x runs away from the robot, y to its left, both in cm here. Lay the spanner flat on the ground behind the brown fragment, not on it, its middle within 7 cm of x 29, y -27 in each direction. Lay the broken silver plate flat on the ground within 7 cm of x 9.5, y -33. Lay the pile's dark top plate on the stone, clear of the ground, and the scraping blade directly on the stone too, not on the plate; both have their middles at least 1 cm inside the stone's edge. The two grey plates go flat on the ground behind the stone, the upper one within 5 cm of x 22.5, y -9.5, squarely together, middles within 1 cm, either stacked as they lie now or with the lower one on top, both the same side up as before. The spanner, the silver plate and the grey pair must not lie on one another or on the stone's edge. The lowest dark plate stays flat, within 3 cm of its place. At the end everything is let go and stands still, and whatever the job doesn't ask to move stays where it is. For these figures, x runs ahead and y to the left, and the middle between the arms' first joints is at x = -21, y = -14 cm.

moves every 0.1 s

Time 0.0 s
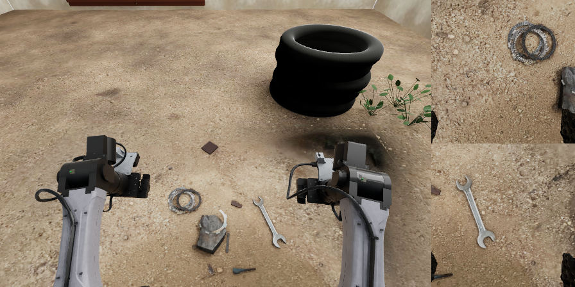C545 R571641337503590543600500494094 L432640344507588547600497492094

R497510503499499499490
R493520506499498498490
R487537513499495496484
R482544518502493493490
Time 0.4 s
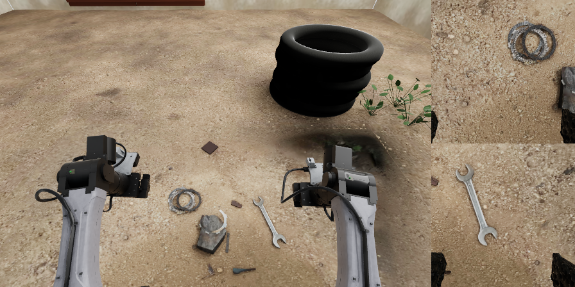C545 R568653339501593536600499499078 L432640344507588547600497492094

R481548523507491492485
R481549528511490492490
R482549533514488494484
R481548537516486495489
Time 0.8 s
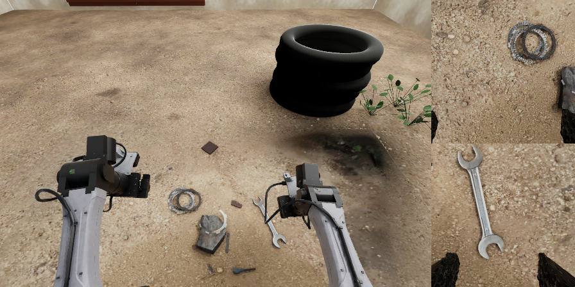C545 R560676343501594534599495511058 L432640344507588547600497492094

R479547539515484497484
R477547541513483499490
R477550541508485501489
R476555537502487503493
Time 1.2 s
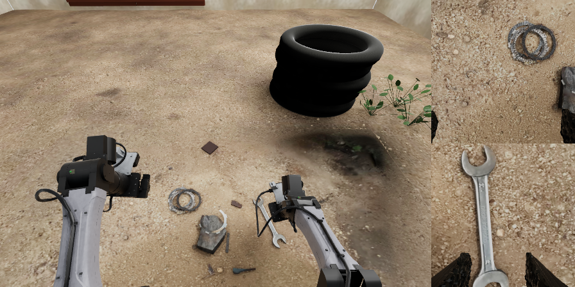C545 R556692349499593538597492522043 L432640344507588547600497492094

R480548528498490503500
R484538520496492503500
R488520513499494503500
R490506509501496503500
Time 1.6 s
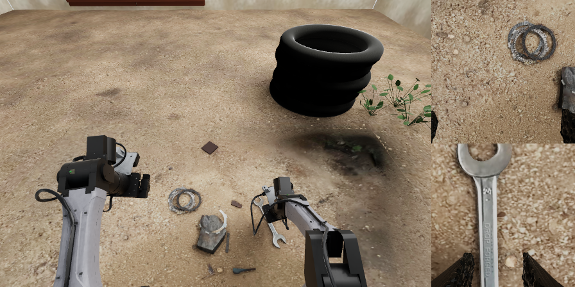C545 R553709354496595530596495528039 L432640344507588547600497492094

R491497508503496503500
R491496506503496503500
R491496505502496503500
R491497504501496503500
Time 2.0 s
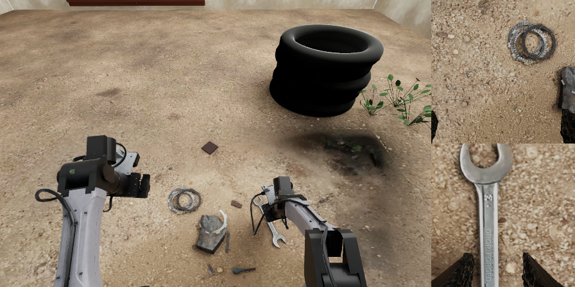C545 R552708355495595532596495529039 L432640344507588547600497492094

R493497503501497502500
R495497503
R497497503
R499497503
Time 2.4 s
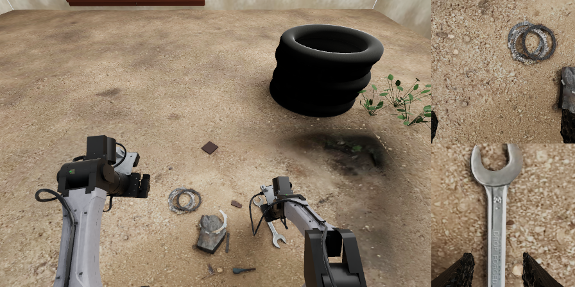C545 R550708355493595532595497531039 L432640344507588547600497492094

R500498503
R501498503
hold
hold
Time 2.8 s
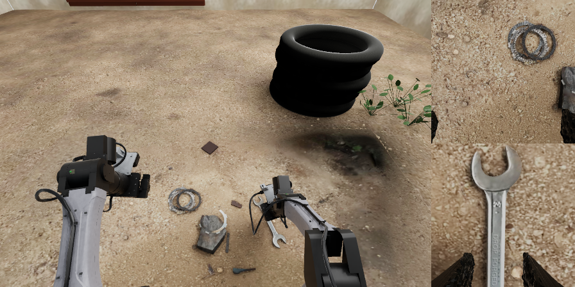C545 R550707356493594533595497531039 L432640344507588547600497492094

hold
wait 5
R501510496496500499500
R502520493493500499500
R502526491491500499500
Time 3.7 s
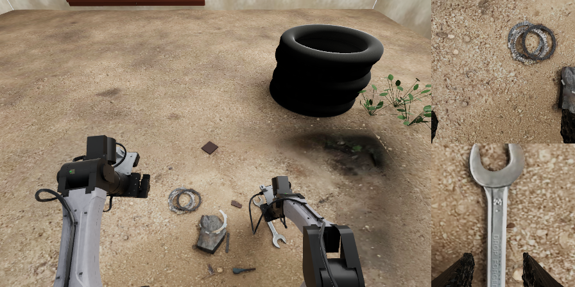C545 R550711356493595529595498532039 L432640344507588547600497492094

R503526490491500499500
R502520491493500499500
R502515492495500499500
R502509495497500499500
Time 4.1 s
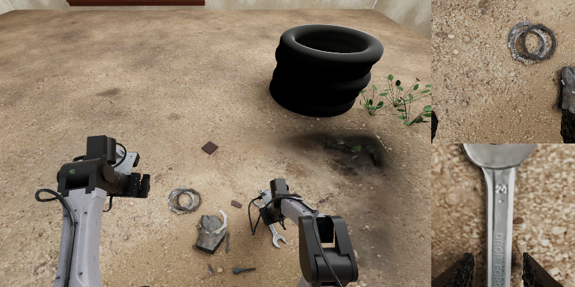C545 R550717354493597522595500532039 L432640344507588547600497492094

R502505496
R502504496
R502503496
R502503496
R502503496
R502503496
R502503496
R502503496
R502503496
R502503496
R501503496
R501503497
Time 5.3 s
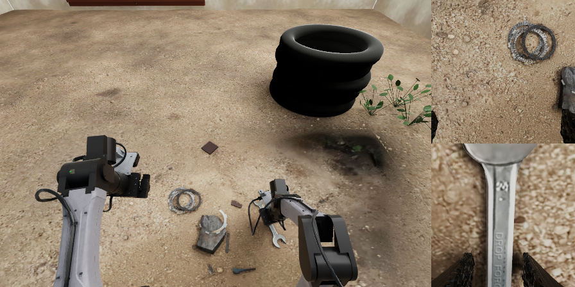C545 R550718353493597521595500532039 L432640344507588547600497492094

R501502498
R501501499
hold
hold
R500500499500500500462
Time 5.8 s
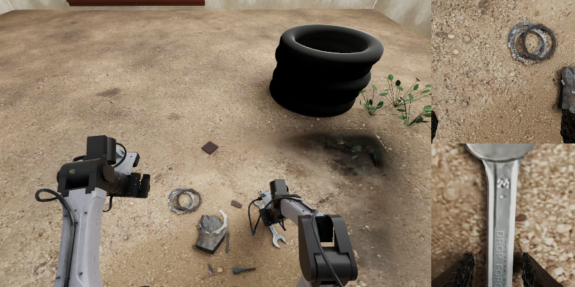C545 R550718353493598521595500532029 L432640344507588547600497492094

R500500499500500500462
R500500499500500500483
R500500499499500501482
R500500499499500501482
hold
R499492500502500501490
R499484500505500501490
R498470503510500501490
R497455506514500501490
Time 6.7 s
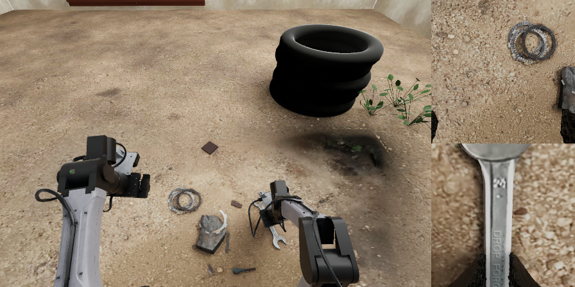C545 R551717352493597522595499532019 L432640344507588547600497492094

R492454521515500501490
R489459534513500501490
R490471530509501501490
R492477525508501501490
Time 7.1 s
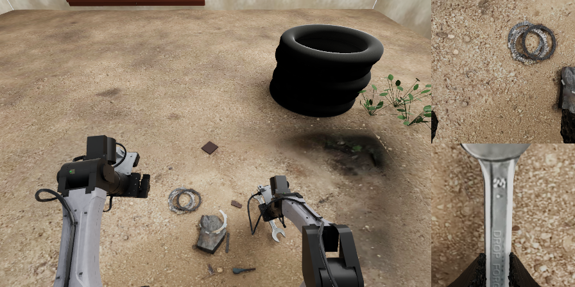C545 R549709356493595530594497534019 L432640344507588547600497492094

R496484515505502501490
R497486512504502501490
R497486512504502501490
R498486513505502501490
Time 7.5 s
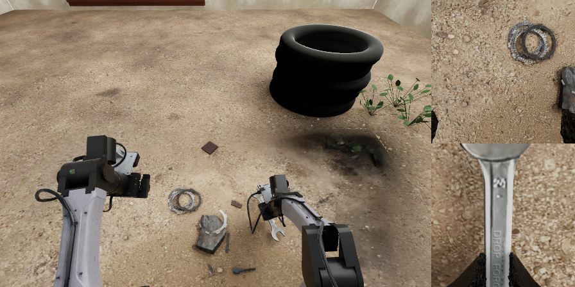C545 R548709357492595531594497534019 L432640344507588547600497492094

R498487512504502501490
R498490509503502500490
R499493505
R500497501
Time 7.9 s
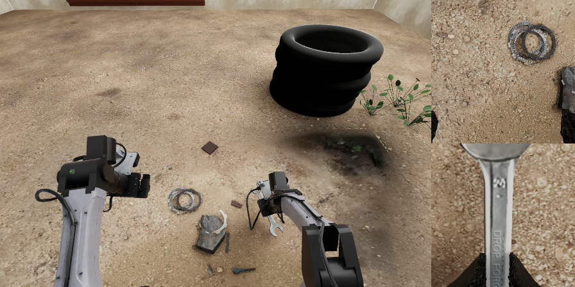C545 R548706360492594534595496532019 L432640344507588547600497492094

hold
hold
hold
hold
R496499512500498500490
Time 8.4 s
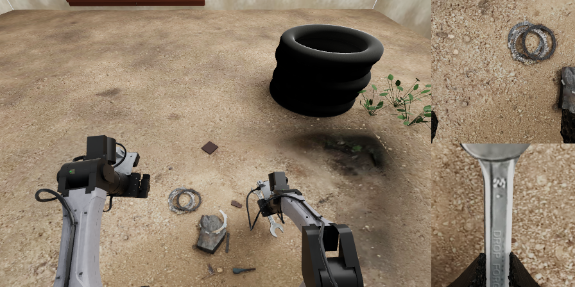C545 R548706360493594534595496532019 L432640344507588547600497492094

R490499523500497500490
R482500542499494499490
R476503552498491498490
R473505557496489497490
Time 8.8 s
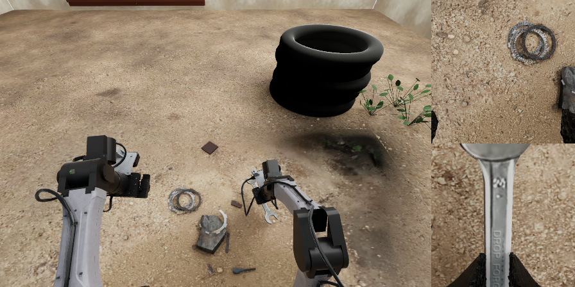C545 R543704375492594534593495536019 L432640344507588547600497492094

R473506557495488496490
R476515547492487496490
R480526537490486495490
R489536514487487495490
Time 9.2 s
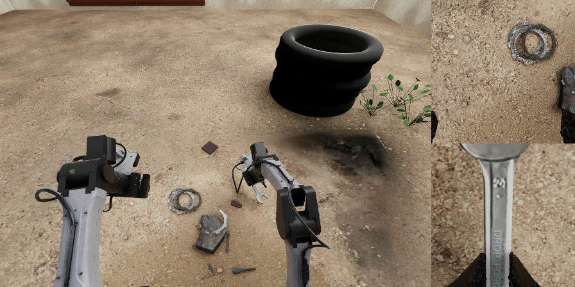C545 R536705394491594533590494544019 L432640344507588547600497492094

R495540498486488496490
R499535487488491497490
R500526489491493498490
R499518493494495498490
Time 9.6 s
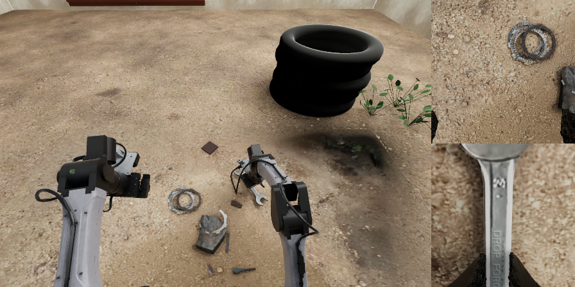C545 R535715395492597522586496550019 L432640344507588547600497492094

R499515496496496499490
R499513496496496499490
R499512495496496499490
R499511495497496499490
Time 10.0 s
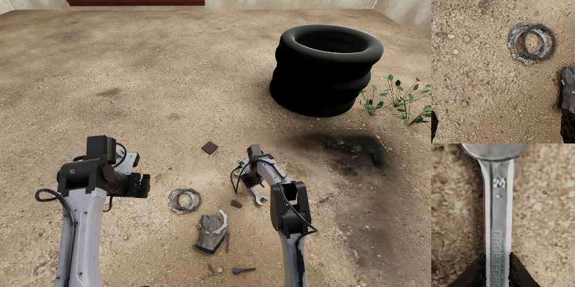C545 R534716395492597521586496551019 L432640344507588547600497492094

R499511495497496499490
R499511495497497499490
R499511495497497499490
R499510495497497500490
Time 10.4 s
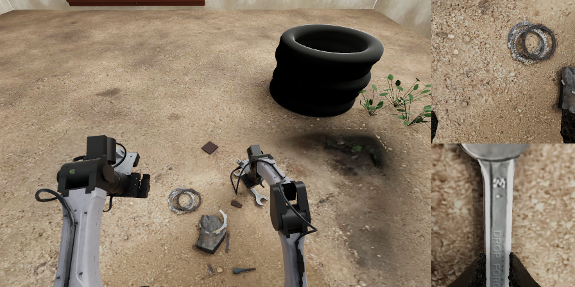C545 R534717395492598520585496552019 L432640344507588547600497492094

R499508496497498500490
R499504496
R499502497
R499502498
R499501499
R499501499
R499501499
R499501499
R499501499
R499501499
R499501499
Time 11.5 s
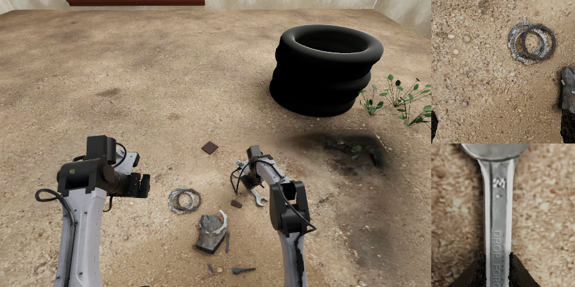C545 R534718394492598519585496553019 L432640344507588547600497492094

R499501499
R499501499
R499501499500500500514
R499501499500500500512
R499501499500500500511
hold
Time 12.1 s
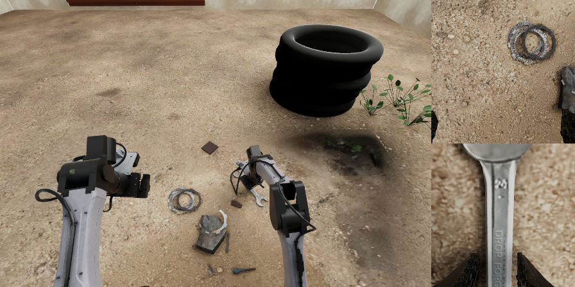C545 R534718394492598519584497553031 L432640344507588547600497492094

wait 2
R501489499502500500500
R501477500504500501500
R495456493506499500500
R490435488508498500500
R474433469504495497500
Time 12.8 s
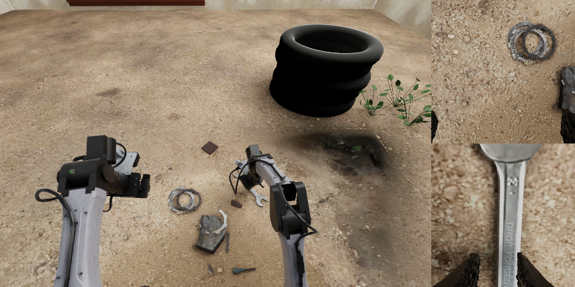C545 R531712392491598520583496555031 L432640344507588547600497492094

R461439454499492494500
R454462438490491490500
R455483429483491486500
R463491429482494484500
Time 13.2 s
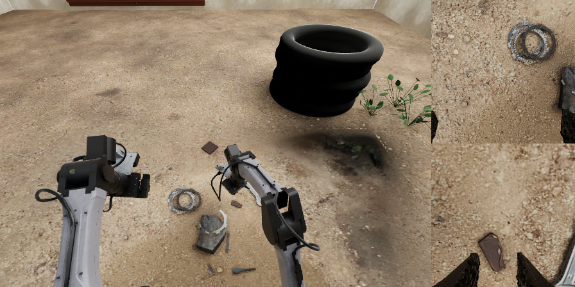C545 R510703375493599510573498569031 L432640344507588547600497492094

R468489435485497484500
R478495450490501487500
R487504461492503488500
R501505478495506491500
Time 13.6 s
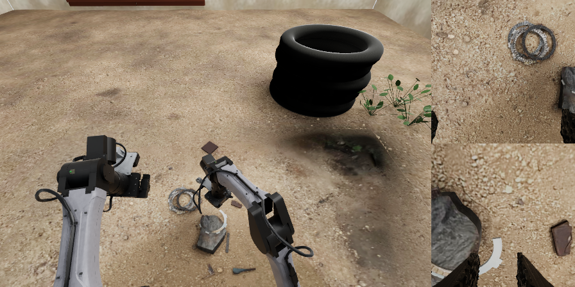C545 R496702360501600499567500574031 L432640344507588547600497492094

R510504490497506492500
R515503497499506493500
R516503498499505493500
R515502499500505494500
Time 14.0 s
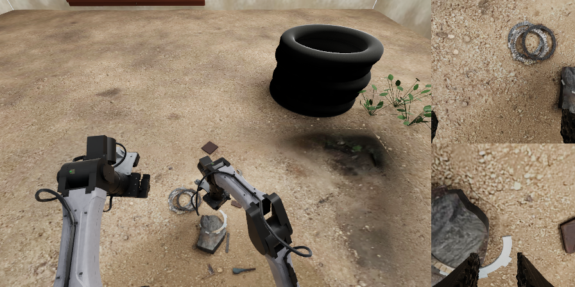C545 R496702358502600498568500573031 L432640344507588547600497492094

R515502499499504494500
R513502499499503495500
R511502498499502496500
R507502499499502497500
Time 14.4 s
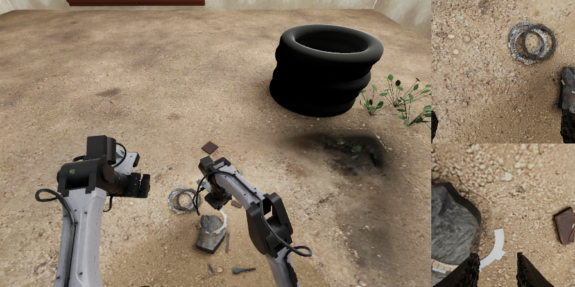C545 R498702358506600497570498571031 L432640344507588547600497492094

R504502499
hold
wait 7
R500509499498500500500
R502518498496500498500
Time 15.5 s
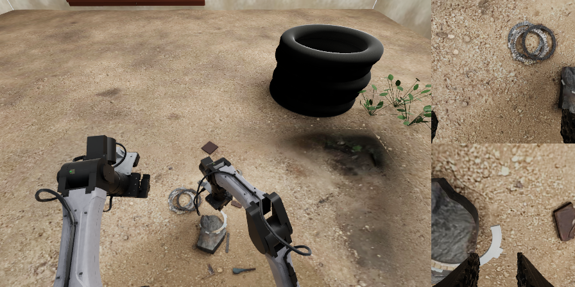C545 R500704358508600496571497570031 L432640344507588547600497492094

R502524497494500497500
R502525496494500497500
R501519496496499498500
R500512497497499499500
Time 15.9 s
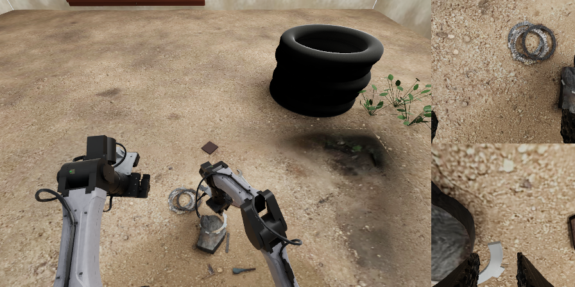C545 R501712357512599489571499570031 L432640344507588547600497492094

R500508499
R499507500
R499505500
R498503501
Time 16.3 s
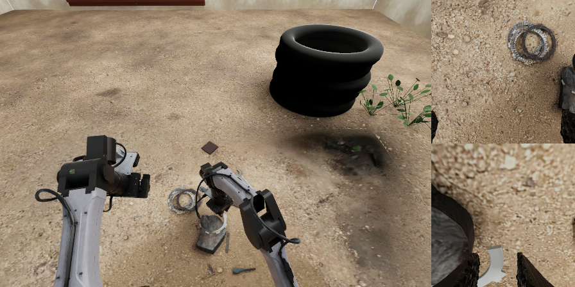C545 R501713356513598488571499570031 L432640344507588547600497492094

R498503501
R498502502
R498502502
R497502502
R497502502
R497502502
R498501501
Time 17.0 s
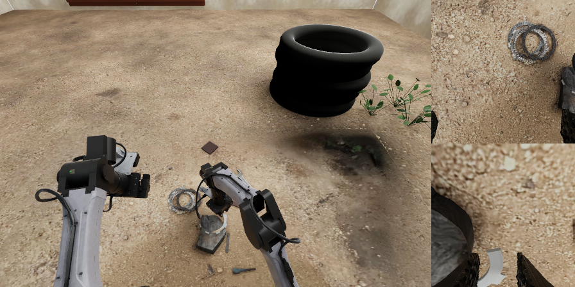C545 R501714356513598488571499570031 L432640344507588547600497492094

hold
hold
hold
hold
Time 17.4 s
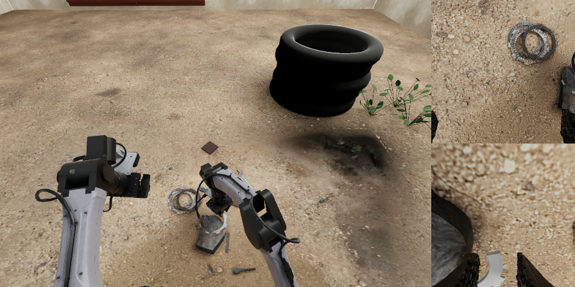C545 R501714357513599489571499571031 L432640344507588547600497492094

R499500500499500500470
R500500500499500500470
R500499500500500500489
R499498500500500500491
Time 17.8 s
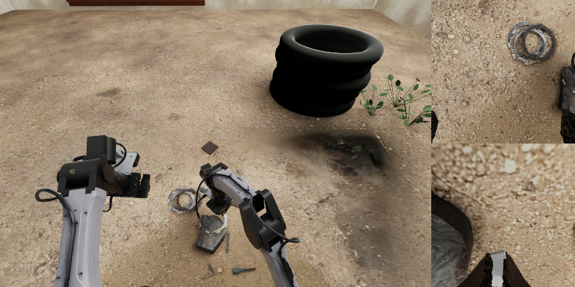C545 R501714357513598488571499571011 L432640344507588547600497492094

R499498500500500500491
R499498500500500500491
R499493500501500500491 L506509506498499500490
R499488500502500501491 L513518512497498499490
R500480501504500502491 L523535523494496498484
R500472501505500503491 L530547532491493497489
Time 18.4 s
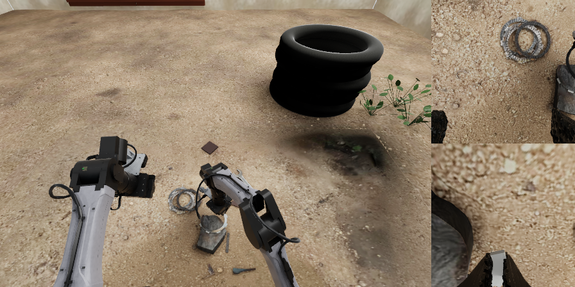C545 R501714357513598488571499571011 L438646347509590542599495490077

R504464500507501504491 L534555540491489496484
R507457500508501505491 L535557544492485495489
R516455498509502505491 L536557545493483494484
R524460497508503505491 L537556546494481494490
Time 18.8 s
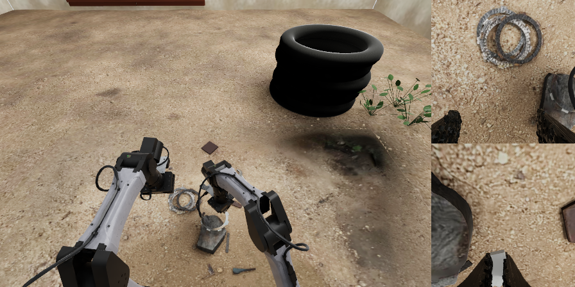C545 R503707356510599492572498570011 L451666359511595530599489499057

R530472496506508504491 L538557546494481495484
R531480498506512503491 L539558545494481496489
R530484500506515504491 L539558545494482497484
R528484500507517504491 L539554547495483498490
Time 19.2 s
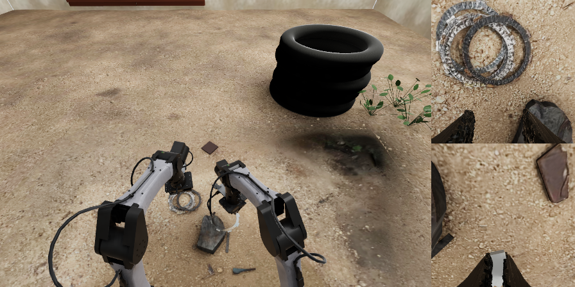C545 R515706354510599490578498562011 L465688370510597520598487514036

R526483501508519505491 L538550547496485499491
R525482501509519505491 L536551544495487501495
R523483501509517505491 L524548530493491502500
R522484501508515505491 L513545517492493504500
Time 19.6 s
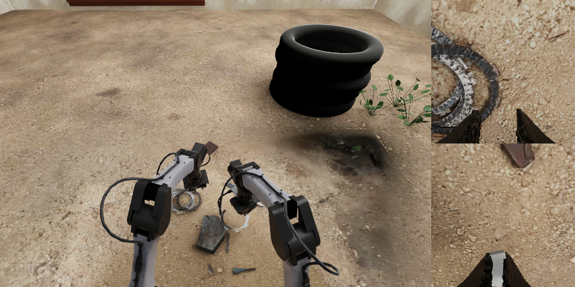C545 R525705353508599491587497549011 L477705383509599514597488523029

R512485503507511504491 L502528505494495504500
R503485504507507504491 L499512501496496503500
R497486503507504504491 L497502500498497502500
R496486503507503504491 L497500501499498502500
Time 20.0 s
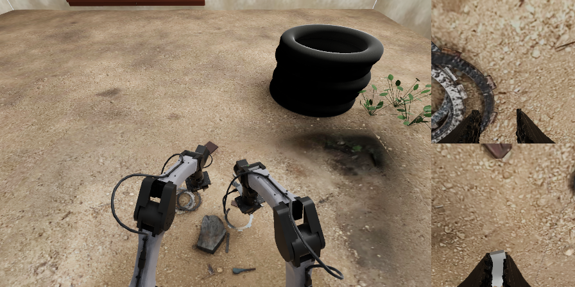C545 R529705353508599491589497545011 L477710384508599512596489525029

R496486502506503504491 L497502499498498502500
R495485502506503504491 L497502498498498502500
R496486502506503503491 L497503498498498502500
R497491502504502502491 L496504496497499502500
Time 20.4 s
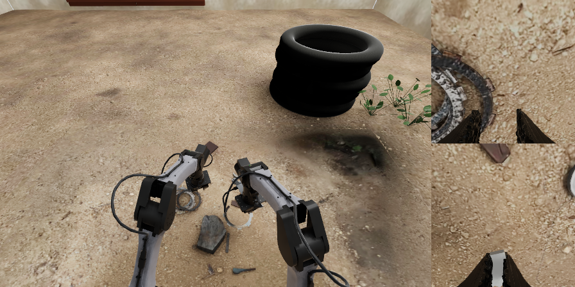C545 R528701354505600496591497542011 L477709385507599513596489527029

R499497501 L497504495497499502500
L498502496
R500503500 L499500497
R500502499
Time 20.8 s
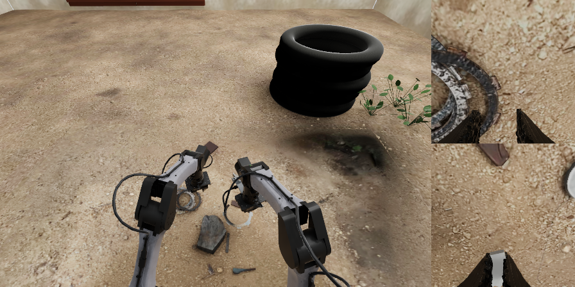C545 R528700354504600497591497541011 L476710384506599511596492528029

R500502499
R500502499
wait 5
R512502495500502500491 L501504499499500500500
R524502491502504501491 L501509498498500501500
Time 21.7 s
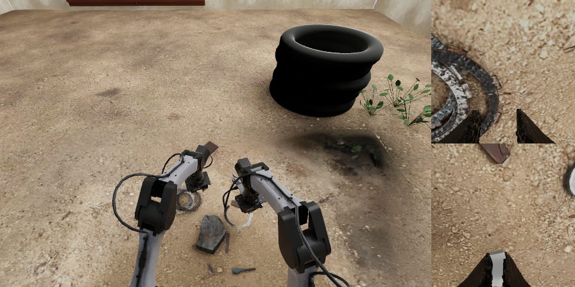C545 R529702352505600495591498541011 L476710383505599511596492528029

R541503484504508502491 L502514497497499501500
R555497485509512503491 L502518496496499501500
R560497486512514504491 L502517495496499501500
R560501487513515504491 L502515496497499501500
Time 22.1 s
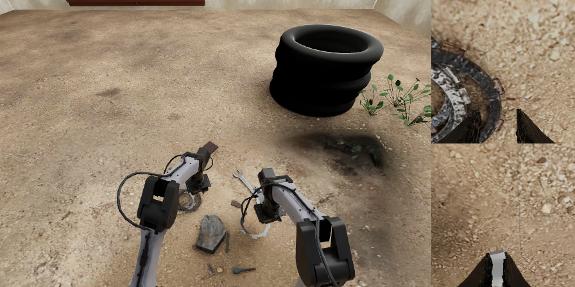C545 R548704343503600497597498524011 L476715383504600507596494529029

R548516492508514503491 L502512496497499501500
R537528496504513503491 L501512496
R519531504501509503491 L501511497
R508531507499507502491 L501510497498499501500
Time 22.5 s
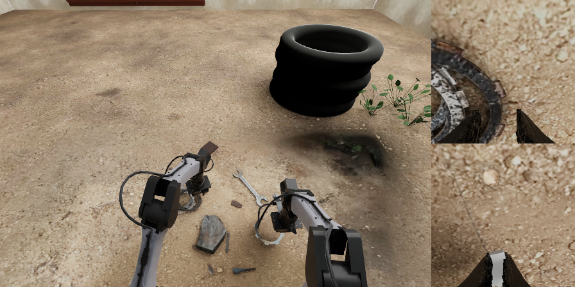C545 R561710338501600499600500508011 L476717382504600505595495530029

R501526509498504502491 L501510497
R500522506497503502491 L501511497
R500515504497502501491 L501509497498500501500
R500512503497502501491 L501508498
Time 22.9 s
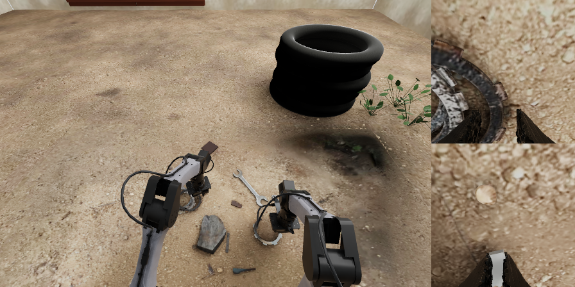C545 R561717340499600496600501506011 L476718382503600504595496531029

R500508502 L501507498
R500505503 L501506498
R500503503 L501504499
R500503503 L501504499
R500503503 L501504499
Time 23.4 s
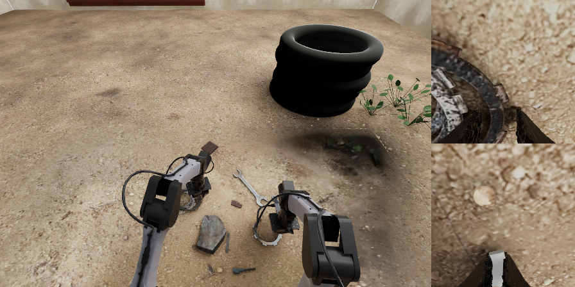C545 R561718340499600495600501505011 L476719381502600503595497531029

R500503503 L501503499
R501502503
R501501504
R501500504
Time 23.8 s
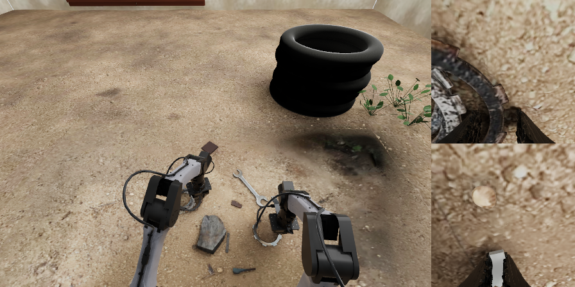C545 R560719340498600494600502505011 L477720381502600503595497530029

R501499504
R501499504
R501499503
R501499502
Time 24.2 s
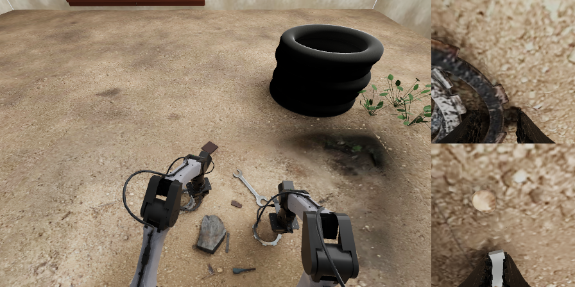C545 R560719340498600494600502505011 L477720381502600503595497531029

hold
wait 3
L500501500500500500471
L500501500500500500471
L499501499500500500490
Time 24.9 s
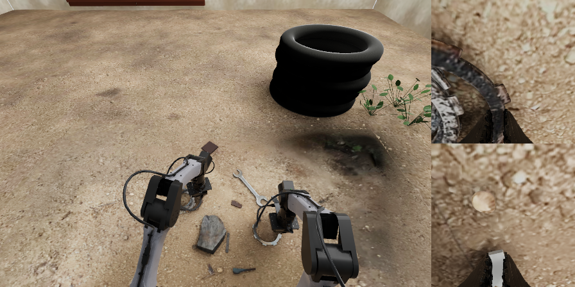C545 R561719340498600494600502504011 L477720381502600504595497530011

L499501499499500500490
L499501499499500500490
L499493499501500499490
L499484499502500499490
L500471497505500498490
L502456495508500497490
L509454486508500497490
L518455482509500497490
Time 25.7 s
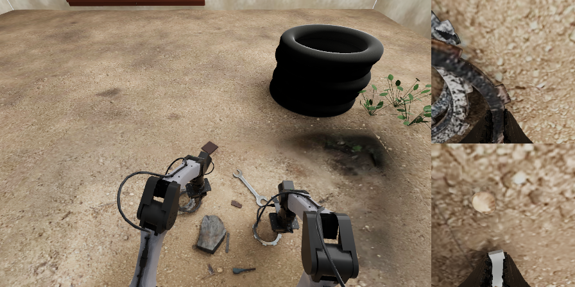C545 R561719340498600494600502504011 L477716377503600505595496530011

L518463488508500497490
L512473496507500497490
L504478505506499497490
L499480506505498498490
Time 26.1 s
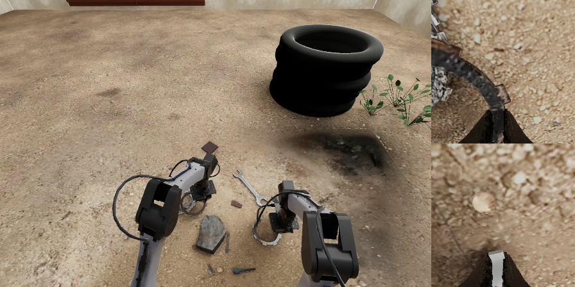C545 R561719340498600494600502504011 L482713373504600506596495528011

L498479506505498498490
L498478506505499498490
L498479506505499498490
L498483505504499498490
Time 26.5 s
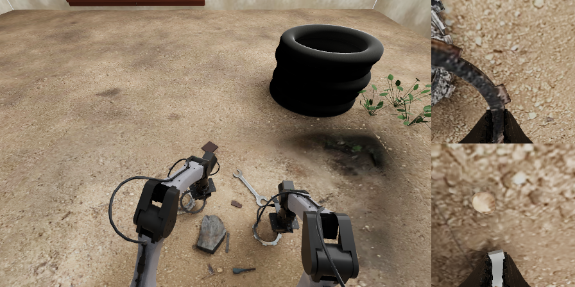C545 R561719341498600495600502504011 L482709374505599510595492529011

L499490503
hold
L500502499
L501502499
L501502499
L501502499
L501502499
L501502499
L500502499
L500502499
L500502499
L507496490500502498490
L514490481501503496490
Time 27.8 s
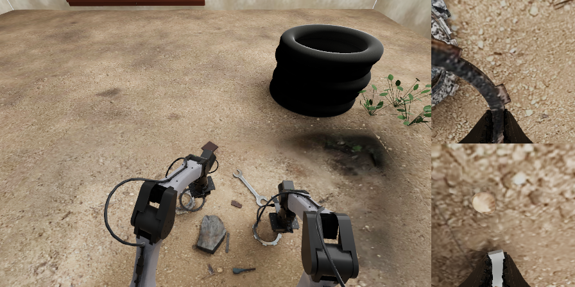C545 R561719341498600495600502504010 L481707375506599512595491529011

L525484464501506493490
L535477453503509489490
L546479448502512485490
L549485447500513483490
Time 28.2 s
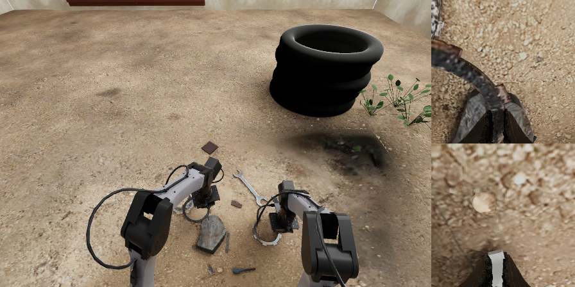C545 R561719341498600495600502504010 L487703361511599509597488523011

L546500451497512484490
L542511453494511486490
L531518468492509489490
L522520481492507491490
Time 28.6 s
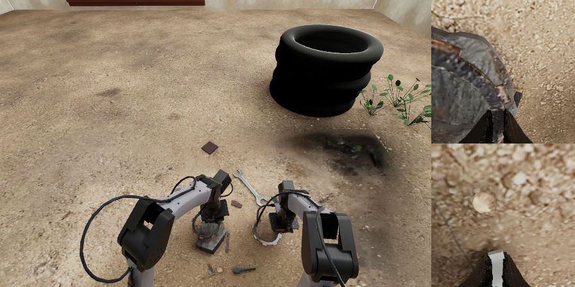C545 R561719341498600495600502504010 L499705345522597499597478512011

L514518494494504493490
L508523496494503496490
L505522497495503498490
L504518498496503499490
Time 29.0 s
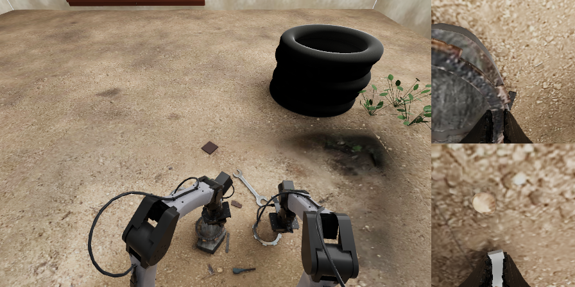C545 R561719341498600495600502504010 L501708344525597494596476512011

L504513499498503498490
L504511500499503498490
L504509500499503498490
L504509500499503498490
L504509500499503498490
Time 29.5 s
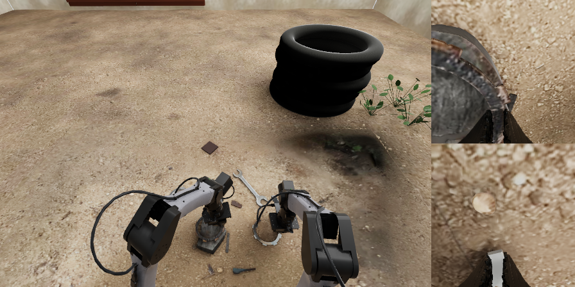C545 R560719341498600495600502504010 L501710344524597494596476512011

L503509500499503498490
L503508500499502498490
L502505500
L500502499
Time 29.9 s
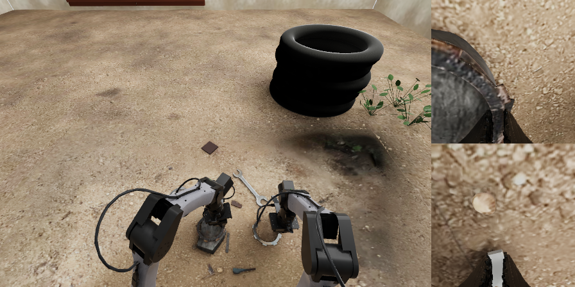C545 R560719341498600495600502504010 L503711344526596493596475510011

L499502498
L498502498
L498502497
L498501497
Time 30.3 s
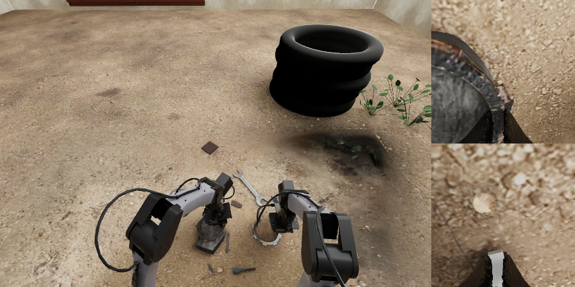C545 R560719341498600495600502504010 L503712344527596492596474510011

L498501498
hold
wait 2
R500500500500500500514 L499500499500500500514
R500500500500500500514 L499500500500500500513
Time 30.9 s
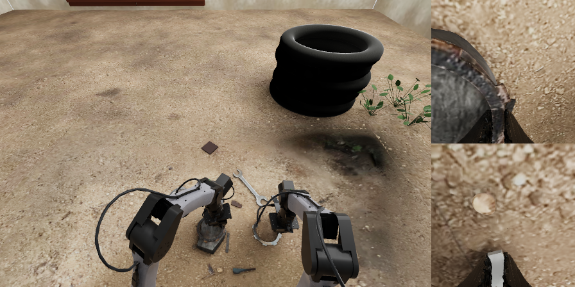C545 R561719341498600495600502504017 L502712344527596492596474510017

R500500500500500500512 L500499500500500500511
L499499500
hold
hold
R499492498503500500500 L499494500502500500500
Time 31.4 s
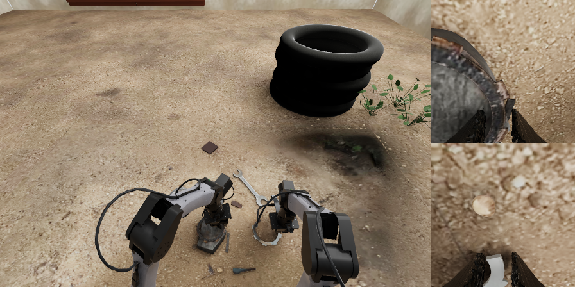C545 R561719341498600495600502504023 L502712344527596492596474510023

R498483499506500500500 L499488500503500499500
R491477496508500500500 L495479503505500497500
R484476493509500500500 L490471505507501496500
R473480486507501500500 L479467513509508498500
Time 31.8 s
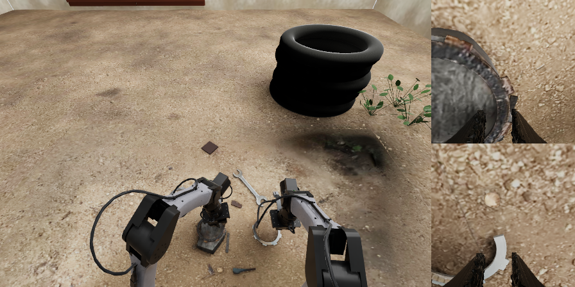C545 R559710342499600507600501504023 L500709345528596494596473509023

R463483483506502501500 L470468517510516500500
R453490481502504503500 L461477520510529506500
R450498479499507504500 L457481523512540510500
R448504477495509505500 L456484525515552513500
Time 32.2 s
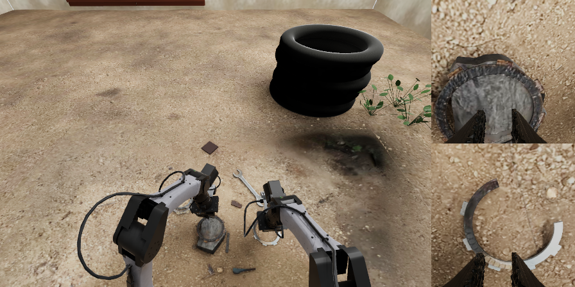C545 R543704339495599515600504506023 L490704352524597497596476484023

R449507474494511505500 L454490524516560517505
R449506475494512506500 L451495522517564518506
R449506474494512506500 L450496524518565517500
R449506475495512505500 L450498527518562514500
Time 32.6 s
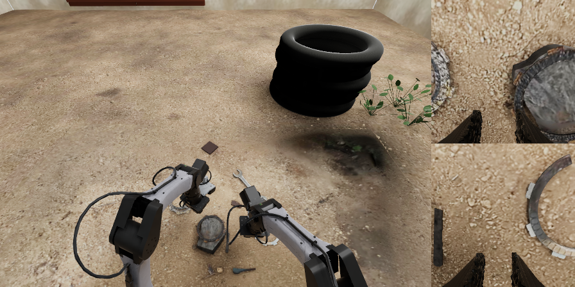C545 R528705334492599513600508501023 L480703357512599501578491438028

R449506477495511505500 L452498528518558512500
R454508481495510504500 L462499528516549507500
R458510486495510502500 L471500528513540505500
R464513492495508500500 L485505522508527503500
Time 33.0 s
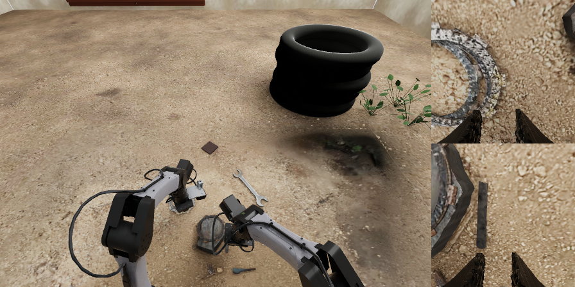C545 R513706327489599509599511494023 L466707362506600506539503408028

R466513496496506499500 L494510516504517502500
R477510499497505500500 L499510510502510502500
R486507501498504500500 L500508507501506502500
R492505502499503500500 L500503507502503501500
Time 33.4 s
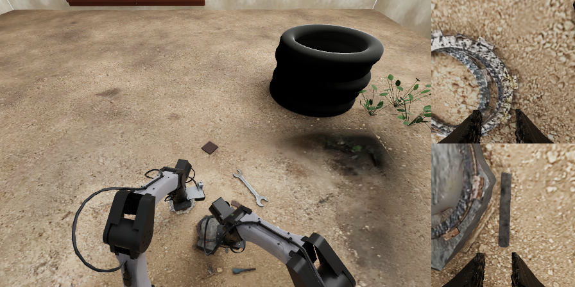C545 R508708326489599507599511490023 L465709364506600506528504404028

R493504502 L500500507502502501500
R493504502 L500500506
R493504502 L500500506
R494504501 L500500506
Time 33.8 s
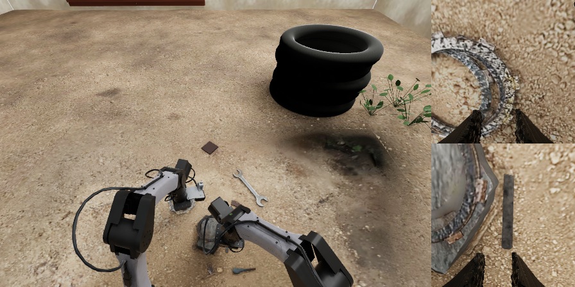C545 R507709326490599507599511489023 L465709364506600507527505404028

R496503500 L500500505
R499502500 L501499505
L501498504
L501497503
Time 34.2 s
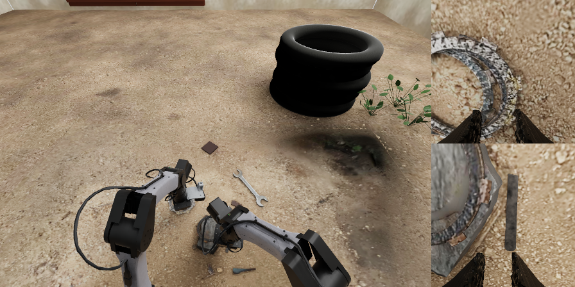C545 R506709326490599507599511489023 L465710365505600507527506404028

L501498502
L501498501
hold
hold
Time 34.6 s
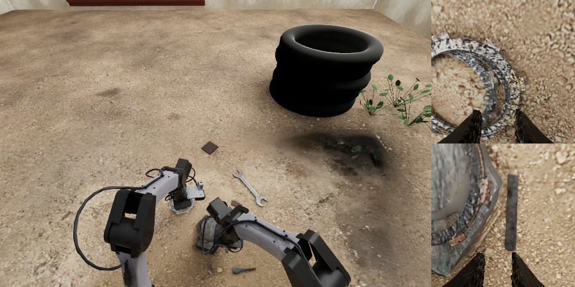C545 R506709326490599507599511489023 L465709365505600508527506404028

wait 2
R501510498497500497500 L499509498498501500500
R502519496495499495500 L497517496495502501500
R503524494493499493500 L496523494493502502500
R504523493493499493500 L496525492492503502500
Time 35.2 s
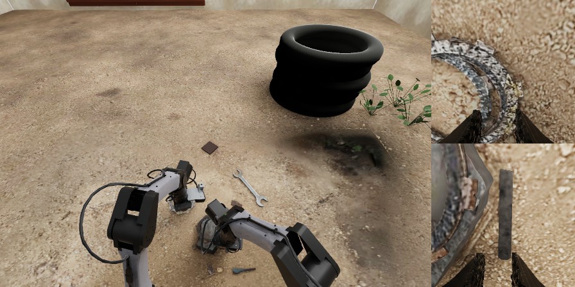C545 R507715325494600502599506488023 L465713365504600505526503403028

R504516494495499495500 L496518493494502501500
R503511496497499497500 L496513495496501501500
R503507497498499498500 L497509497497500500500
R503506497498499498500 L497508496497500500500
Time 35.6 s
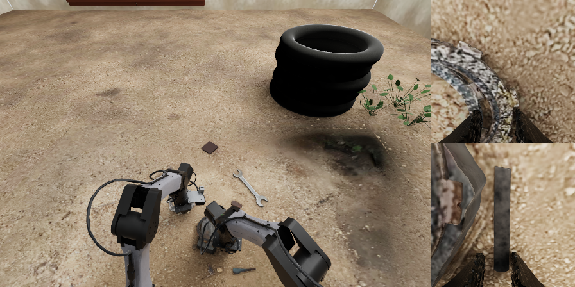C545 R507719325497600498599502489023 L465718363503600500524499403028

R503504496498499498500 L497506496
R503503497 L497504497
R503502497 L497503497
R503502497 L497503497
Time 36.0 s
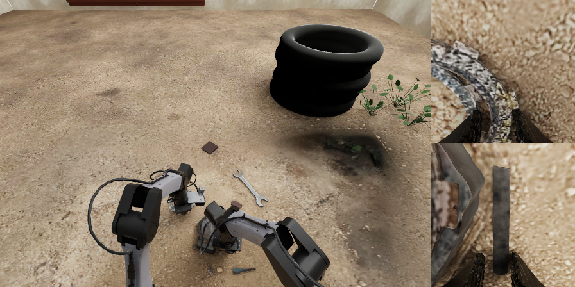C545 R507720325498600497599502489023 L465718363503600499524499403028

R503502497 L497503497
R502502497 L499503497
R502502497 L500502497
R503502497 L500501497
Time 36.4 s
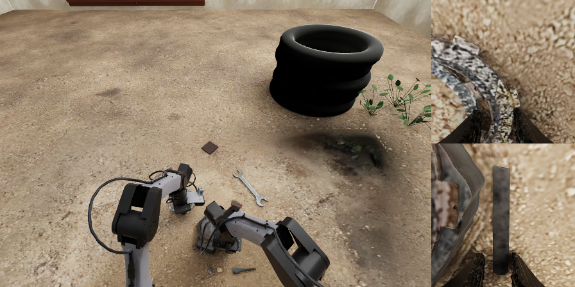C545 R507720325498600497599502489023 L464719363503600499524498403028

R502502497 L501501498
R502502497 L501501498
R502502497 L501501498
R502502497 L501501498
R502502497 L501500498
R502502497
R502502497 L500501498
R502501497
R502501497
R502501497499500499477
R502501497499500499477
R503502497499501499490
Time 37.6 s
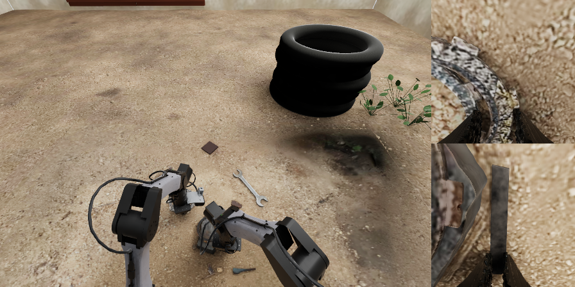C545 R507720325498600497599502489011 L464719363503600498524498403028

R503502497499501499490
R503501498499501499490
R504495497501501501490 L500500498499500500486
R504488497502501502490 L500500498499500501486
R505475497506501506490 L500501498499500501492
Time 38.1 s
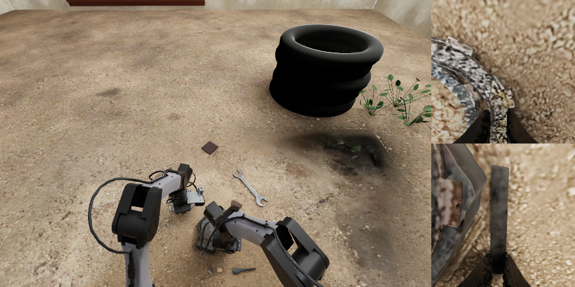C545 R507720324498600497599502489011 L464719363503600498524498403015

R506462497510501509490 L500502499
R501450501513501512490 L500502499
R493443509516501515491
R483456516513501512491
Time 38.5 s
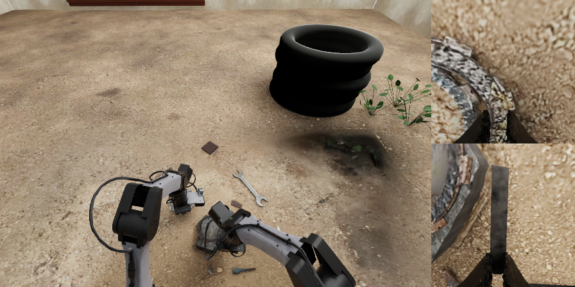C545 R508709323490599506599510490011 L464720363503600498524497403015

R477470519509501508491
R479480517506501506491
R483482516506501506491
R490484513506502505491
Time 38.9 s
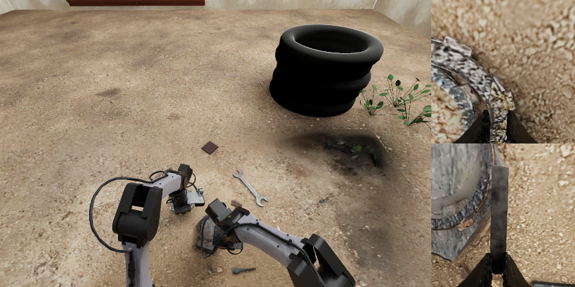C545 R505707324489599508599512492011 L464720363503600498524497403015

R491484512506502506491
R491484512506502506491
R491484512506502505491
R491484512506502505491
R492486511505502505491
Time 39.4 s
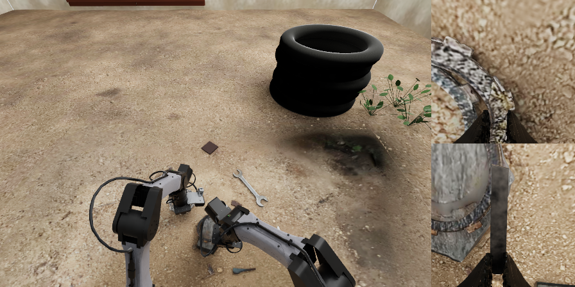C545 R504706326487599509599513491011 L464720363503600498524497403015

R495490507504502504491
R498492505503501503491
R499494503503501502491
R499496503
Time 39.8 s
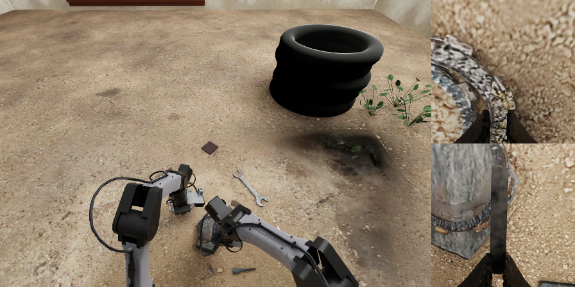C545 R503703326485598512598516491011 L464720362502600497524497403015

R499499502
R500501502
R500501502
hold
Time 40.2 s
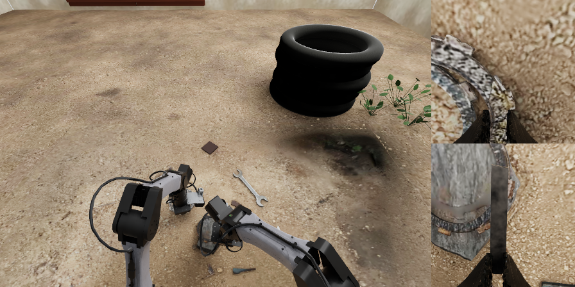C545 R503703327485598513598517490011 L464720362502600497524496403015

hold
hold
hold
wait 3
L500500501501500499485
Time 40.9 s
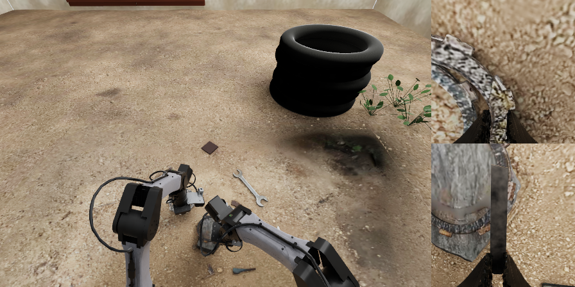C545 R503703327485598513598517490011 L464720363502600497524497403013

L500500501501500499485
L501500501501500499489
L501500501501500499489
L501500501501500499489
L501494501502500499490
L502488501504500499490
L501476501507500498490
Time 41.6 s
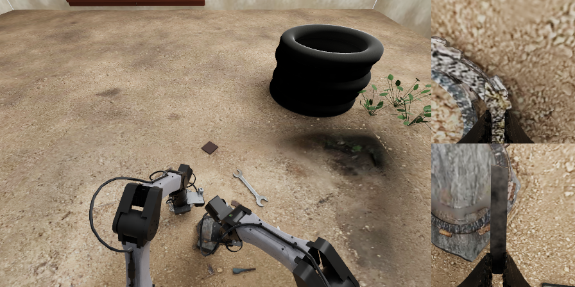C545 R503703327485598513598517490011 L464720362502600497524497403012

L501464501511500497490
R490501506498500498491 L500454507513491496490
R480501513496500497491 L500451513513483496490
R467505523492500493491 L497464523508468495490
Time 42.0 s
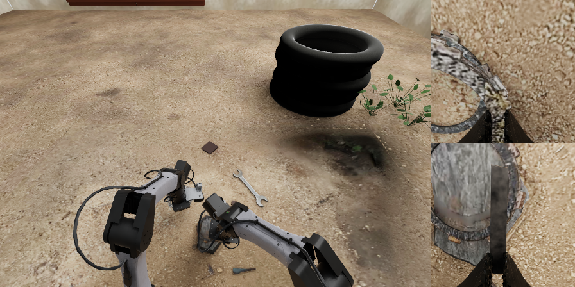C545 R499702331485598513598517490011 L464710364504600507532505405012

R461511525488499489491 L494476531504456494490
R473521513484499485491 L492484536502454494490
R490528499481500482491 L490496532498458495490
R506526487482500482491 L493503515495471497490
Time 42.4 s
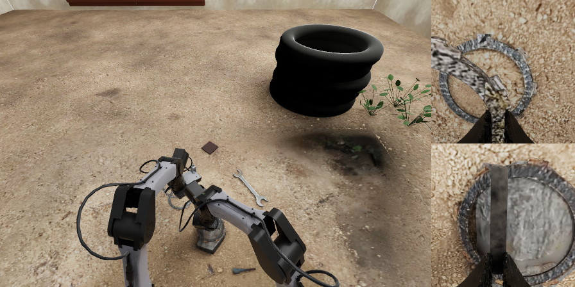C545 R487708341492600504599508490011 L462704377506599514566507425012

R511521484484500484491 L495502503496482498490
R512515483488500488491 L496499497497490499490
R509511486491500491491 L497497498499494499490
R508509487493500492491 L497497500499496499490
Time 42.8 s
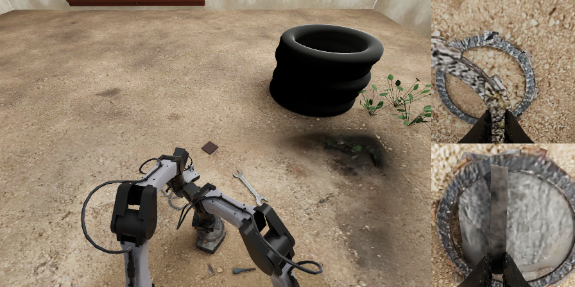C545 R489711340499600497599501490011 L461705378505599511573504432012

R507508489494500493491 L497496501
R506507489494500494491 L498496501
R506507490494500494491 L499498501
R505507490494500494491
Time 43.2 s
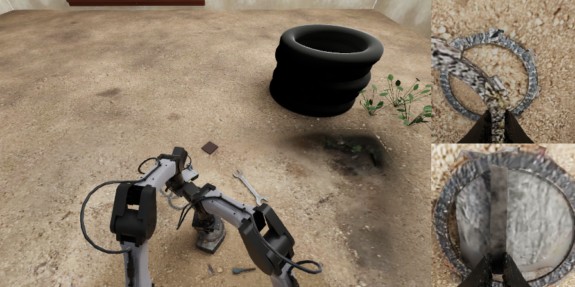C545 R489712339500600496599500490011 L460704378505599511575504433012

R506507490494500494491
R505506490495500495491
R505503492496500496491
R503500496498500498491
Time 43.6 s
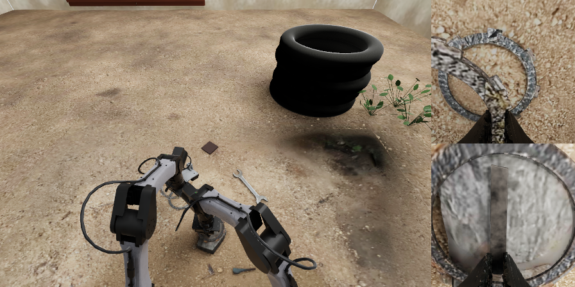C545 R490713337504600492599495490011 L460704378506599511575503433012

hold
hold
hold
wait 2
R500501501500500500514
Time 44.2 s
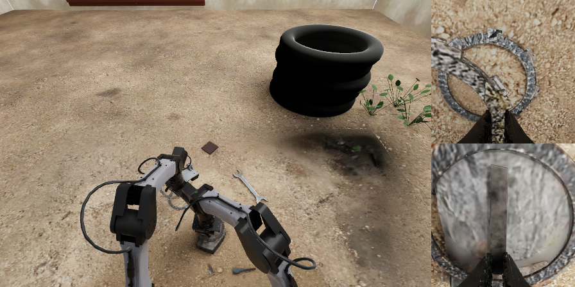C545 R490713337505599491599494490012 L460704378506599511575503433012

R500501501500500500513
R500501501500500500511
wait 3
R500489501502500502500
R500477501505500505500
R510458501509500508500
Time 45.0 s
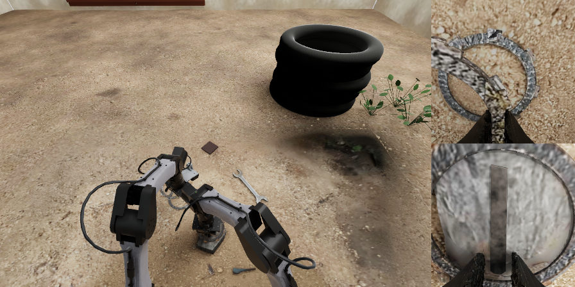C545 R490713337505599491599494490023 L460704378506599511575503433012

R520439501513500512500
R541434500515499511518 L515500499
R559441503516498508518 L530500498
R573458502517496501530 L552500496499500498490
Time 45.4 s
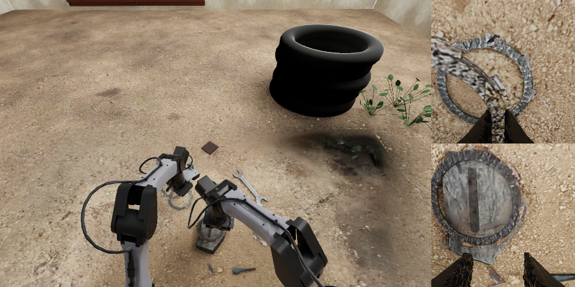C545 R499695336495600503599505488040 L462704378506599511575503434012

R577470500517494497521 L571501493
R576473500519493494532 L580502490497498497490
R574470503523493494521 L580503487496496496490
R572469506524494495524 L572511487494494497490
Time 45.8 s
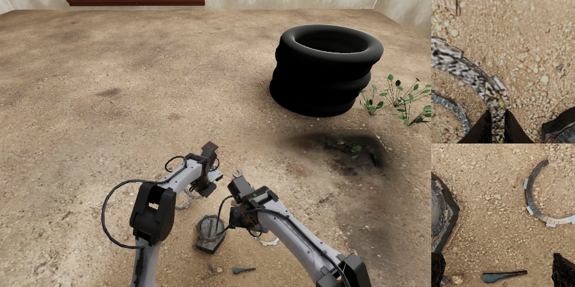C545 R524687334500599517599502488082 L487704377510599511572501431012

R570470506524494495513 L566519487492494498490
R557474509521493497507 L542531489491494500490
R545479509517492498500 L521538489490495502490
R524487510513492499500 L504533489491495503490
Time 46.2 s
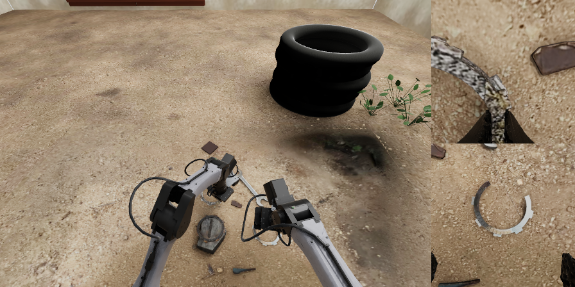C545 R548678332506595532599498487094 L505713374511599504573495432012

R507492510510492500500 L498525495493496503490
R496495509508492501500 L499514497496497502490
R493495509508493502500 L500509498497498501490
R493495509508495503500 L499506497498498501490
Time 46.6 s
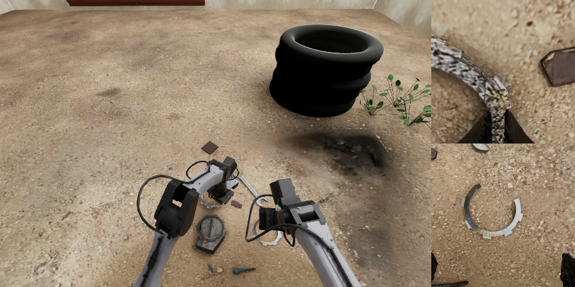C545 R550678332507594533599496490094 L505718374509600501575494434012

R493495509509495504500 L498505496
R494495508508496503500 L498504496
R495494508507497503500 L498504496
R496495507505499502500 L498504496
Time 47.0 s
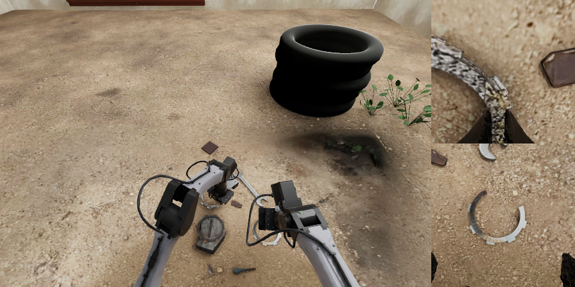C545 R549676333504592539600498493094 L505718374509600501575494434012

R498498504 L498504496
L498504496
L498504496
L498504496
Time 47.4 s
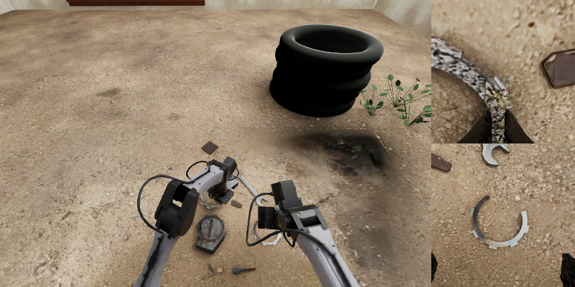C545 R549676334503591540600499494094 L505718374509600501576494435012

L498503497
L498503497
L499502497
L499501498
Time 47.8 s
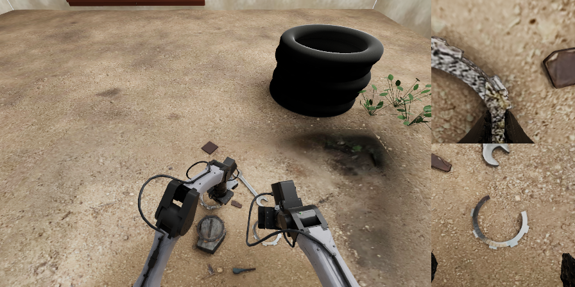C545 R549676334503591540600499494094 L504719373508600500576494435012

L499501498
hold
hold
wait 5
L501499501500501500514
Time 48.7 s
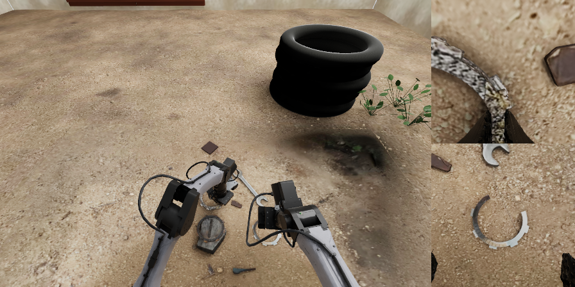C545 R549676334503591540600499494094 L504719373508600499576493435012

L501499501500501500513
L501499501500501500511
hold
hold
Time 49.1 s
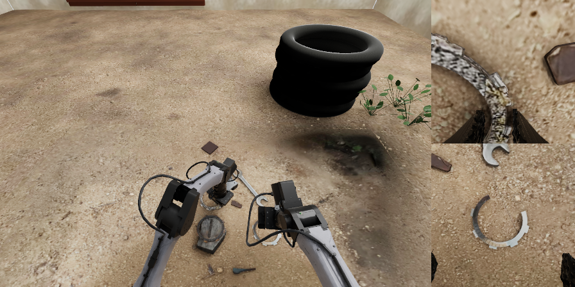C545 R549676334503591540600499494094 L504719372508600499576493435024

L501499502
L501488502502500499500
L501477502504500497500
L497456500509497495514
L493434498513493493514
L483415493520486491536
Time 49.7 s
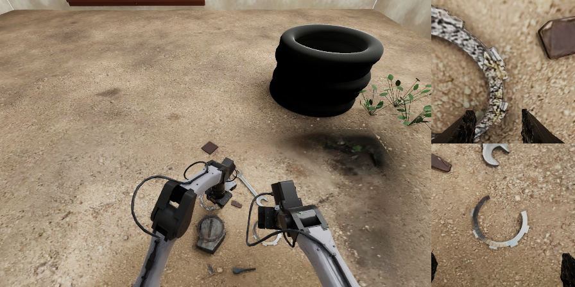C545 R549676334503591540600499494094 L502713369509600501577494437044

L476406495526479489529
L467412492528476489540
L464422494529475489529
L468438498526480490517
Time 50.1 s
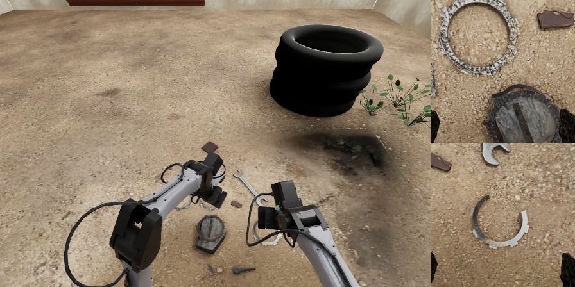C545 R549676334503592540600499494094 L490688361516596522587496452092

L474448500523485491500
L485464507518491493500
L493477510513494495500
L498485512510496497500
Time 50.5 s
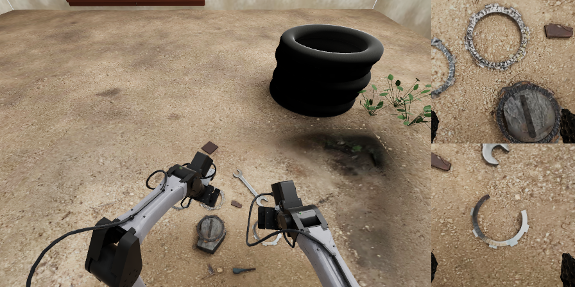C545 R549676334503592540600499494094 L485679359519593532591496458093

L499487511509497498500
L498487510509497498500
L498488510509497498500
L499488509508497498500
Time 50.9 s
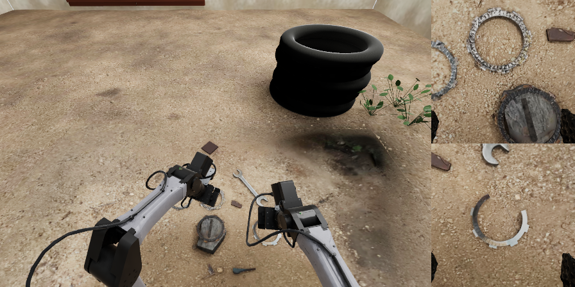C545 R549676334503592540600499494094 L485679360518592534591497459093

L499488507507498498500
L500490505505499498500
L500495503
hold
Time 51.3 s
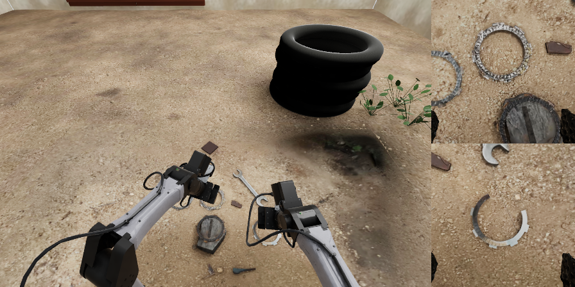C545 R549676334503592540600499494094 L485675362520589541592498460093

L500502499
L500503499
L500503499
L500502499
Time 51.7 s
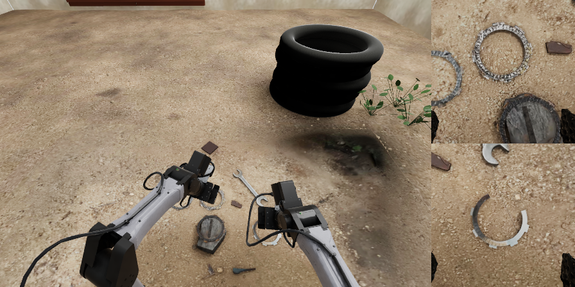C545 R549676334503592540600499494094 L485676362520589541592498460093

hold
hold
hold
hold
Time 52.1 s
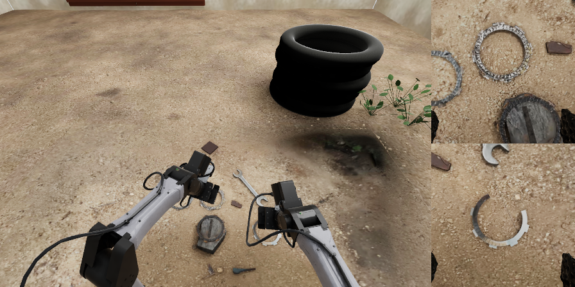C545 R549676334503592540600499494094 L485676362520589541592498460093

hold
hold
hold
hold
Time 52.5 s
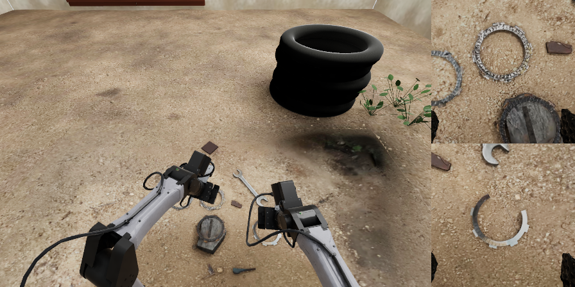C545 R549676334503592540600499494094 L485676362520589541592498460093

done
